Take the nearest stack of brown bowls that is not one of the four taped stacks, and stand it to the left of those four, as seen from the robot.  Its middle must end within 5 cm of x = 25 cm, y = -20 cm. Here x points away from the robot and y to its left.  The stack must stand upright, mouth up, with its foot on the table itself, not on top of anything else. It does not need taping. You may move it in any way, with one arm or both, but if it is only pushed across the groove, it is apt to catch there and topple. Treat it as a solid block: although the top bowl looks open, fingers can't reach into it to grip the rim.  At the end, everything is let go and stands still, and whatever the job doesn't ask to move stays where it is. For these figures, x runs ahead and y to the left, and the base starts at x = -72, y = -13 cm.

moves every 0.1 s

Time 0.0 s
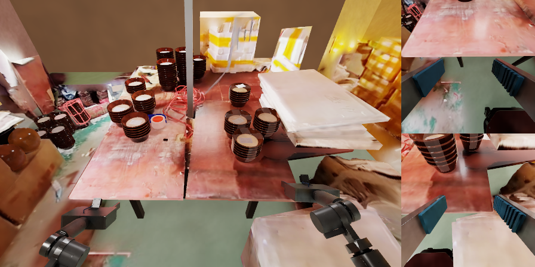C540 R594670369501568573600502497074e599630250 L403685353498568573600502500074e400632233 E500541

R498499501499501501500 L502500500498501500500
R496496504499502503500 L503500500495502500500
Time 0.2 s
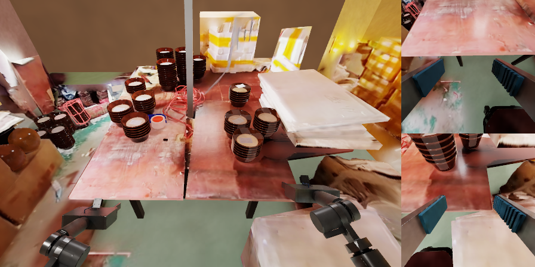C540 R594670369501569572600502497074e599629251 L404686353499570571600502499074e400632234 E500541

R493495505499502505500e511496509 L507498500492504499500
R491495506498503506500e514494512 L510497500489505499500
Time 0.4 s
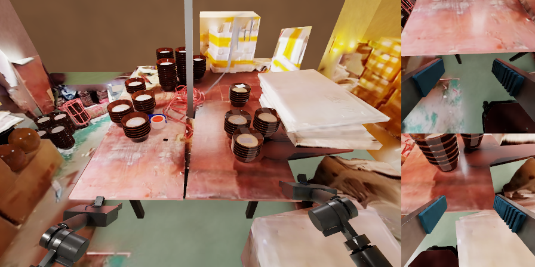C540 R591670369499571571600506495074e600629253 L406685353502575566600501496074e397631238 E500541

R490493508497504507500 L514496501486507499500
R486491509496505509500 L518496501485509497500
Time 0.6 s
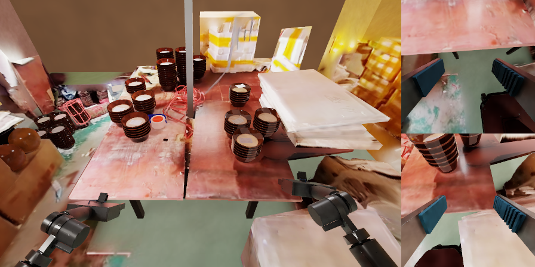C540 R589669371498573569599511491074e600627256 L410684353507581558599498489074e394630246 E500541

R481490510495506511500 L521494502484510496500
R479489511495506512500e494491524 L523493501483511495500
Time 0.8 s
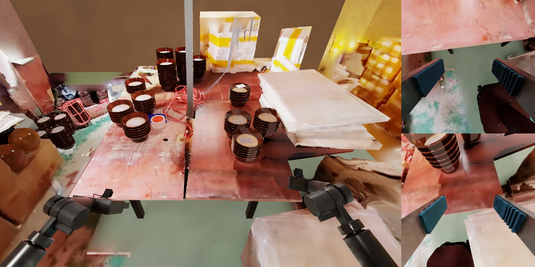C540 R585667372495575565597518486074e598626261 L415683353515587546598493482074e391627255 E500541

R477489512494507514500e493489526 L527491502485512493500
R475488512493508515500 L530490503486512492500
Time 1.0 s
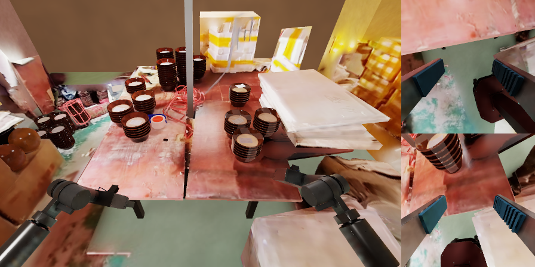C540 R580666374491578561594527479074e596624266 L421682353523591534595485474074e391622265 E500541

R473487512492508516500 L533490502488512491500
R469485514492508517500 L534488503491513489500
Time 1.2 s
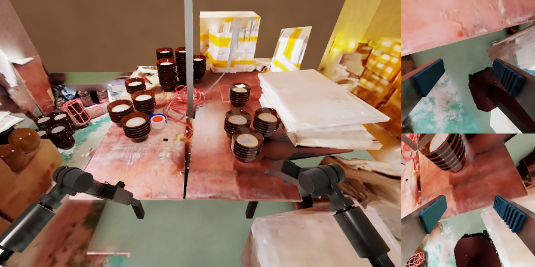C540 R575664376486581557589536472074e593621272 L428680354533591524591476466074e391618272 E500541

R469485515492509517500 L536489503496513488500
R470486514491509517500 L536489503500512488500
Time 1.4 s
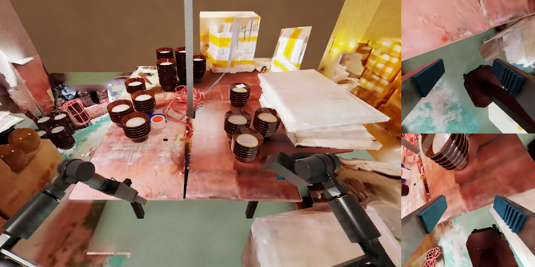C540 R568661378480583552582544463074e590617277 L436678354543588519585468457074e393615277 E500541

R470485514491509517500 L536489503504513489500
R470485514492509517500 L536489503508513489500
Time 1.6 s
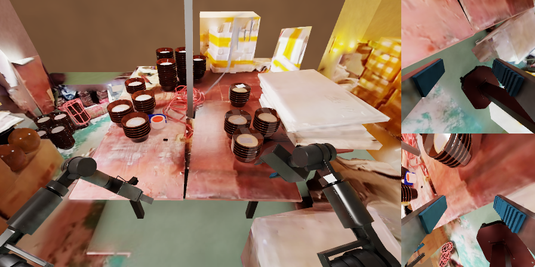C540 R562659381473584548573550454074e587613283 L444675355552584518577464447074e394615278 E500541

R471486513493508516500 L533491502511512490500
R473486513493508515500 L530492502514511490500
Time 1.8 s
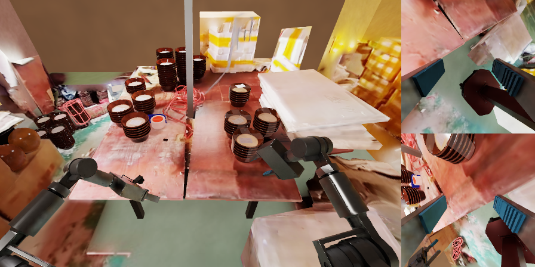C540 R557657383467583544564555446074e585610286 L451673356559578521569464437074e395616277 E500541

R476487512494507514500 L527493501515510492500
R478487511494506513500 L525494502516510494500
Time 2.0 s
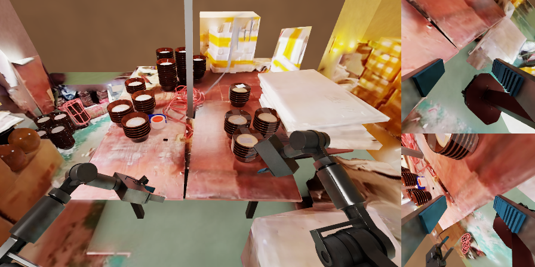C540 R552655385461582542556557440074e584606290 L457671357565572525562469428074e396618275 E500541

R480488510495506511500e502484513 L522494502516510495500
R480488510495506511500e502485511 L521494501517509495500
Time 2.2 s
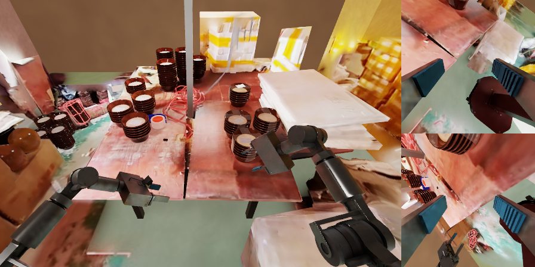C540 R547653386456580540549559436074e584603292 L462670358570566529555477420074e397620272 E500541

R484491509496505510500 L518496501517508496500
R485492508496505508500 L516497501515507497500
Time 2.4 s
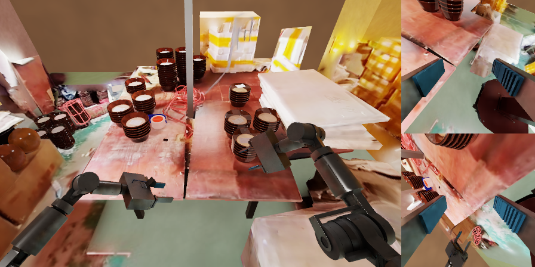C540 R545653388453579539543559432074e584601294 L466669358573560533549487414074e397621270 E500541

R488492507497504507500 L512497501512506498500
R489492506498503506500 L510497500511505499500
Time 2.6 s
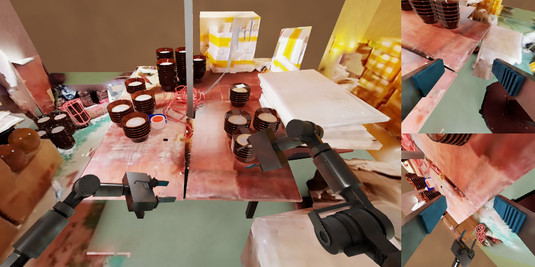C540 R543652389451578538538559429074e583599295 L469668358575556535545495411074e398622269 E500541

R492494504498502504500 L506498500508503500500
R494494504499501503500 L504500500505502500500
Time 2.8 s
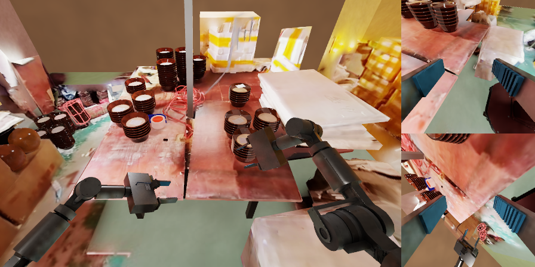C540 R542651389449578538537559428074e583597296 L471667358576554536543500410074e398623268 E500541

R497496504
R498497503e505500500
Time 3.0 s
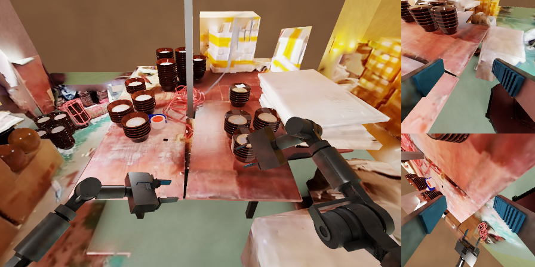C540 R541651389449577537536559428074e583597297 L471667359577553537542501409074e399623268 E500541

R498496502e505501500
R499497502 L498501499
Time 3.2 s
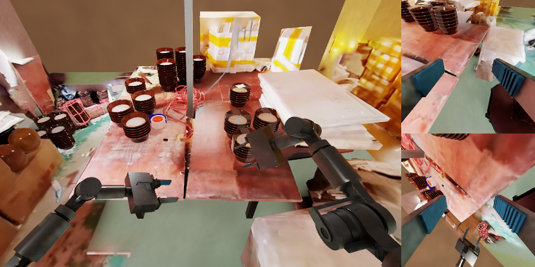C540 R540650389448577537536559428074e583596297 L471667358577553537542501409074e399623268 E500541

R500497502
R499497502
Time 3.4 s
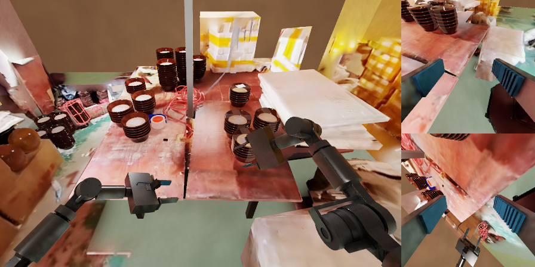C540 R540650389448577537536559428074e583596297 L471667358577553536542501409074e399623268 E500541

R499498502
hold
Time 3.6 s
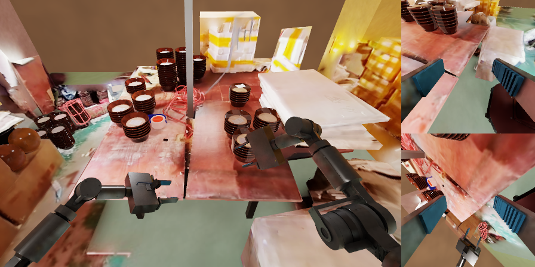C540 R540650389448577538535559428074e583596297 L471667358577553536542501409074e399623268 E500541

B504503499
B508506500
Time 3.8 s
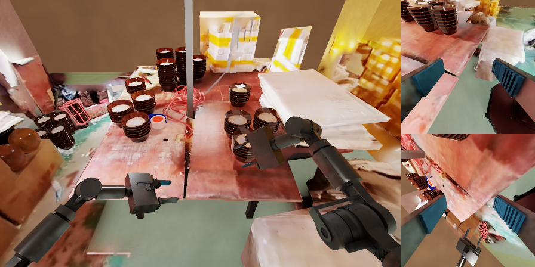C540 R540650389448577538535559428074e583596297 L471667358577553536542501409074e398623268 E500541

B512509501
B514511501
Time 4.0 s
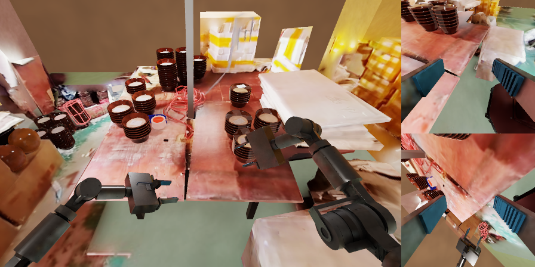C540 R540650390448577538535560428074e583596297 L471667358577553536542501409074e399623268 E500541

B515512500
B515511501
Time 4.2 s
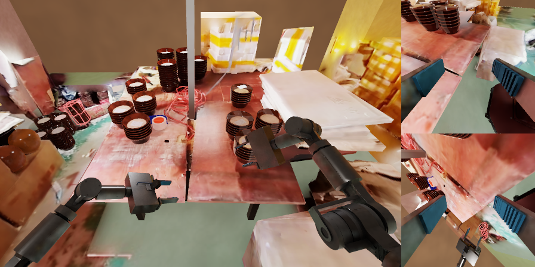C540 R540650390448577538535560428074e583596297 L471667358577553536542501409074e399623268 E500541

B515511501
B515511501
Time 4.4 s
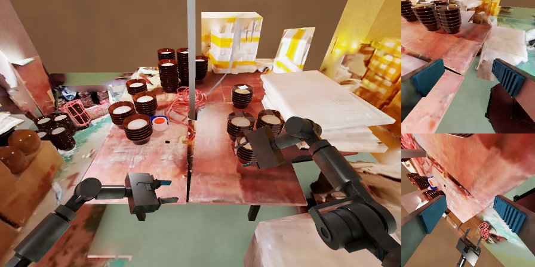C540 R540650390448577538535560428074e583596297 L471667358577553536542501409074e399623268 E500541

B515511501
B515512501
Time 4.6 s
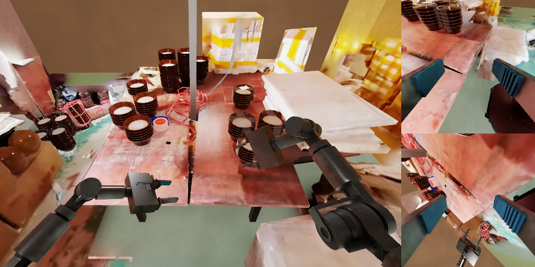C540 R540650390448577538535560428074e583596297 L471667358577553536542501409074e399623268 E500541

B514512501
B514512501
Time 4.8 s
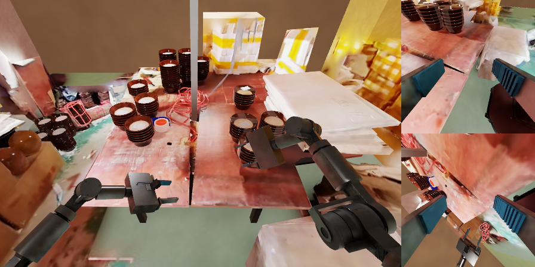C540 R540650390448577538535560428074e583596297 L471667358577553536542501409074e399623268 E500541

B514511501
B515511501
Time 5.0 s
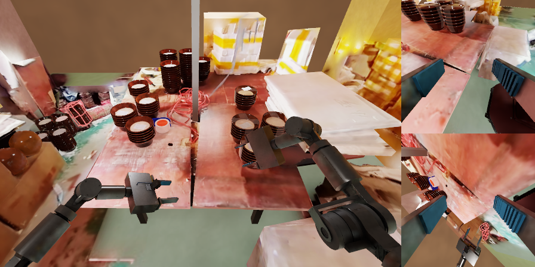C540 R540650390448577538535560428074e583596297 L471667358577553536542501409074e399623268 E500541

B515511501
B515511501
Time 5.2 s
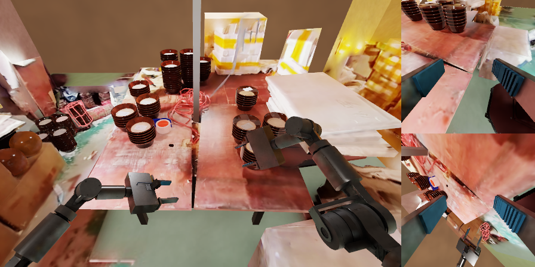C540 R540650390448577538535560428074e583596297 L471667358577553536542501409074e399623268 E500541

B515511502
B515511502
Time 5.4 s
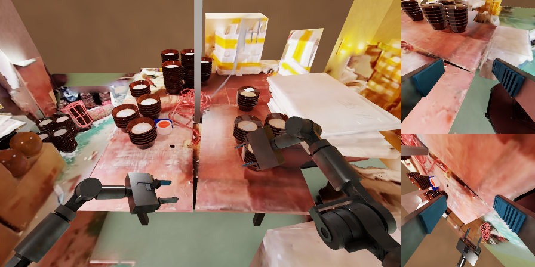C540 R540650390448577538535560428074e583596297 L471667358577553536542501409074e399623268 E500541

B515512501
B514512501
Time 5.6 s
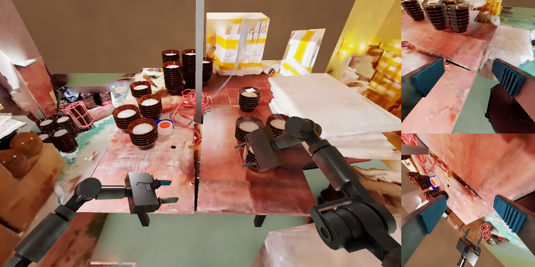C540 R540650390448577538535560428074e583596297 L471667358577553536542501409074e399623268 E500541

B514512501
B514511501
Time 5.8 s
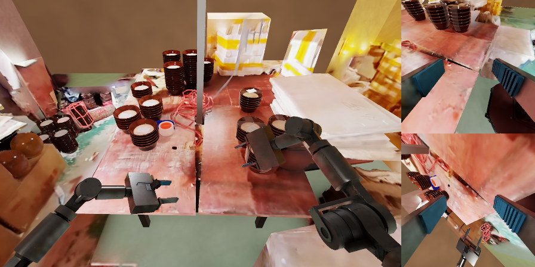C540 R540650390448577538535560428074e583596297 L471667358577553536542501409074e399623268 E500541

B515511501
B515511501
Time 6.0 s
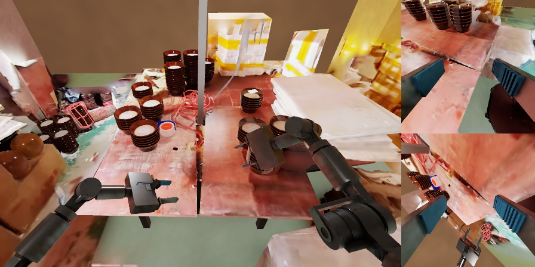C540 R540650390448577538535560428074e583596297 L471667358577553536542501409074e399623268 E500541

B515511501
B515511502
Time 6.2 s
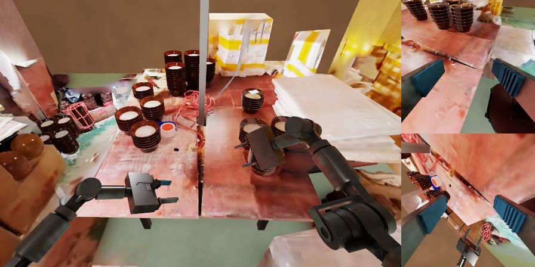C540 R540650390448577538535560428074e583596297 L471667358577553536542501409074e399623268 E500541

B515511502
B515512501
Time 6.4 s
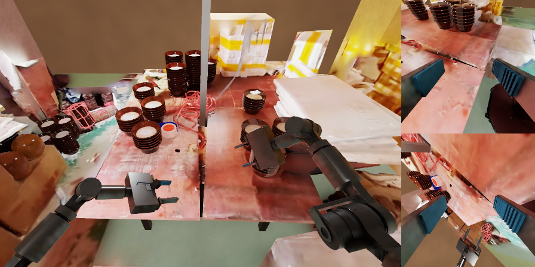C540 R540650390448577538535560428074e583596297 L471667358577553536542501409074e399623268 E500541

B515512501
B514512501
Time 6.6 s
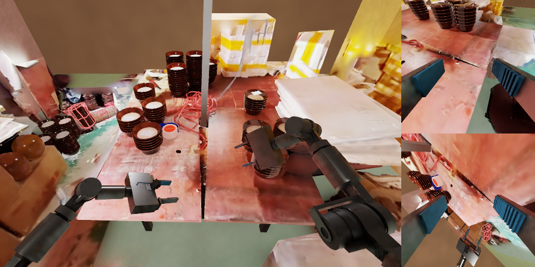C540 R540650390448577538535560428074e583596297 L471667358577553536542501409074e399623268 E500541

B514511501
B514511501
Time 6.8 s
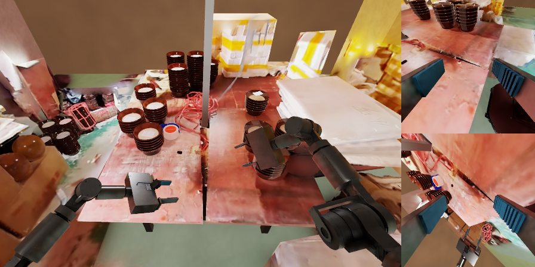C540 R540650390448577538535560428074e583596297 L471667358577553536542501409074e399623268 E500541

B515511502
B515511501
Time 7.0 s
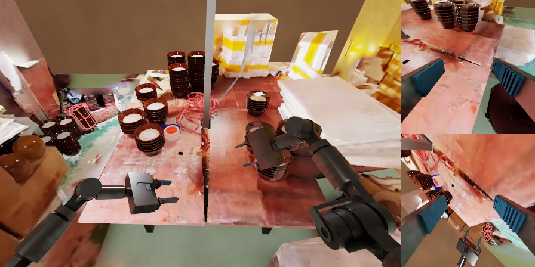C540 R540650390448577538535560428074e583596297 L471667358577553536542501409074e399623268 E500541

B515511501
B515511501
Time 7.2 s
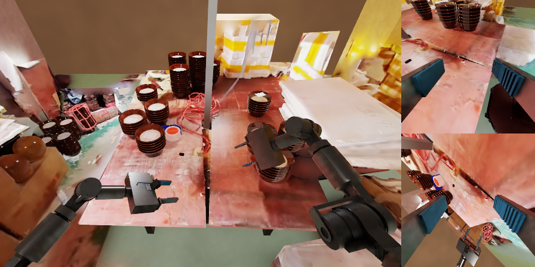C540 R540650390448577538535560428074e583596297 L471667358577553536542501409074e399623268 E500541

B515512501
B515512502
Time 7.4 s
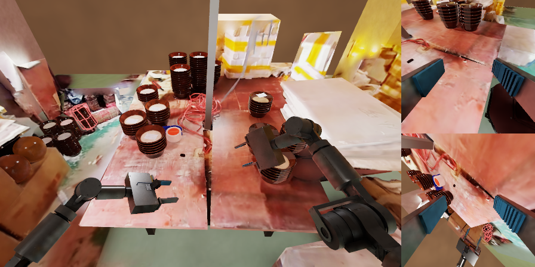C540 R540650390448577538535560428074e583596297 L471667358577553536542501409074e399623268 E500541

B515512502
B514511501
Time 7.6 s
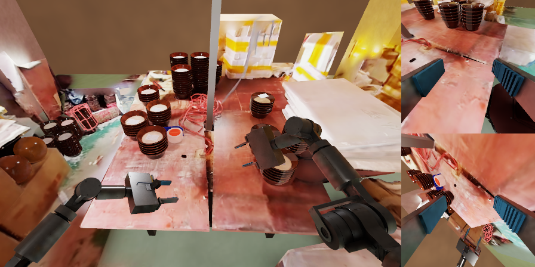C540 R540650390448577538535560428074e583596297 L471667358577553536542501409074e399623268 E500541

B514511501
B514511501
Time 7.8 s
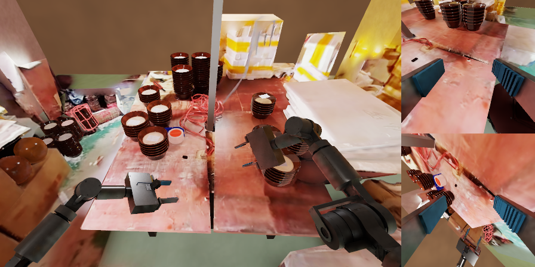C540 R540650390448577538535560428074e583596297 L471667358577553536542501409074e399623268 E500541

B515511501
B515511501
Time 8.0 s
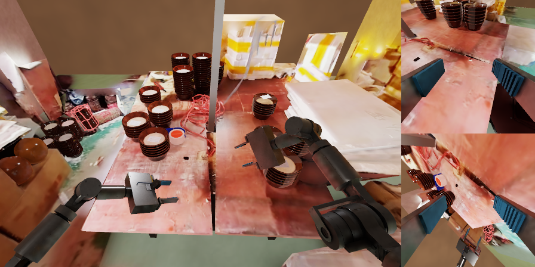C540 R540650390448577538535560428074e583596297 L471667358577553536542501409074e399623268 E500541

B515512502
B515512502
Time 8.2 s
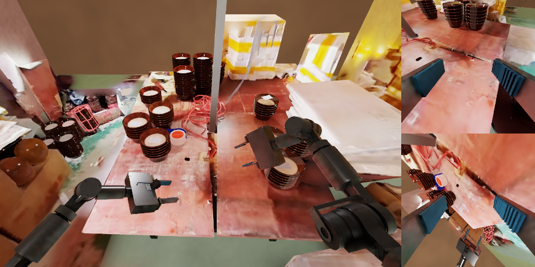C540 R540650390448577538535560428074e583596297 L471667358577553536542501409074e399623268 E500541

B515512501
B515511501
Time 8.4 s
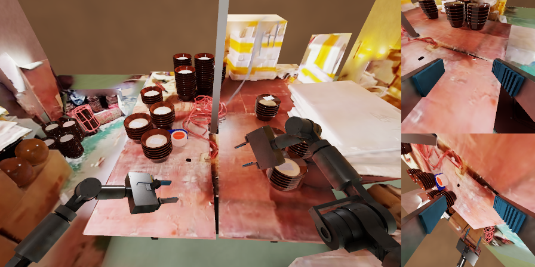C540 R540650390448577538535560428074e583596297 L471667358577553536542501409074e399623268 E500541

B515511501
B515511501
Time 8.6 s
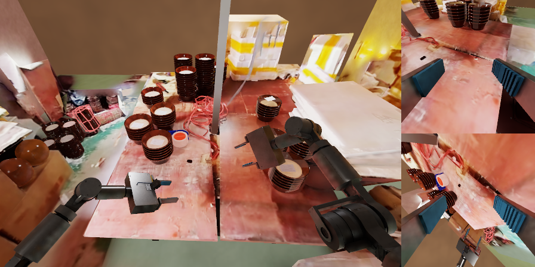C540 R540650390448577538535560428074e583596297 L471667358577553536542501409074e399623268 E500541

B514511501
B514511502
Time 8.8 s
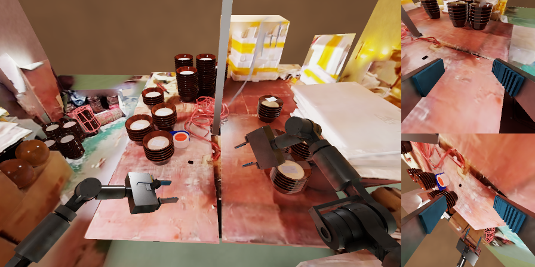C540 R540650390448577538535560428074e583596297 L471667358577553536542501409074e399623268 E500541

B514511502
B515511501
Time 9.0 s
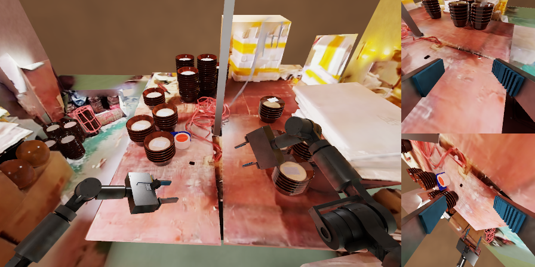C540 R540650390448577538535560428074e583596297 L471667358577553536542501409074e399623268 E500541

B515512501
B515512501
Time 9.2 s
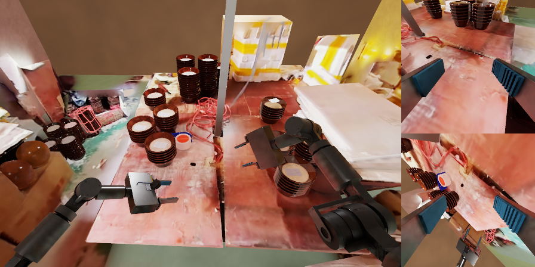C540 R540650390448577538535560428074e583596297 L471667358577553536542501409074e399623268 E500541

B515512501
B515511501
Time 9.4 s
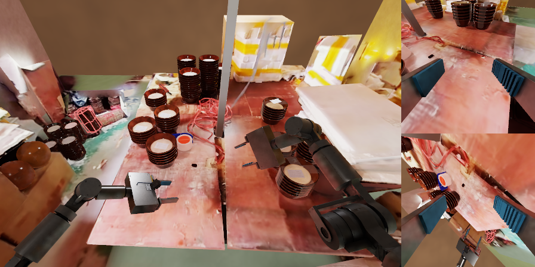C540 R540650390448577538535560428074e583596297 L471667358577553536542501409074e399623268 E500541

B515511501
B515511502
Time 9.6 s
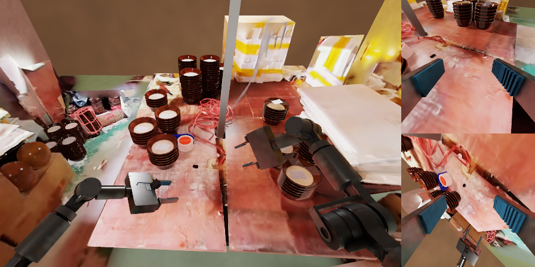C540 R540650390448577538535560428074e583596297 L471667358577553536542501409074e399623268 E500541

B514511502
B514511501
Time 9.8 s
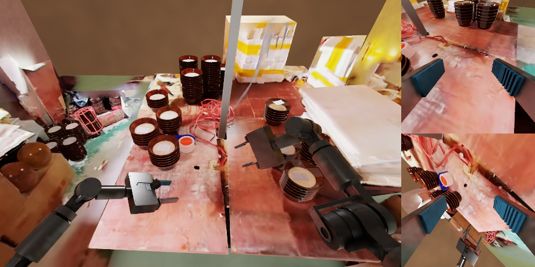C540 R540650390448577538535560428074e583596297 L471667358577553536542501409074e399623268 E500541

B514511501
B515511501
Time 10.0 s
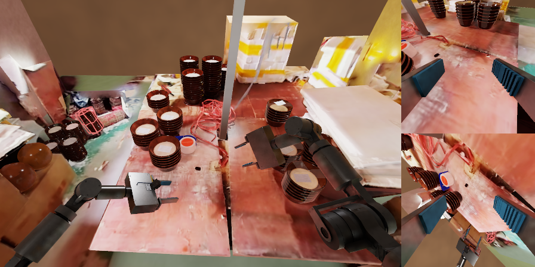C540 R540650390448577538535560428074e583596297 L471667358577553536542501409074e399623268 E500541

B515512501
B515512501
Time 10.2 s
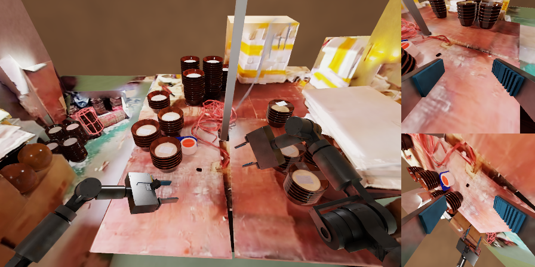C540 R540650390448577538535560428074e583596297 L471667358577553536542501409074e399623268 E500541

B515512501
B515511501
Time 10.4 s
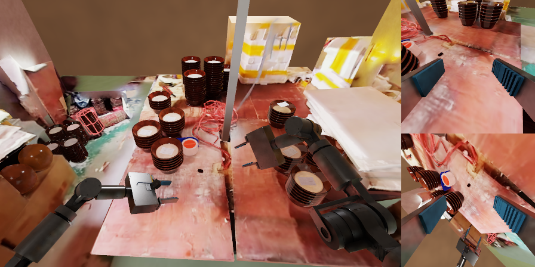C540 R540650390448577538535560428074e583596297 L471667358577553536542501409074e399623268 E500541

B515511502
B515511502
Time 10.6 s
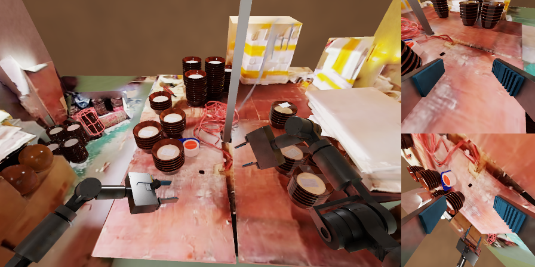C540 R540650390448577538535560428074e583596297 L471667358577553536542501409074e399623268 E500541

B514511501
B514511501
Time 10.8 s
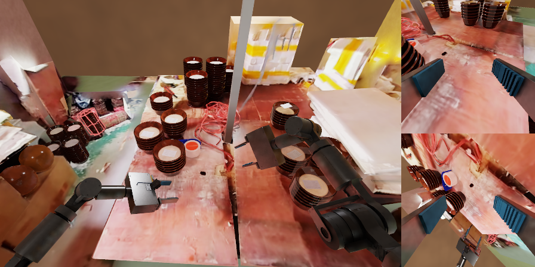C540 R540650390448577538535560428074e583596297 L471667358577553536542501409074e399623268 E500541

B514511501
B515511501
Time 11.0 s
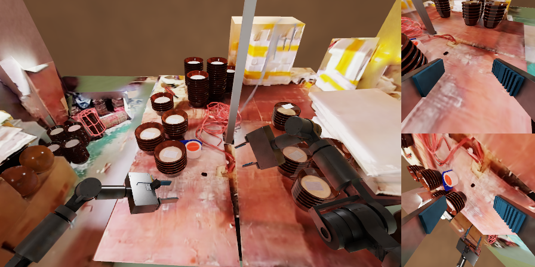C540 R540650390448577538535560428074e583596297 L471667358577553536542501409074e399623268 E500541

B515512501
B515512501
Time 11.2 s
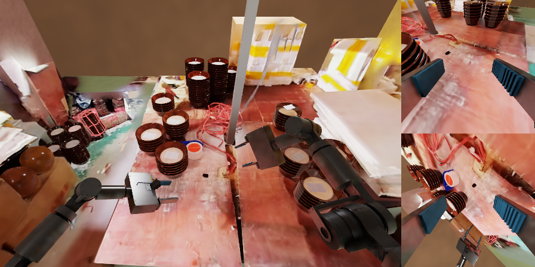C540 R540650390448577538535560428074e583596297 L471667358577553536542501409074e399623268 E500541

B515512501
B515511502
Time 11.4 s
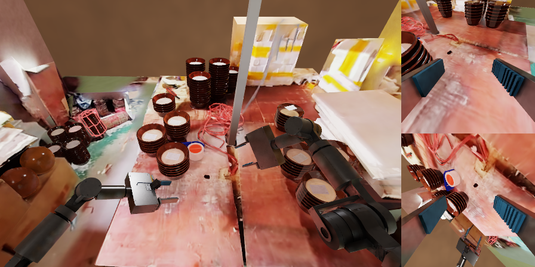C540 R540650390448577538535560428074e583596297 L471667358577553536542501409074e399623268 E500541

B515511502
B515511501
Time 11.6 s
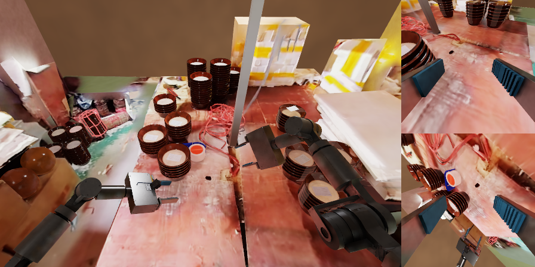C540 R540650390448577538535560428074e583596297 L471667358577553536542501409074e399623268 E500541

B514511501
B514511501
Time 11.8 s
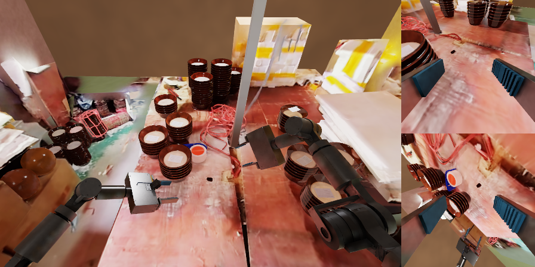C540 R540650390448577538535560428074e583596297 L471667358577553536542501409074e399623268 E500541

B514511501
B515511501
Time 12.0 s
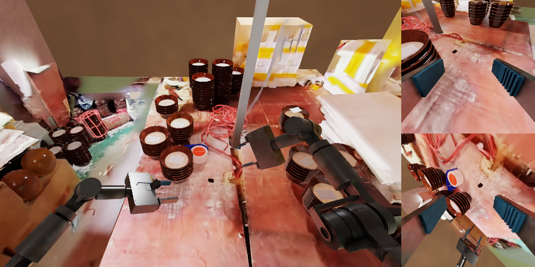C540 R540650390448577538535560428074e583596297 L471667358577553536542501409074e399623268 E500541

B515512501
B515512502
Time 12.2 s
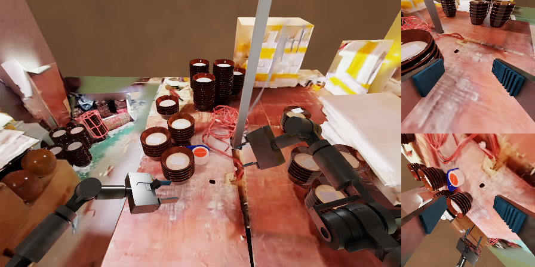C540 R540650390448577538535560428074e583596297 L471667358577553536542501409074e399623268 E500541

B515512501
B515511501
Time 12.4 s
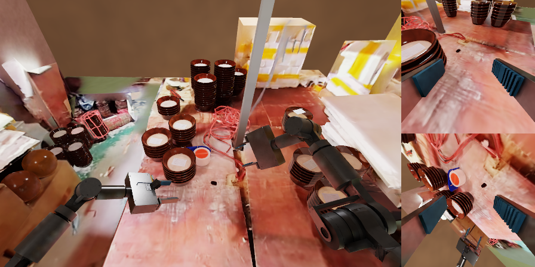C540 R540650390448577538535560428074e583596297 L471667358577553536542501409074e399623268 E500541

B515511501
B515511501
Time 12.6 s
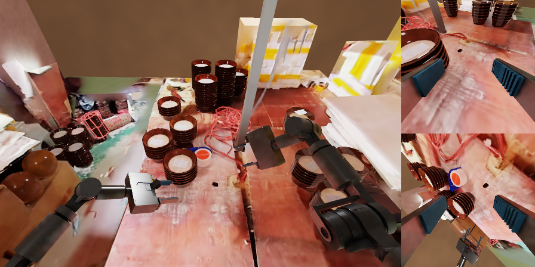C540 R540650390448577538535560428074e583596297 L471667358577553536542501409074e399623268 E500541

B514511502
B514511502
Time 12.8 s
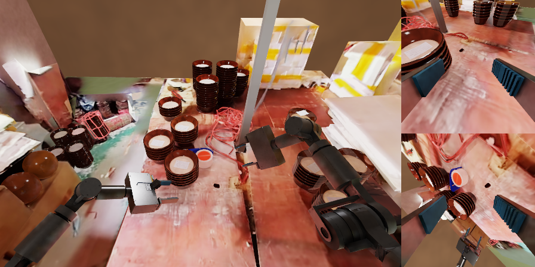C540 R540650390448577538535560428074e583596297 L471667358577553536542501409074e399623268 E500541

B514511501
B515511501
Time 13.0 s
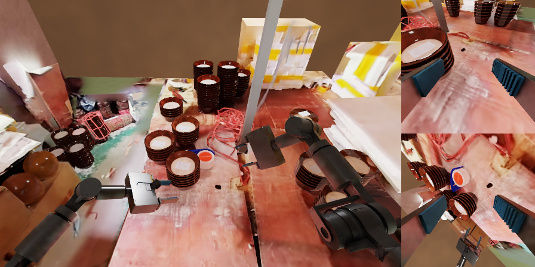C540 R540650390448577538535560428074e583596297 L471667358577553536542501409074e399623268 E500541

B515512501
B515512501
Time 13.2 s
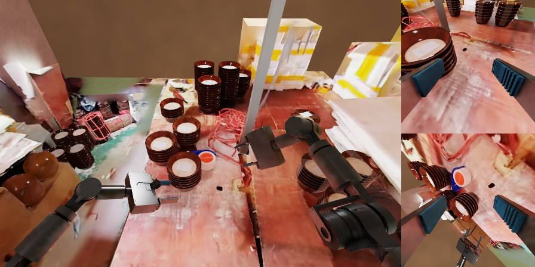C540 R540650390448577538535560428074e583596297 L471667358577553536542501409074e399623268 E500541

B515512501
B515511502
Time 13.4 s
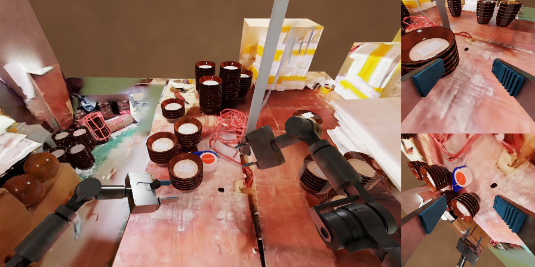C540 R540650390448577538535560428074e583596297 L471667358577553536542501409074e399623268 E500541

B515511501
B514511501
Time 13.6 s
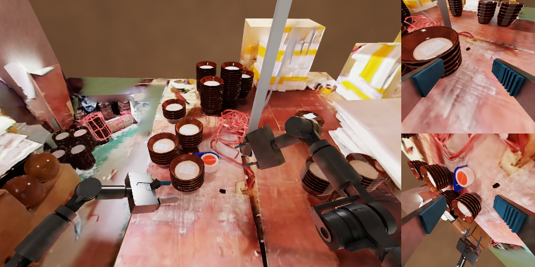C540 R540650390448577538535560428074e583596297 L471667358577553536542501409074e399623268 E500541

B514511501
B514511501
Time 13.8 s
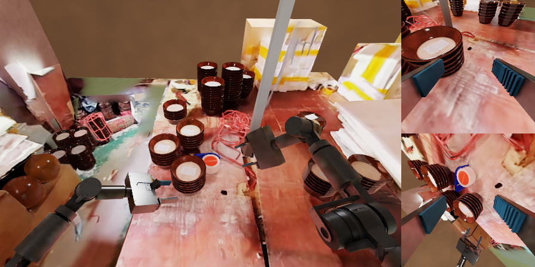C540 R540650390448577538535560428074e583596297 L471667358577553536542501409074e399623268 E500541

B515511501
B515511501
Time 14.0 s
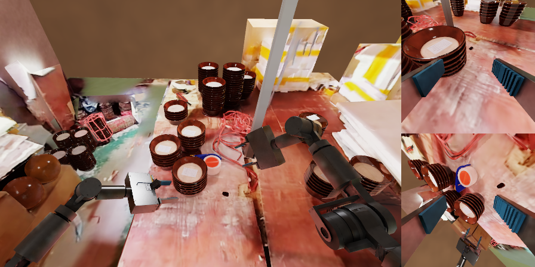C540 R540650390448577538535560428074e583596297 L471667358577553536542501409074e399623268 E500541

B515512501
B515512501
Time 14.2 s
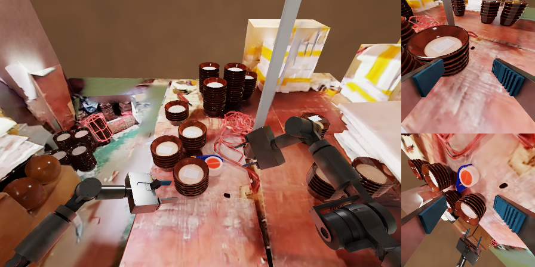C540 R540650390448577538535560428074e583596297 L471667358577553536542501409074e399623268 E500541

B515512502
B515511502
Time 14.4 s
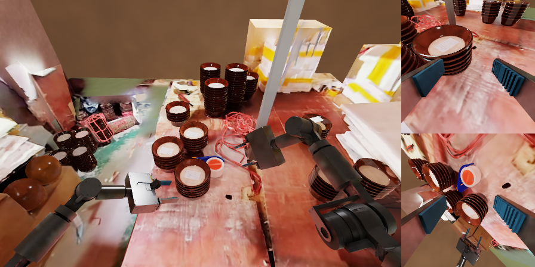C540 R540650390448577538535560428074e583596297 L471667358577553536542501409074e399623268 E500541

B515511501
B515511501
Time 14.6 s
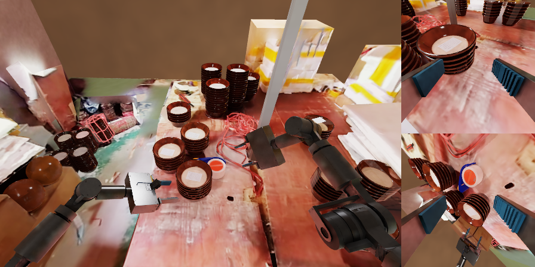C540 R540650390448577538535560428074e583596297 L471667358577553536542501409074e399623268 E500541

B515511501
B514511501
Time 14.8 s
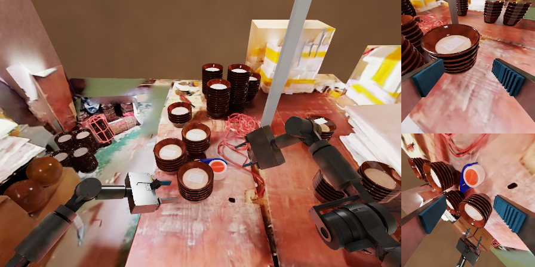C540 R540650390448577538535560428074e583596297 L471667358577553536542501409074e399623268 E500541

B514511501
B514511502
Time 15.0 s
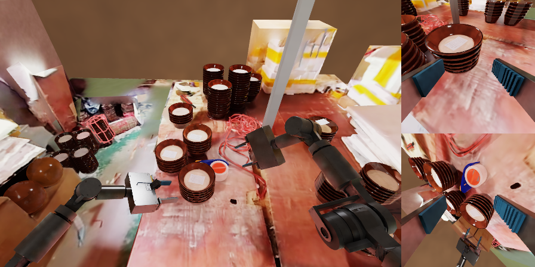C540 R540650390448577538535560428074e583596297 L471667358577553536542501409074e399623268 E500541

B515511502
B511509501
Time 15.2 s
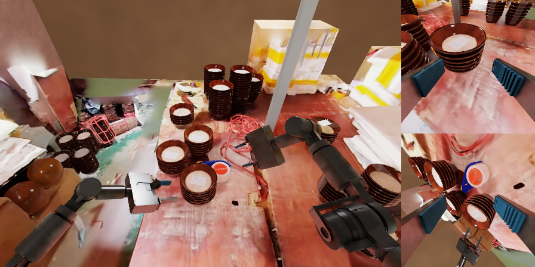C540 R540650390448577538535560428074e584596297 L471667358577553536542501409074e399623268 E500541

B507506500
hold
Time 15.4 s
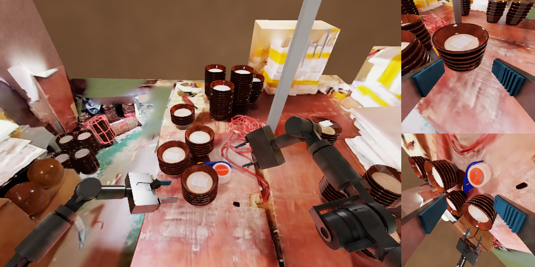C540 R540650390448577538535560428074e583596297 L471667358577553536542501409074e399623268 E500541

hold
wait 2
R500507499e500510499 L500507500e500507501
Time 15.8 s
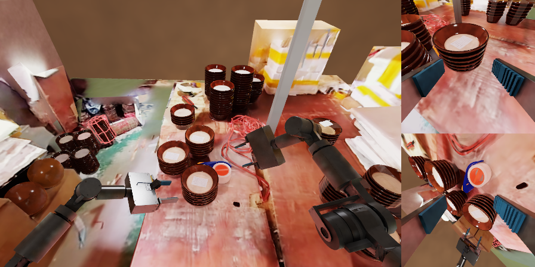C540 R540650390448577538535560428074e583597297 L471667358577553536542501409074e399623268 E500541

R500514499e500516499 L500514500e500514501
R500518500e500519499 L500518500e500517501
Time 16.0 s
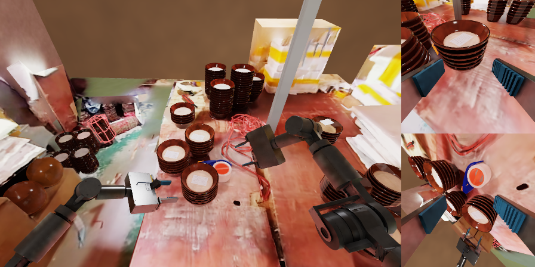C540 R540649390448576538535560428074e583596297 L471667358577553536542501409074e398623268 E500541

R500519500e500519499 L500518500e500517501
R500518500e500519499 L500518500e501517501
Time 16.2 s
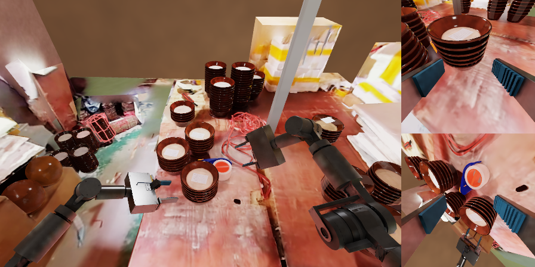C540 R540649390448577538535560428074e583596297 L471667358577553536542501409074e398623268 E500541

R500518500e501519499 L500518500e501517501
R500518500e501519499 L500518500e501517501
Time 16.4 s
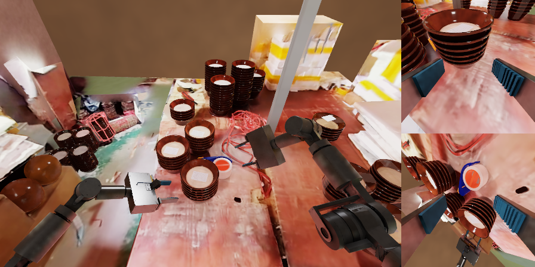C540 R540649390448576538535560428074e584596297 L471667358577553536542501409074e398623268 E500541

R500518500e500519499 L500518500e500518501
R500518500e500519499 L501518500e500518501
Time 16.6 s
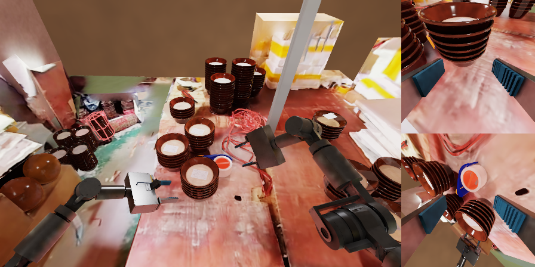C540 R540649390448576538535560428074e584596297 L471667358577553536542501409074e398623268 E500541

R500518500e500519499 L500518500e500517501
R500518500e500519499 L500518500e501517501
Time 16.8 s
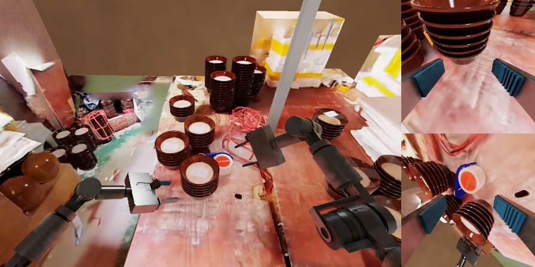C540 R540649390448576538535560428074e584596297 L471667358577553536542501409074e398623268 E500541

R500518500e500519499 L500518500e501517501
R500518500e500519499 L500518500e500517501
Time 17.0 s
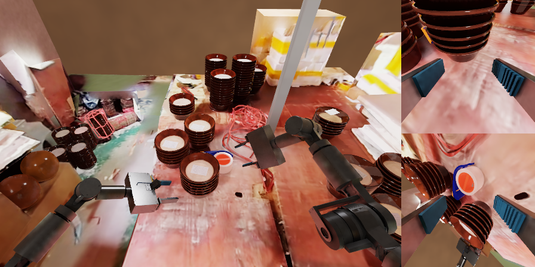C540 R540649390448576538535560428074e584596297 L471667358577553536542501409074e398623268 E500541

R500518500e500519499 L500517501e500517501
R500518500e500519499 L500518500e501518501
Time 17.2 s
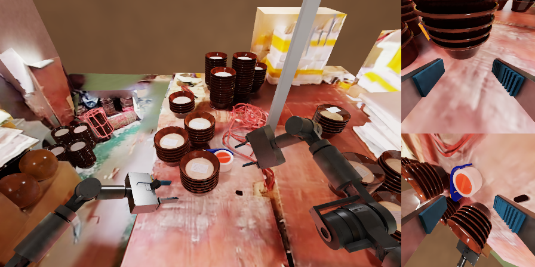C540 R540649390448576538535560428074e584596297 L471667358577553536542501409074e398623268 E500541

R500518500e500519499 L500518500e501518500
R500512500e500513499 L500512500e500511501
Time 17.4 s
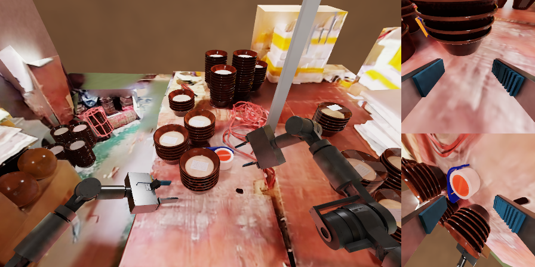C540 R540650390448577538535560428074e584596297 L471667358577553536542501409074e398623268 E500541

R500507500e501507499 L500506500e500505501
R500503500e501505499 L500503500e500503501
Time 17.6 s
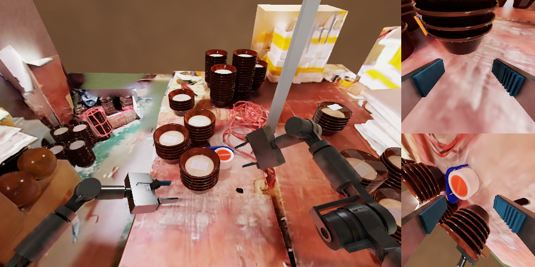C540 R540650390448577538535560428074e584596297 L471668358577553536542501409074e398623268 E500541

R500503500e500506499 L500503500e500504501
R500504500e500505499 L500504500e501503501
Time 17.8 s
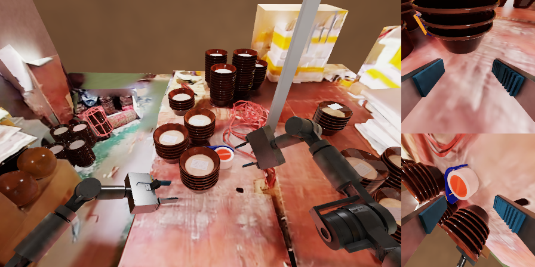C540 R540650390448577538535559428074e584597297 L471667358577553536542501409074e398623268 E500541

R500503500e500505499 L500502501e500502501
R500503500e500506499 L500502501e500503501
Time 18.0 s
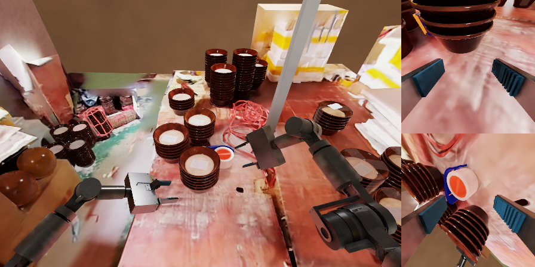C540 R540650389448577538535559428074e584596297 L471667358577553536543501409074e398623268 E500541

R500504500e500505499 L500503500e500503500
R500503500e501505499 L500503500e500503500
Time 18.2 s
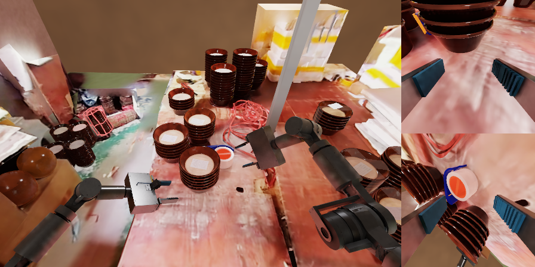C540 R540650390448577538535559428074e584596297 L471667358577553536542501409074e398623268 E500541

R501503500e501506499 L500503500e500504500
R501504500e500505499 L500503500e500503500
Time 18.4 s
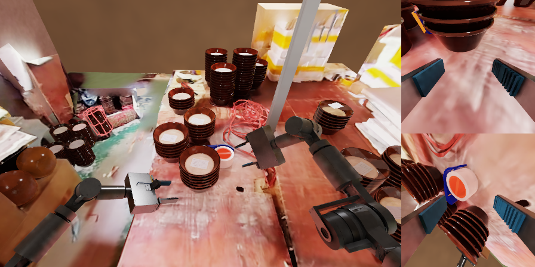C540 R540650390448577538535560428074e584596297 L471667358577553536542501409074e398623268 E500541

R500503500e500505499 L500503500e500502500
R499503500e500505499 L500503500e500503501
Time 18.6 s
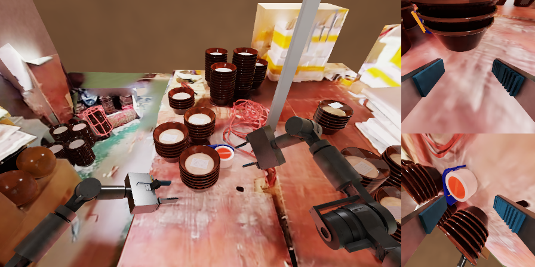C540 R540650390448577538535559428074e584596297 L471667358577553536542501409074e398623268 E500541

R500503500e500505499 L500503500e501503501
R500503500e501505499 L500502500e501502501
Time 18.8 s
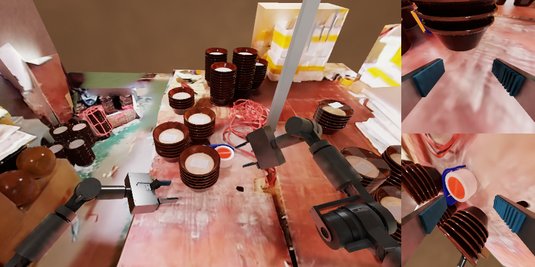C540 R540650390448577538535559428074e584596297 L471667358577553536542501409074e398623268 E500541

R500502500e501505499 Le500502501
Re500504499 Le500501501
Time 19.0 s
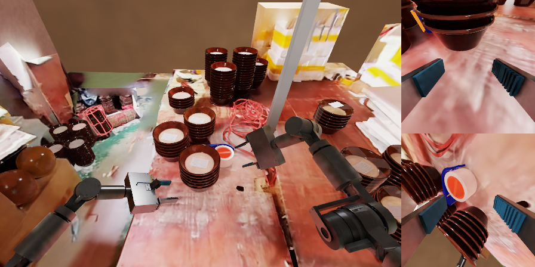C540 R540650390448577538535559428074e584596297 L471667358577553536542501409074e398623268 E500541

Re500502499 Le501500501
Re500502499 Le501500501
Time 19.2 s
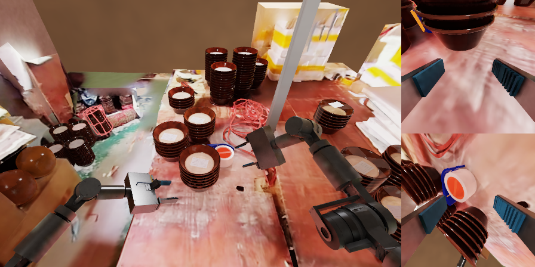C540 R540650390448577538535559428074e584596297 L471667358577553536542501409074e398623268 E500541

Re500502499 Le500499501
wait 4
R495501500 L501501505
R489501501500501500500 L501501510
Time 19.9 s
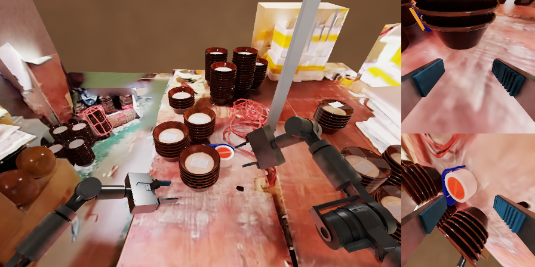C540 R539650390448577538535559428074e583596297 L471668359577553536542500409074e399622269 E500541

R482501501 L503500515500501500500
R477502499501501500500 L506501517
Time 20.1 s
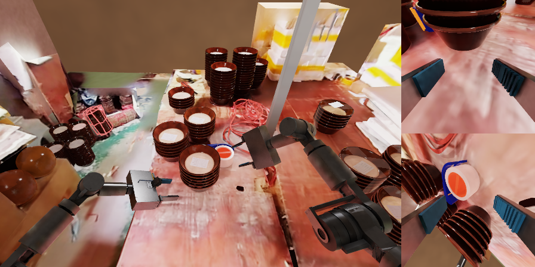C540 R535650390448576539534560427074e581596296 L472668362577554535542500409074e400620272 E500541

R472502496 L509500516
R470503493500501500500 L511501514500501499500
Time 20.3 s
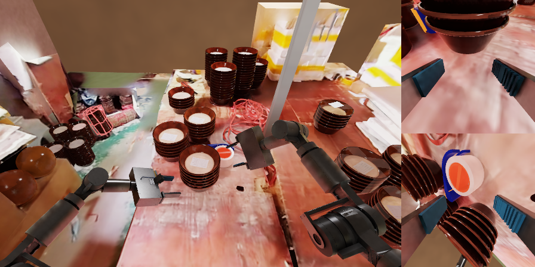C540 R529650389449576540533560427074e577597295 L474669365577553535541500409074e402618276 E500541

R473503492 L512500511
R476502491500501500500e495507494 L512499508500501500500
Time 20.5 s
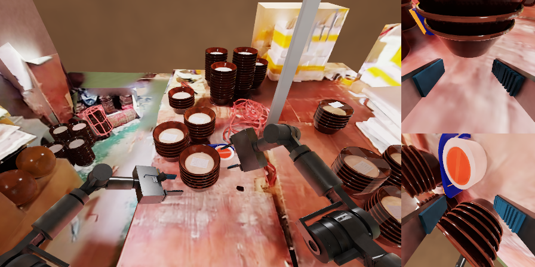C540 R523650387449576540533560427074e575598294 L476669367577553534541500409074e404616279 E500541

R483502493e500506495 L509500505
R488502494 L507500504
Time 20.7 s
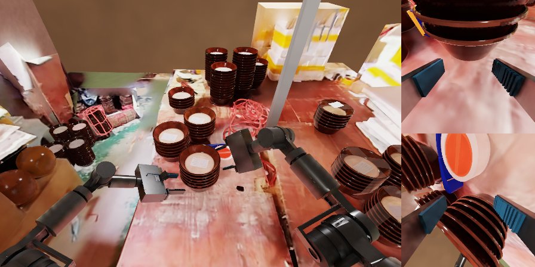C540 R520650386449576540532560427074e575599293 L478669368577553534540500408074e405615281 E500541

R495501498 L503500501
L501500500
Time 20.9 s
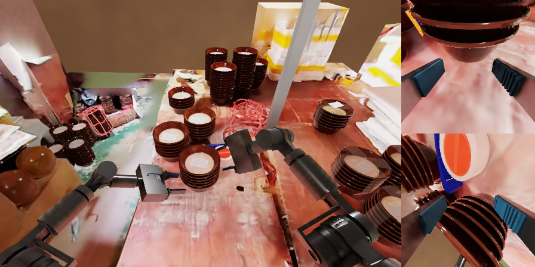C540 R519650386449576540532560427074e574599293 L478669369578553534540500408074e406614281 E500541

hold
hold
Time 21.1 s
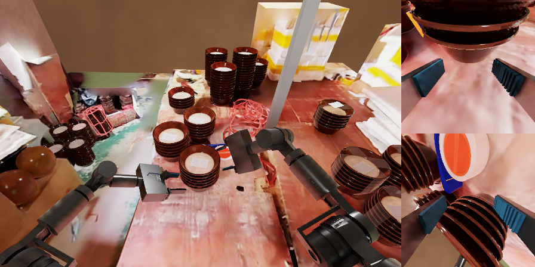C540 R519651386449576540532560427074e574599293 L478668369578553534540500408074e406614281 E500541

hold
R497503499 L505503501
R493505498 L510506503
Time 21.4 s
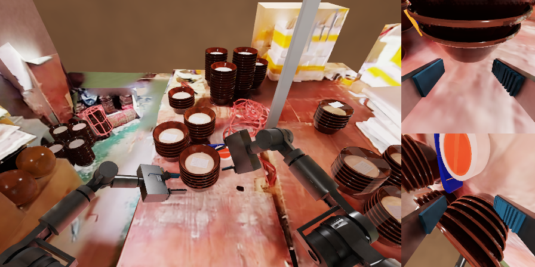C540 R519651386449576541532560427074e574599293 L479669369577553534540500408074e406614281 E500541

R491505498 L512506504
R491505498 L512505504
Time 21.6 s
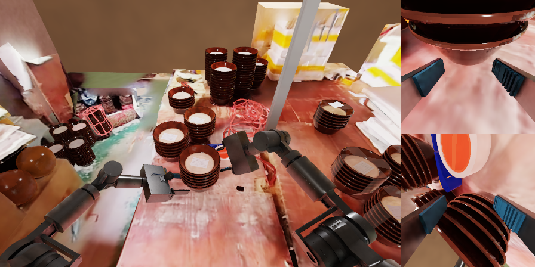C540 R517652385449576541532560427074e573599292 L482671369577554534540500408074e409612283 E500541

R493503498 L509503503
R495502498e504502500 L507501502
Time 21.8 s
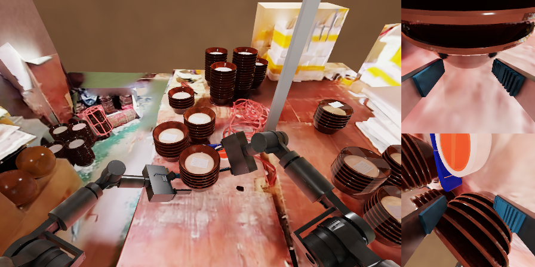C540 R516652385450576541532560427074e573599292 L484672370577554534540500408074e411611284 E500541

R496501498e506501500 L504500502
R497501498 L503500501
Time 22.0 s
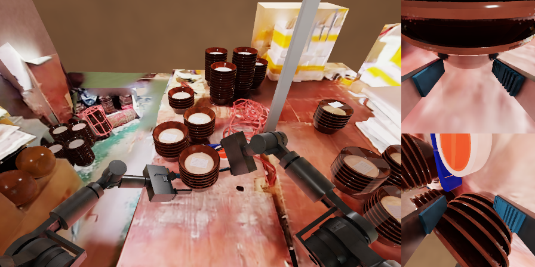C540 R516652385450576541532561427074e574599293 L484672370577554534540500409074e411611285 E500541

R497500499 L502499501
R498499499 L502498500e497497504
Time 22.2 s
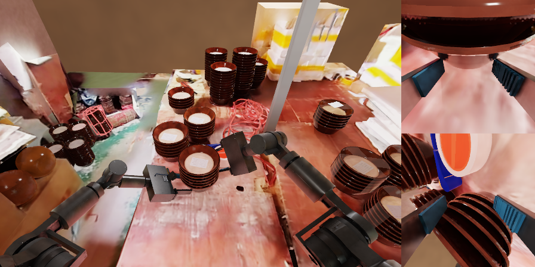C540 R516652385450576541532561427074e574599293 L484672370577554534540500409075e411611285 E500541

R498497499 L502496500e496498503
R498496498 L501493501
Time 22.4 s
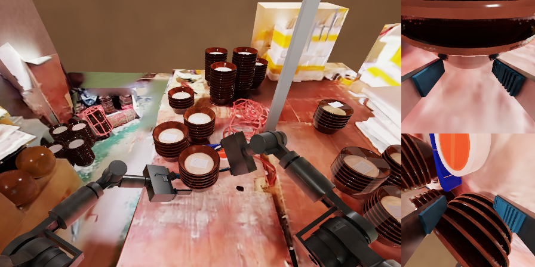C540 R515652385450577541532560427074e574599293 L484672370577555533540500408075e410611285 E500541

R498492499e508499502 L502489500
R498489499e509498503 L502486501
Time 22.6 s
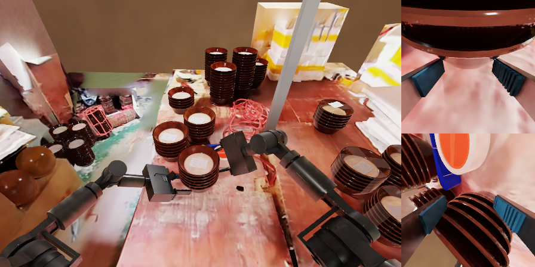C540 R515652384451577540533559426074e575599293 L483672369576556533540499408075e409612284 E500541

R499485499 L502480501
R499481499 L502475501
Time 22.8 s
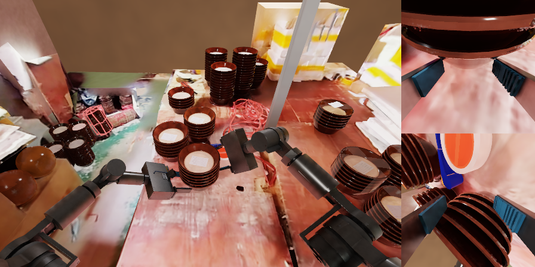C540 R516647384451577540533559426074e576598294 L483667369576556533540499408075e407612283 E500541

R501480494 L504475496
R503480489 L507474490
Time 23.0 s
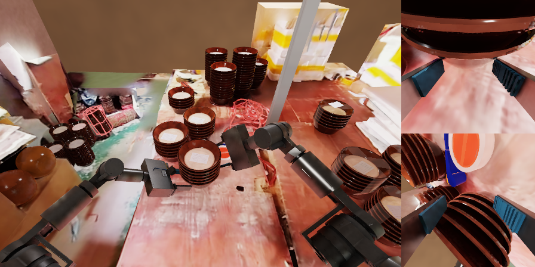C540 R516642383451577541533560427074e578599294 L484662368576556533540499408075e406614282 E500541

R507485482 L511481483
R509490477e521517490 L513487479
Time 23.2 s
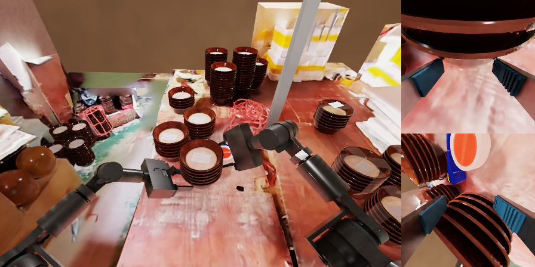C540 R518639379451577541533560427074e581601292 L486659364576556533540499408075e405616279 E500541

R509496476e521517489 L513492477
R510498476 L513494478
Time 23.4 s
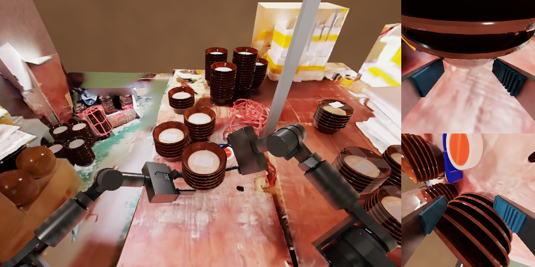C540 R521638374451577541533560427074e585605290 L488658359576556533540500408075e405619275 E500541

R507499481 L510496483
R504500487 L508497489
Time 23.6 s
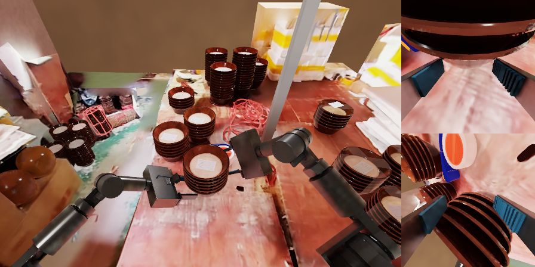C540 R522638371451577541533560427074e587607288 L490658356576556533540499408075e405621273 E500541

R501500494 L505497496
R499500498 L503496500
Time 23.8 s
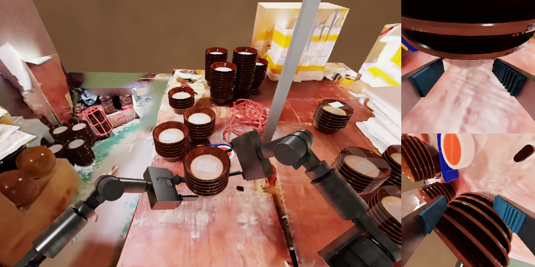C540 R523639370451577541533560427074e587608288 L490658355576556533540499408075e405622272 E500541

R498500499 L503496501
R498500499 L502496501
R498499499 L502496501
R497499499 L503496501
R498500499 L503496502
R498500499 L502496502
R497500499 L502496501
R498500499 L502496501
R498499499 L503496502
R498499499 L503496502
R498500499 L502496501
R497500499 L502496501 B501495496
R497499499 L503496502 B502490492
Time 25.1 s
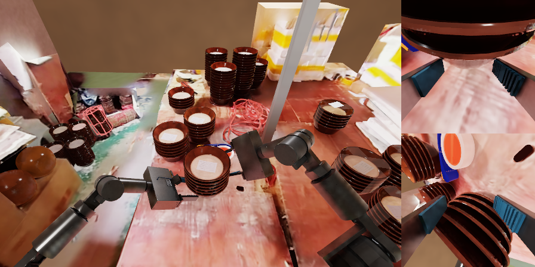C540 R523639370451577541533560427074e588608287 L490658355576556533540499408075e405622272 E500541

R498500499 L503497502 B502485488
R498500499 L502496501 B502482487
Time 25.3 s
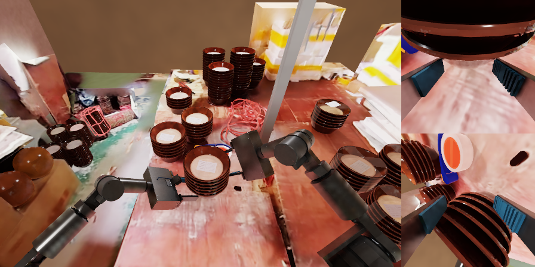C540 R523639370451577541533560427074e587608288 L490658355576556533540499408075e405622272 E500541

R498499499 L502496501 B502482486
R498499499 L502496502 B502482485
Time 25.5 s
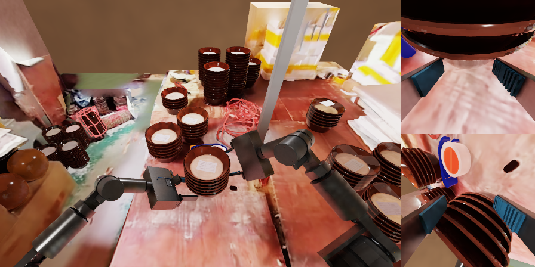C540 R523639370451577541533560427074e587608288 L490658355576556533540499408076e405622272 E500541

R498500499 L503496502 B503483485
R498500499 L503496501 B503482485
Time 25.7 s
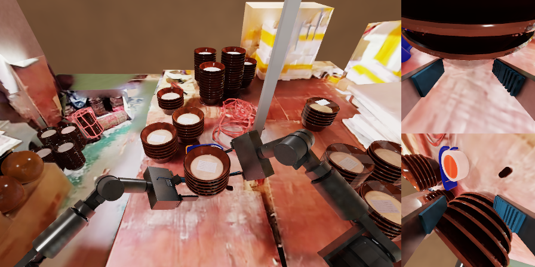C540 R523639370451577541533560427074e587608288 L491658355576556533540499408076e405622272 E500541

R498499500 L502496501 B503482485
R498499500 L502496502 B502482485
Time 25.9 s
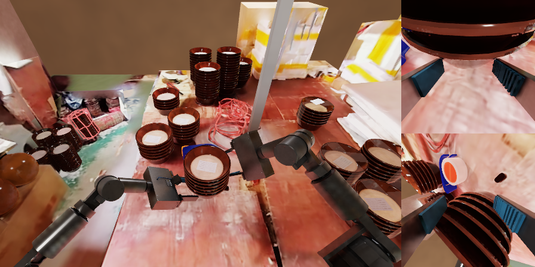C540 R523639370451577541533560427074e587608287 L490658355576556533540499408076e405622272 E500541

R497500499 L502496502 B502482486
R497500499 L503496501 B502483486
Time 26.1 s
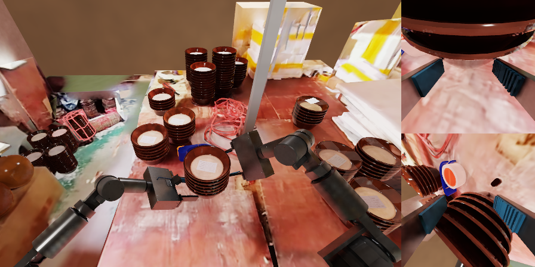C540 R523639370451577541533560427074e587608287 L490658355576556533540499408076e405622272 E500541

R498499499 L503496502 B503483485
R498500499 L502496502 B503483485
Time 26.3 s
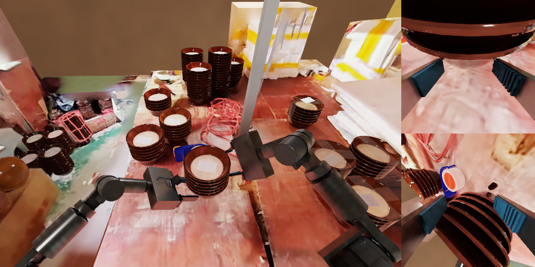C540 R523639370451577541533560427074e587608287 L490658355576556533540499408076e405622272 E500541

R497500499 L502496501 B503482485
R498499499 L503496501 B502482485
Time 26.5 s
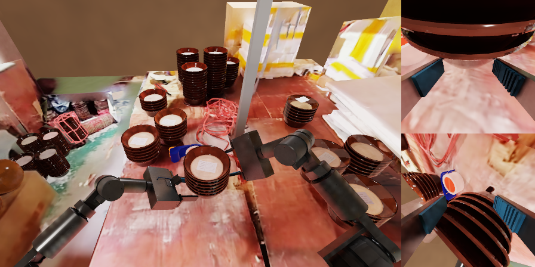C540 R523639370451577541533560427074e587608287 L490658355576556533540499408076e405622272 E500541

R498499499 L503496502 B502482486
R498500499 L502496502 B502482486
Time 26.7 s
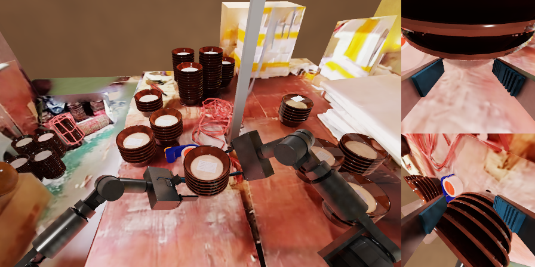C540 R523639370451577541533560427074e587608288 L490658355576556533540499408076e405622272 E500541

R498500499 L502496501 B503482485
R497500499 L503496501 B503482485
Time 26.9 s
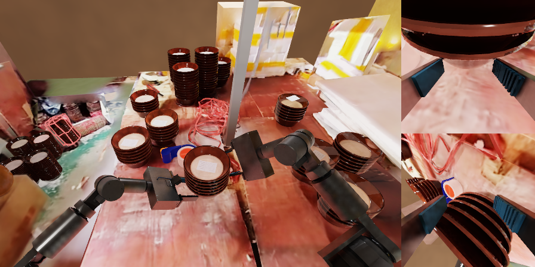C540 R523639370451577541533560427074e587608287 L490658355576556533540499408076e405622272 E500541

R498500499 L503496502 B503482485
R498499499 L502495502 B502482485
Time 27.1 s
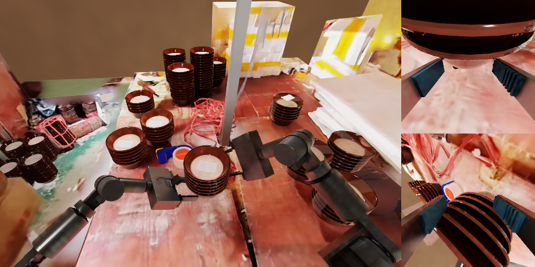C540 R523639370451577541533560427074e587608288 L490658355576556533540499408076e405622272 E500541

R498499499 L502495501 B502483485
R498500499 L503496501 B502483486
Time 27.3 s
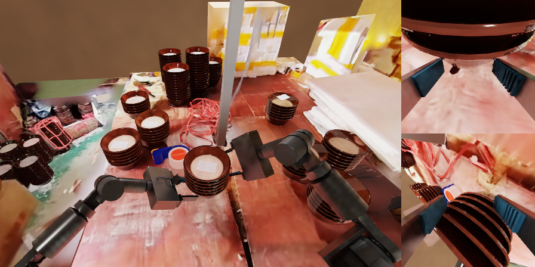C540 R523639370451577541533560427074e587608288 L490658355576556533540499408076e405622272 E500541

R497500499 L503496502 B502483486
R498500499 L502496502 B502482486
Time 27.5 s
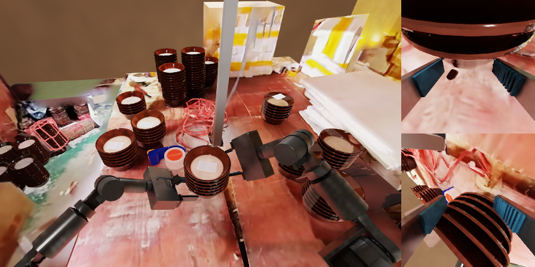C540 R523639370451577541533560427074e587608287 L490658355576556533540499408076e405622272 E500541

R498499499 L502496501 B502482485
R497499499 L503496501 B502482485
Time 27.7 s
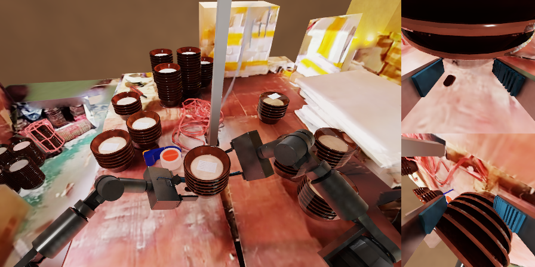C540 R523639370451577541533560427074e587608288 L490658355576556533540499408076e405622272 E500541

R498500499 L503496502 B502482485
R498500499 L502496502 B502483485
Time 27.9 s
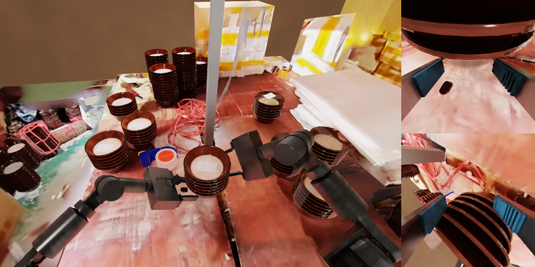C540 R523639370451577541533560427074e587608288 L490658355576556533540499408076e405622272 E500541

R497499499 L502496501 B502483485
R498499499 L503496501 B502483485
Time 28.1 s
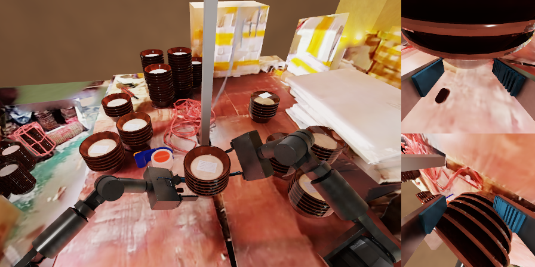C540 R523639370451577541533560427074e587608288 L490658355576556533540499408076e405622272 E500541

R498500499 L503496502 B502482485
R498500499 L502496502 B501482485
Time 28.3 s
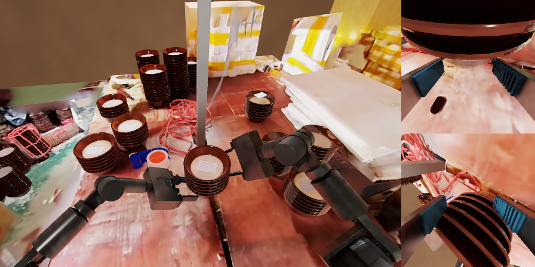C540 R523639370451577541533560427074e587608288 L490658355576556533540499408076e405622272 E500541

R497500499 L502496501 B501482486
R497500499 L503496502 B501482486
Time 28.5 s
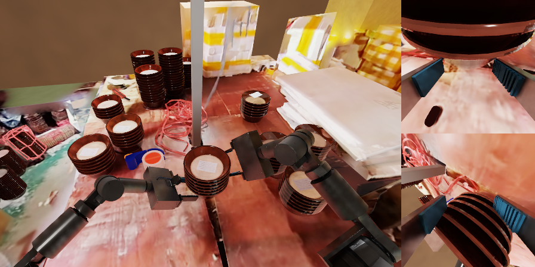C540 R523639370451577541533560427074e587608287 L490658355576556533540499408076e405622272 E500541

R498499499 L503496502 B501482486
R498499499 L502496501 B501482485
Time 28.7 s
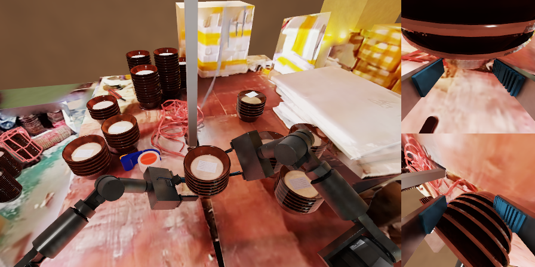C540 R523639370451577541533560427074e587608287 L490658355576556533540499408076e405622272 E500541

R498500499 L502496502 B500487489
R498500499 L503496502 B500492494
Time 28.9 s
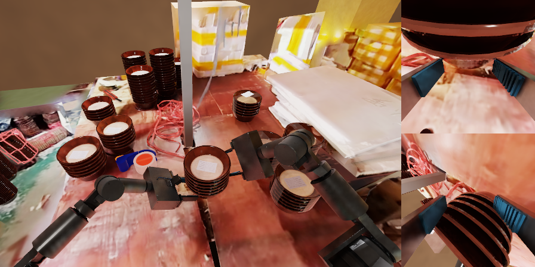C540 R523639370451577541533560427074e587608287 L490658355576556533540499408076e405622272 E500541

R497500499 L503495501
R497499499 L502496501
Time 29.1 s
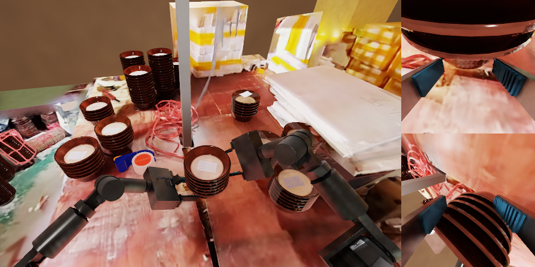C540 R523639370451577541533560427074e587608288 L490658355576556533540499408076e405622272 E500541

R498499499 L502496502
R498500499 L503496502
R501500501 L506496504
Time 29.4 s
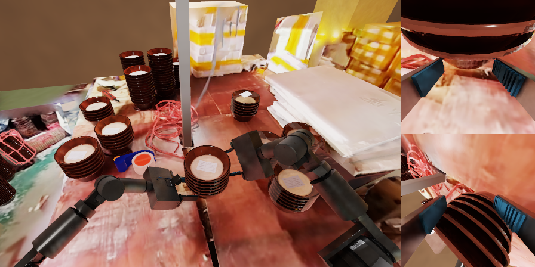C540 R523639370451577541533560427074e588608288 L491658355576556532540499408076e405621272 E500541

R505499504 L509496507
R511501509 L516496512501501498500
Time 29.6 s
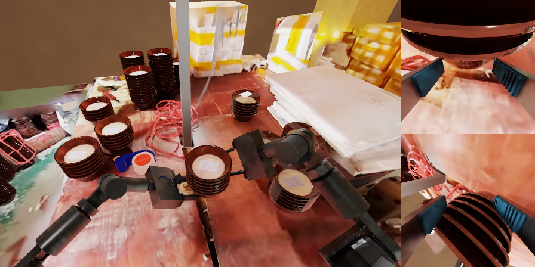C540 R525639371451577541533559427074e588607288 L493658356576556532539499408076e407620274 E500541

R515502513 L521498516
R514507512 L519502515
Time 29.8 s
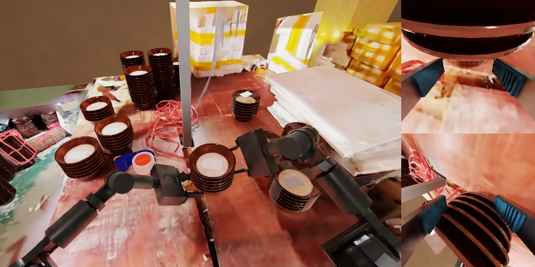C540 R529640374451577541533559426074e590606289 L496659359577556532539499408076e410618277 E500541

R511511510 L517505513
R506512505 L511507508
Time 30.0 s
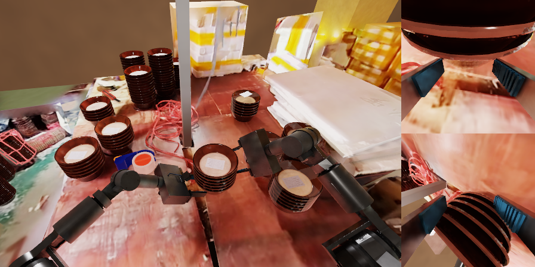C540 R531643376451577541533560427074e591606289 L499662361577556532539499408076e413617278 E500541

R501510501 L506506504
R499508500 L502505502
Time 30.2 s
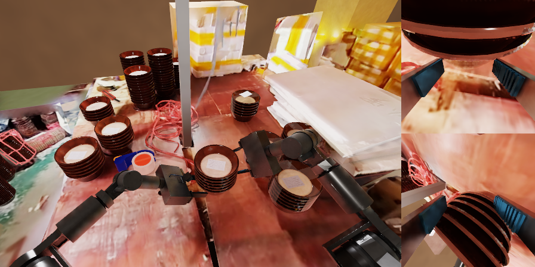C540 R532645376451577541533560427074e591607289 L499664362577556532539499408076e413616279 E500541

R499507500 L500503501e493498503
R499504500 L499501500e491499503
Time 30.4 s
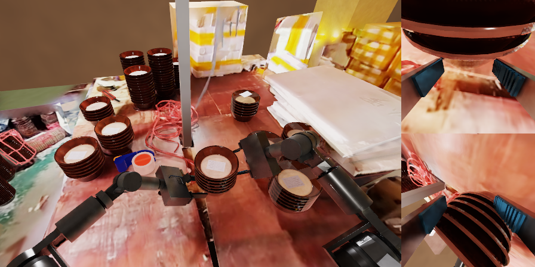C540 R532646376451577541533560427074e591607288 L499665361577555532539499408076e412616279 E500541

R500503500 L497500499
R500503500 L496500499
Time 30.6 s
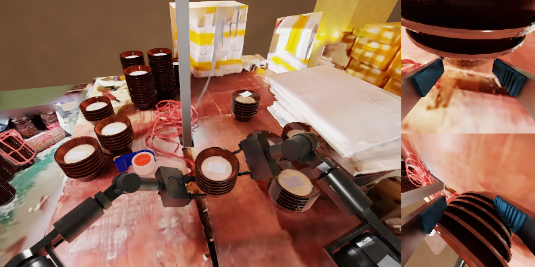C540 R532647376451577540533559426074e591607288 L498665361577555532538500408076e410617279 E500541

R500502501 L496499499
R500502500 L496500499
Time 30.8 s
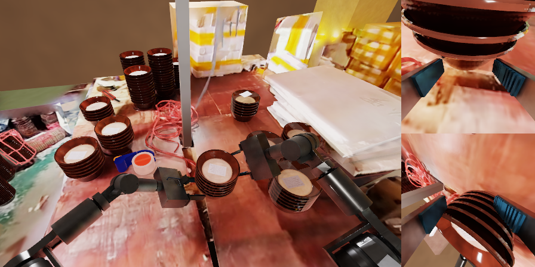C540 R532647376451577540532559426074e591607288 L497665360577555532538500408076e410617278 E500541

R501503500 L496500499
R501504501 L495501498
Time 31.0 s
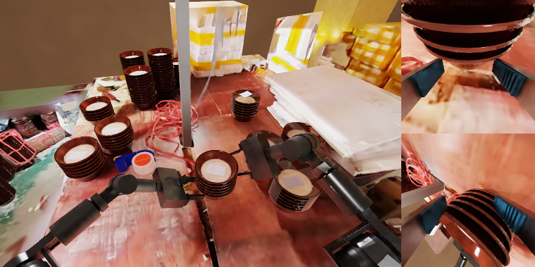C540 R532647377450577540532560427074e591607288 L496665360578554532539500408076e409618278 E500541

R501504501 L494502498
R501502500 L496501499
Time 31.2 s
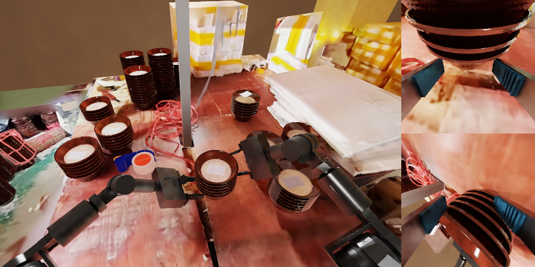C540 R532648377450576540533560427074e591607288 L496664360578553533539500408075e408618277 E500541

hold
hold
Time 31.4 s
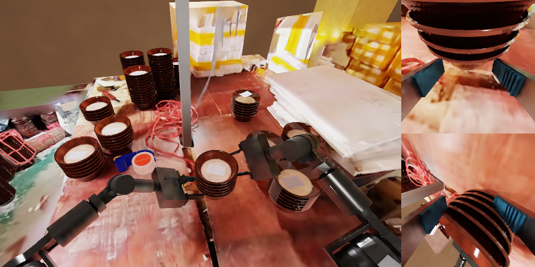C540 R532648377450576540533560427074e591607288 L496664360578553533538500408075e408618277 E500541

hold
R501498499 L501502501
R503496498 L501503501
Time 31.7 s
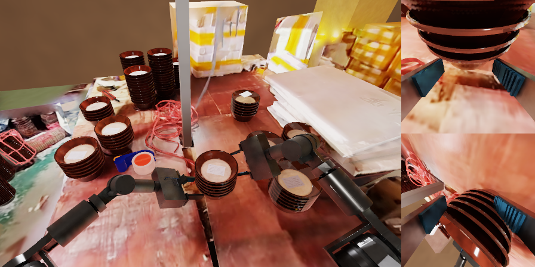C540 R532647376450576540532560427074e592607288 L496664360578553533539500408075e408618277 E500541

R506490495 L502504502
R508485493 L503507501
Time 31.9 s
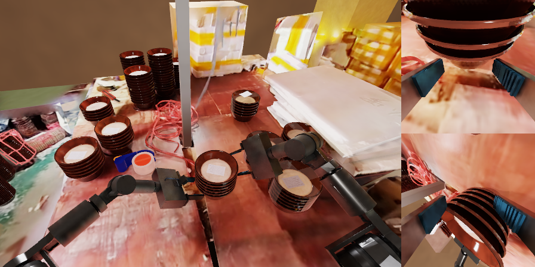C540 R533644375449576540533560427074e593608288 L496666361578553533539500408075e409618278 E500541

R511479492 L503508502
R513476491 L503508502
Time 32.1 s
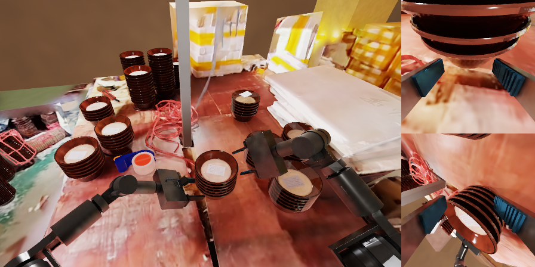C540 R535640373449576540533560427074e595607288 L497667361578553533539500408075e410617278 E500541

R514471491 L503507502
R514468491 L503507502
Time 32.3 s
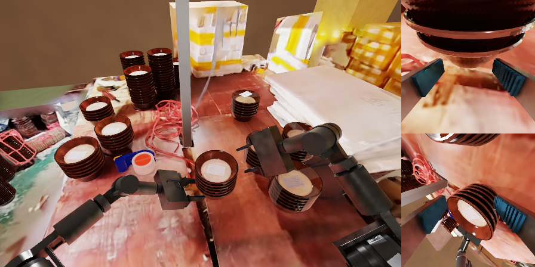C540 R538634371449577540533560427074e597606288 L497669361578553533539500408075e411617279 E500541

R513469492 L504505502
R512470493e502494505 L505503502
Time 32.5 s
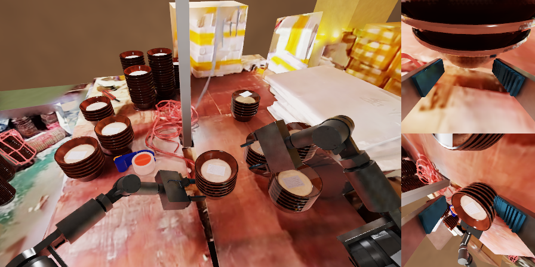C540 R541627369449577540533560427074e599605290 L498670362578553533539500408075e412616279 E500541

R509477494e499496504 L507501503500499500500
R506484497 L509500505500498500500
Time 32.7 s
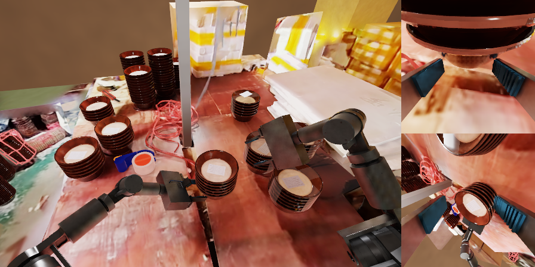C540 R543623368450577540533560427074e599604291 L499671362578553533540500408075e413616280 E500541

R502493499 L509500505500498500500
L510500505500497500500e503496505
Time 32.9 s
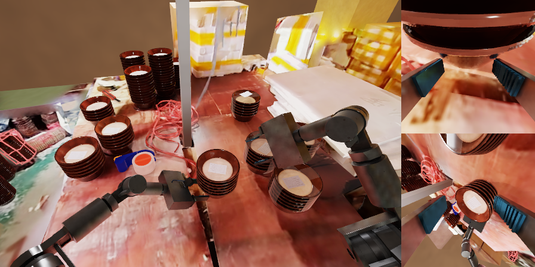C540 R543621368450576540533560427074e599603291 L501671363577554535541500409075e415615280 E500541

L511500505500497500500e504495506
L512500505500498500500
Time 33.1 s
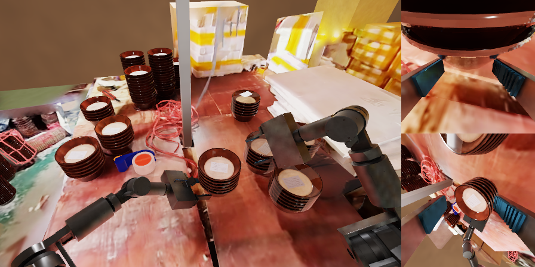C540 R543621368450576540533560427074e599603291 L503671364576554536543500410075e416614281 E500541

L513500507500497500500
L513499507500497500500
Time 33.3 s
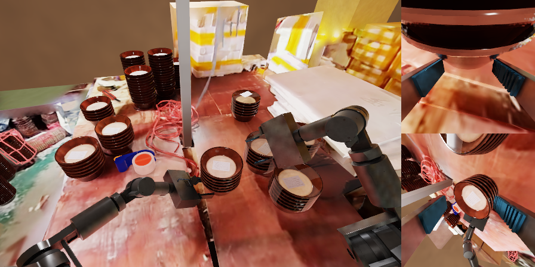C540 R543621368450576540533560427074e599603291 L506672366575554538545500411075e418613282 E500541

L513499506500497500500
L513499506500497500500
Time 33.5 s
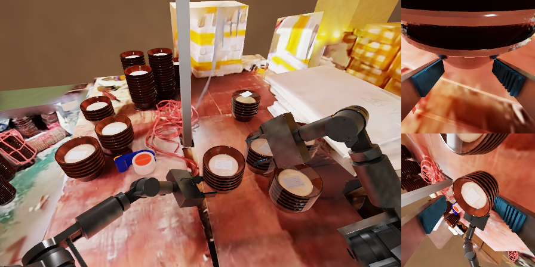C540 R543621368450576540533560427074e599603291 L508672367574554540548499412075e421612283 E500541

L512499506501497500500e506493507
L510500505e504492508
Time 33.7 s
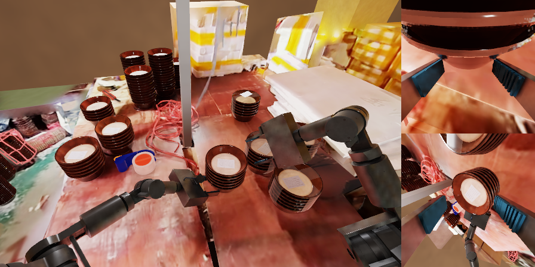C540 R543621368450576540533560427074e599603291 L510671368573554541549499413075e422611284 E500541

Re495503499 L509500503500499500500
Re494503499 L508499504500498499500
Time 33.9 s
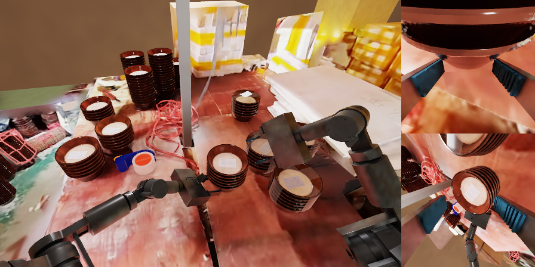C540 R544621368450576540532560427074e598603291 L512672369573554542550500414075e424610285 E500541

L506500503
L504500502500499500500
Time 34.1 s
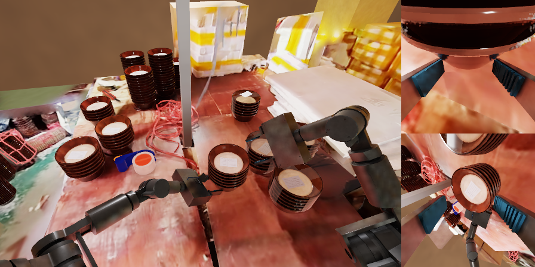C540 R543621368449576540532560427074e598603291 L513672369573553543551500414075e425609285 E500541

L502499501
Le496498503
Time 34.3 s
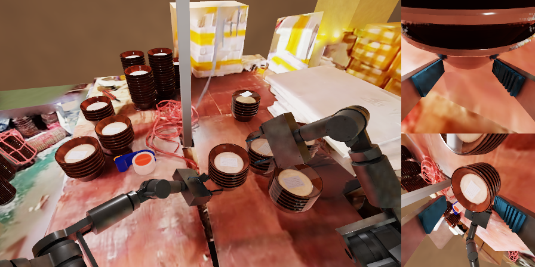C540 R543621368449576540532560427074e598603291 L514672370572554543551500414075e425609286 E500541

Le496498504
hold
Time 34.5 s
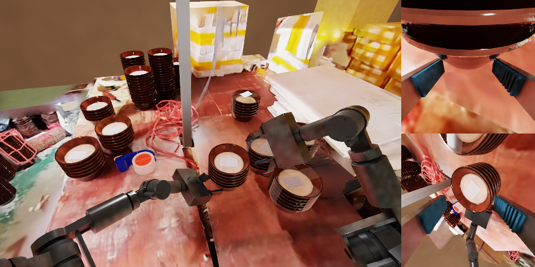C540 R543621368449576540532560427074e598603291 L514672370572554543551500414075e424608286 E500541

hold
hold
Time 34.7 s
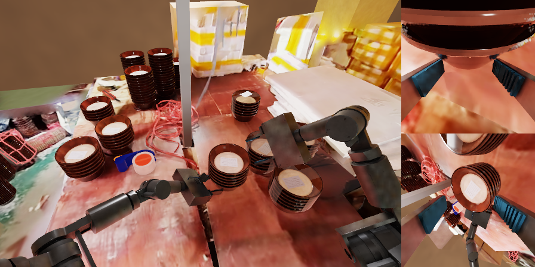C540 R543621368449576540532560427074e598603291 L514672370572554543551500414075e425608286 E500541

hold
L496499498
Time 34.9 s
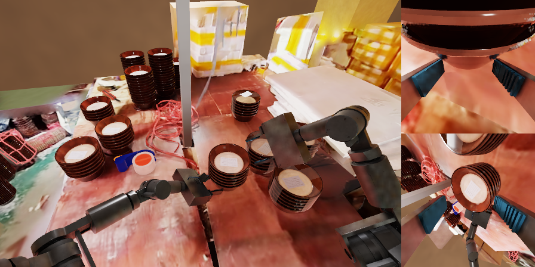C540 R543621368449576540532560427074e598603291 L514671370573554543551500414075e424609286 E500541

L493498496
L487496492
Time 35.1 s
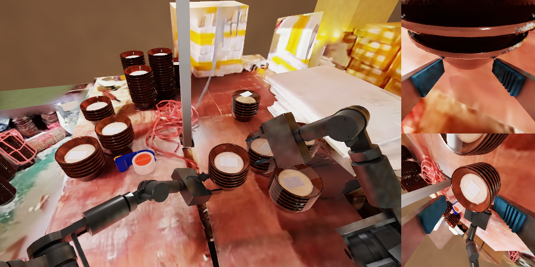C540 R543621368449576540532560427074e598603291 L513669369573553543551499414075e421611285 E500541

L483493490
L478490487
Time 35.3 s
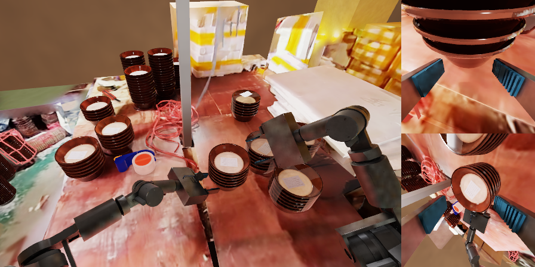C540 R543621368449576540532560427074e598603291 L509666367573552544552500414075e416614282 E500541

L476487485
L479487487e471508491
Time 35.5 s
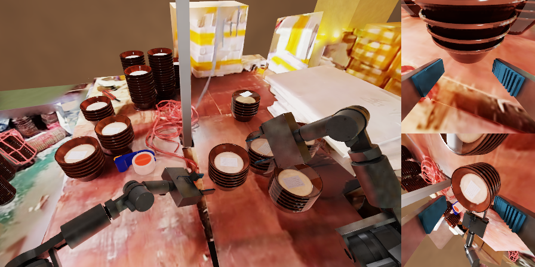C540 R543621368449576540532560427074e598603291 L505663365573552544551500414075e411617279 E500541

L482488489e476504494
L487491492
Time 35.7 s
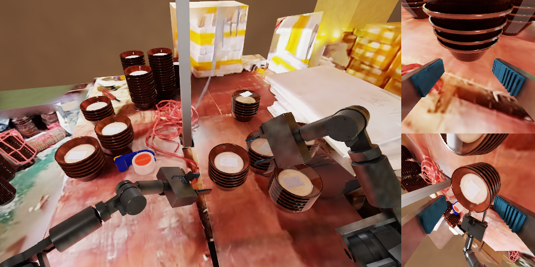C540 R543621368449576540532560427074e598603291 L501659362573552544551500414075e405618278 E500541

L491494494
L496497496
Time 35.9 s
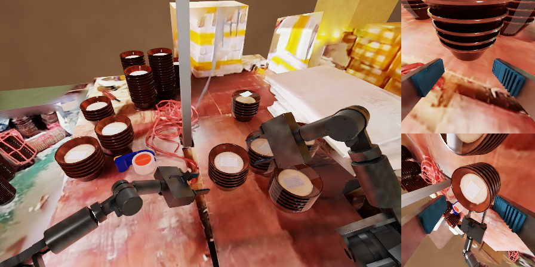C540 R543621368449576540532560427074e598603291 L500658361573552544551500414075e404618277 E500541

L499501498
L500502499
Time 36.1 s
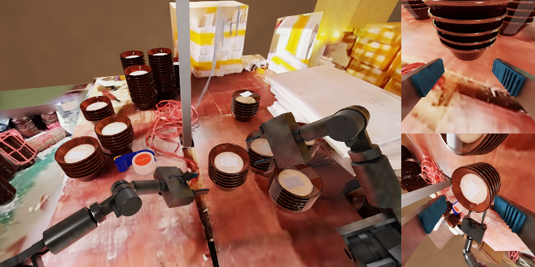C540 R543621368449576540532560427074e598603291 L500658361573552544551500414075e403618277 E500541

hold
hold
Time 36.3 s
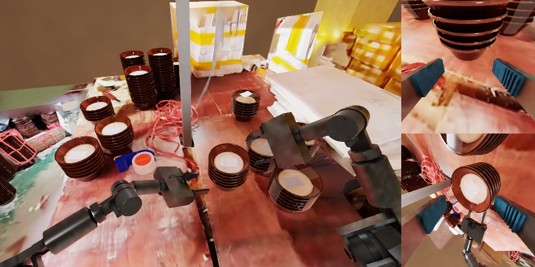C540 R543621368449576540532560427074e598603291 L500658361573552544551500414075e403618277 E500541

hold
hold
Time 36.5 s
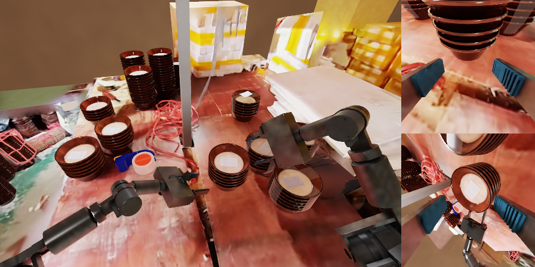C540 R543621368449576540532560427074e598603291 L500658361573552544551500414075e403618277 E500541

hold
hold
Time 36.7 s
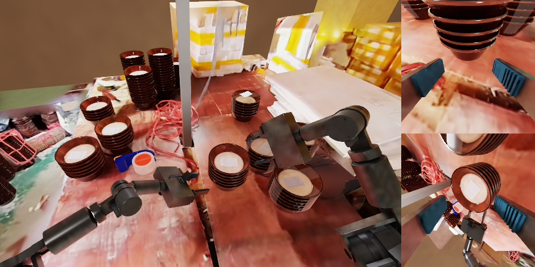C540 R543621368449576540532560427074e598603291 L499658361573552544551500414075e403618277 E500541

hold
hold
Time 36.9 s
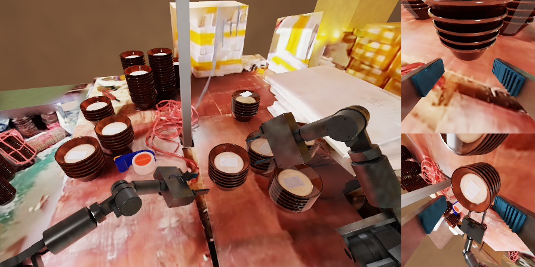C540 R543621368449576540532560427074e598603291 L499658361573552544551500414075e403618277 E500541

hold
hold
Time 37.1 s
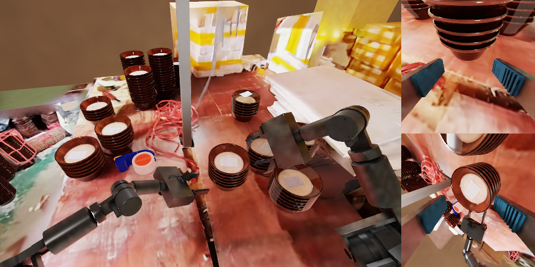C540 R543621368449576540532560427074e598603291 L499658361573552544551500414075e403618277 E500541

done
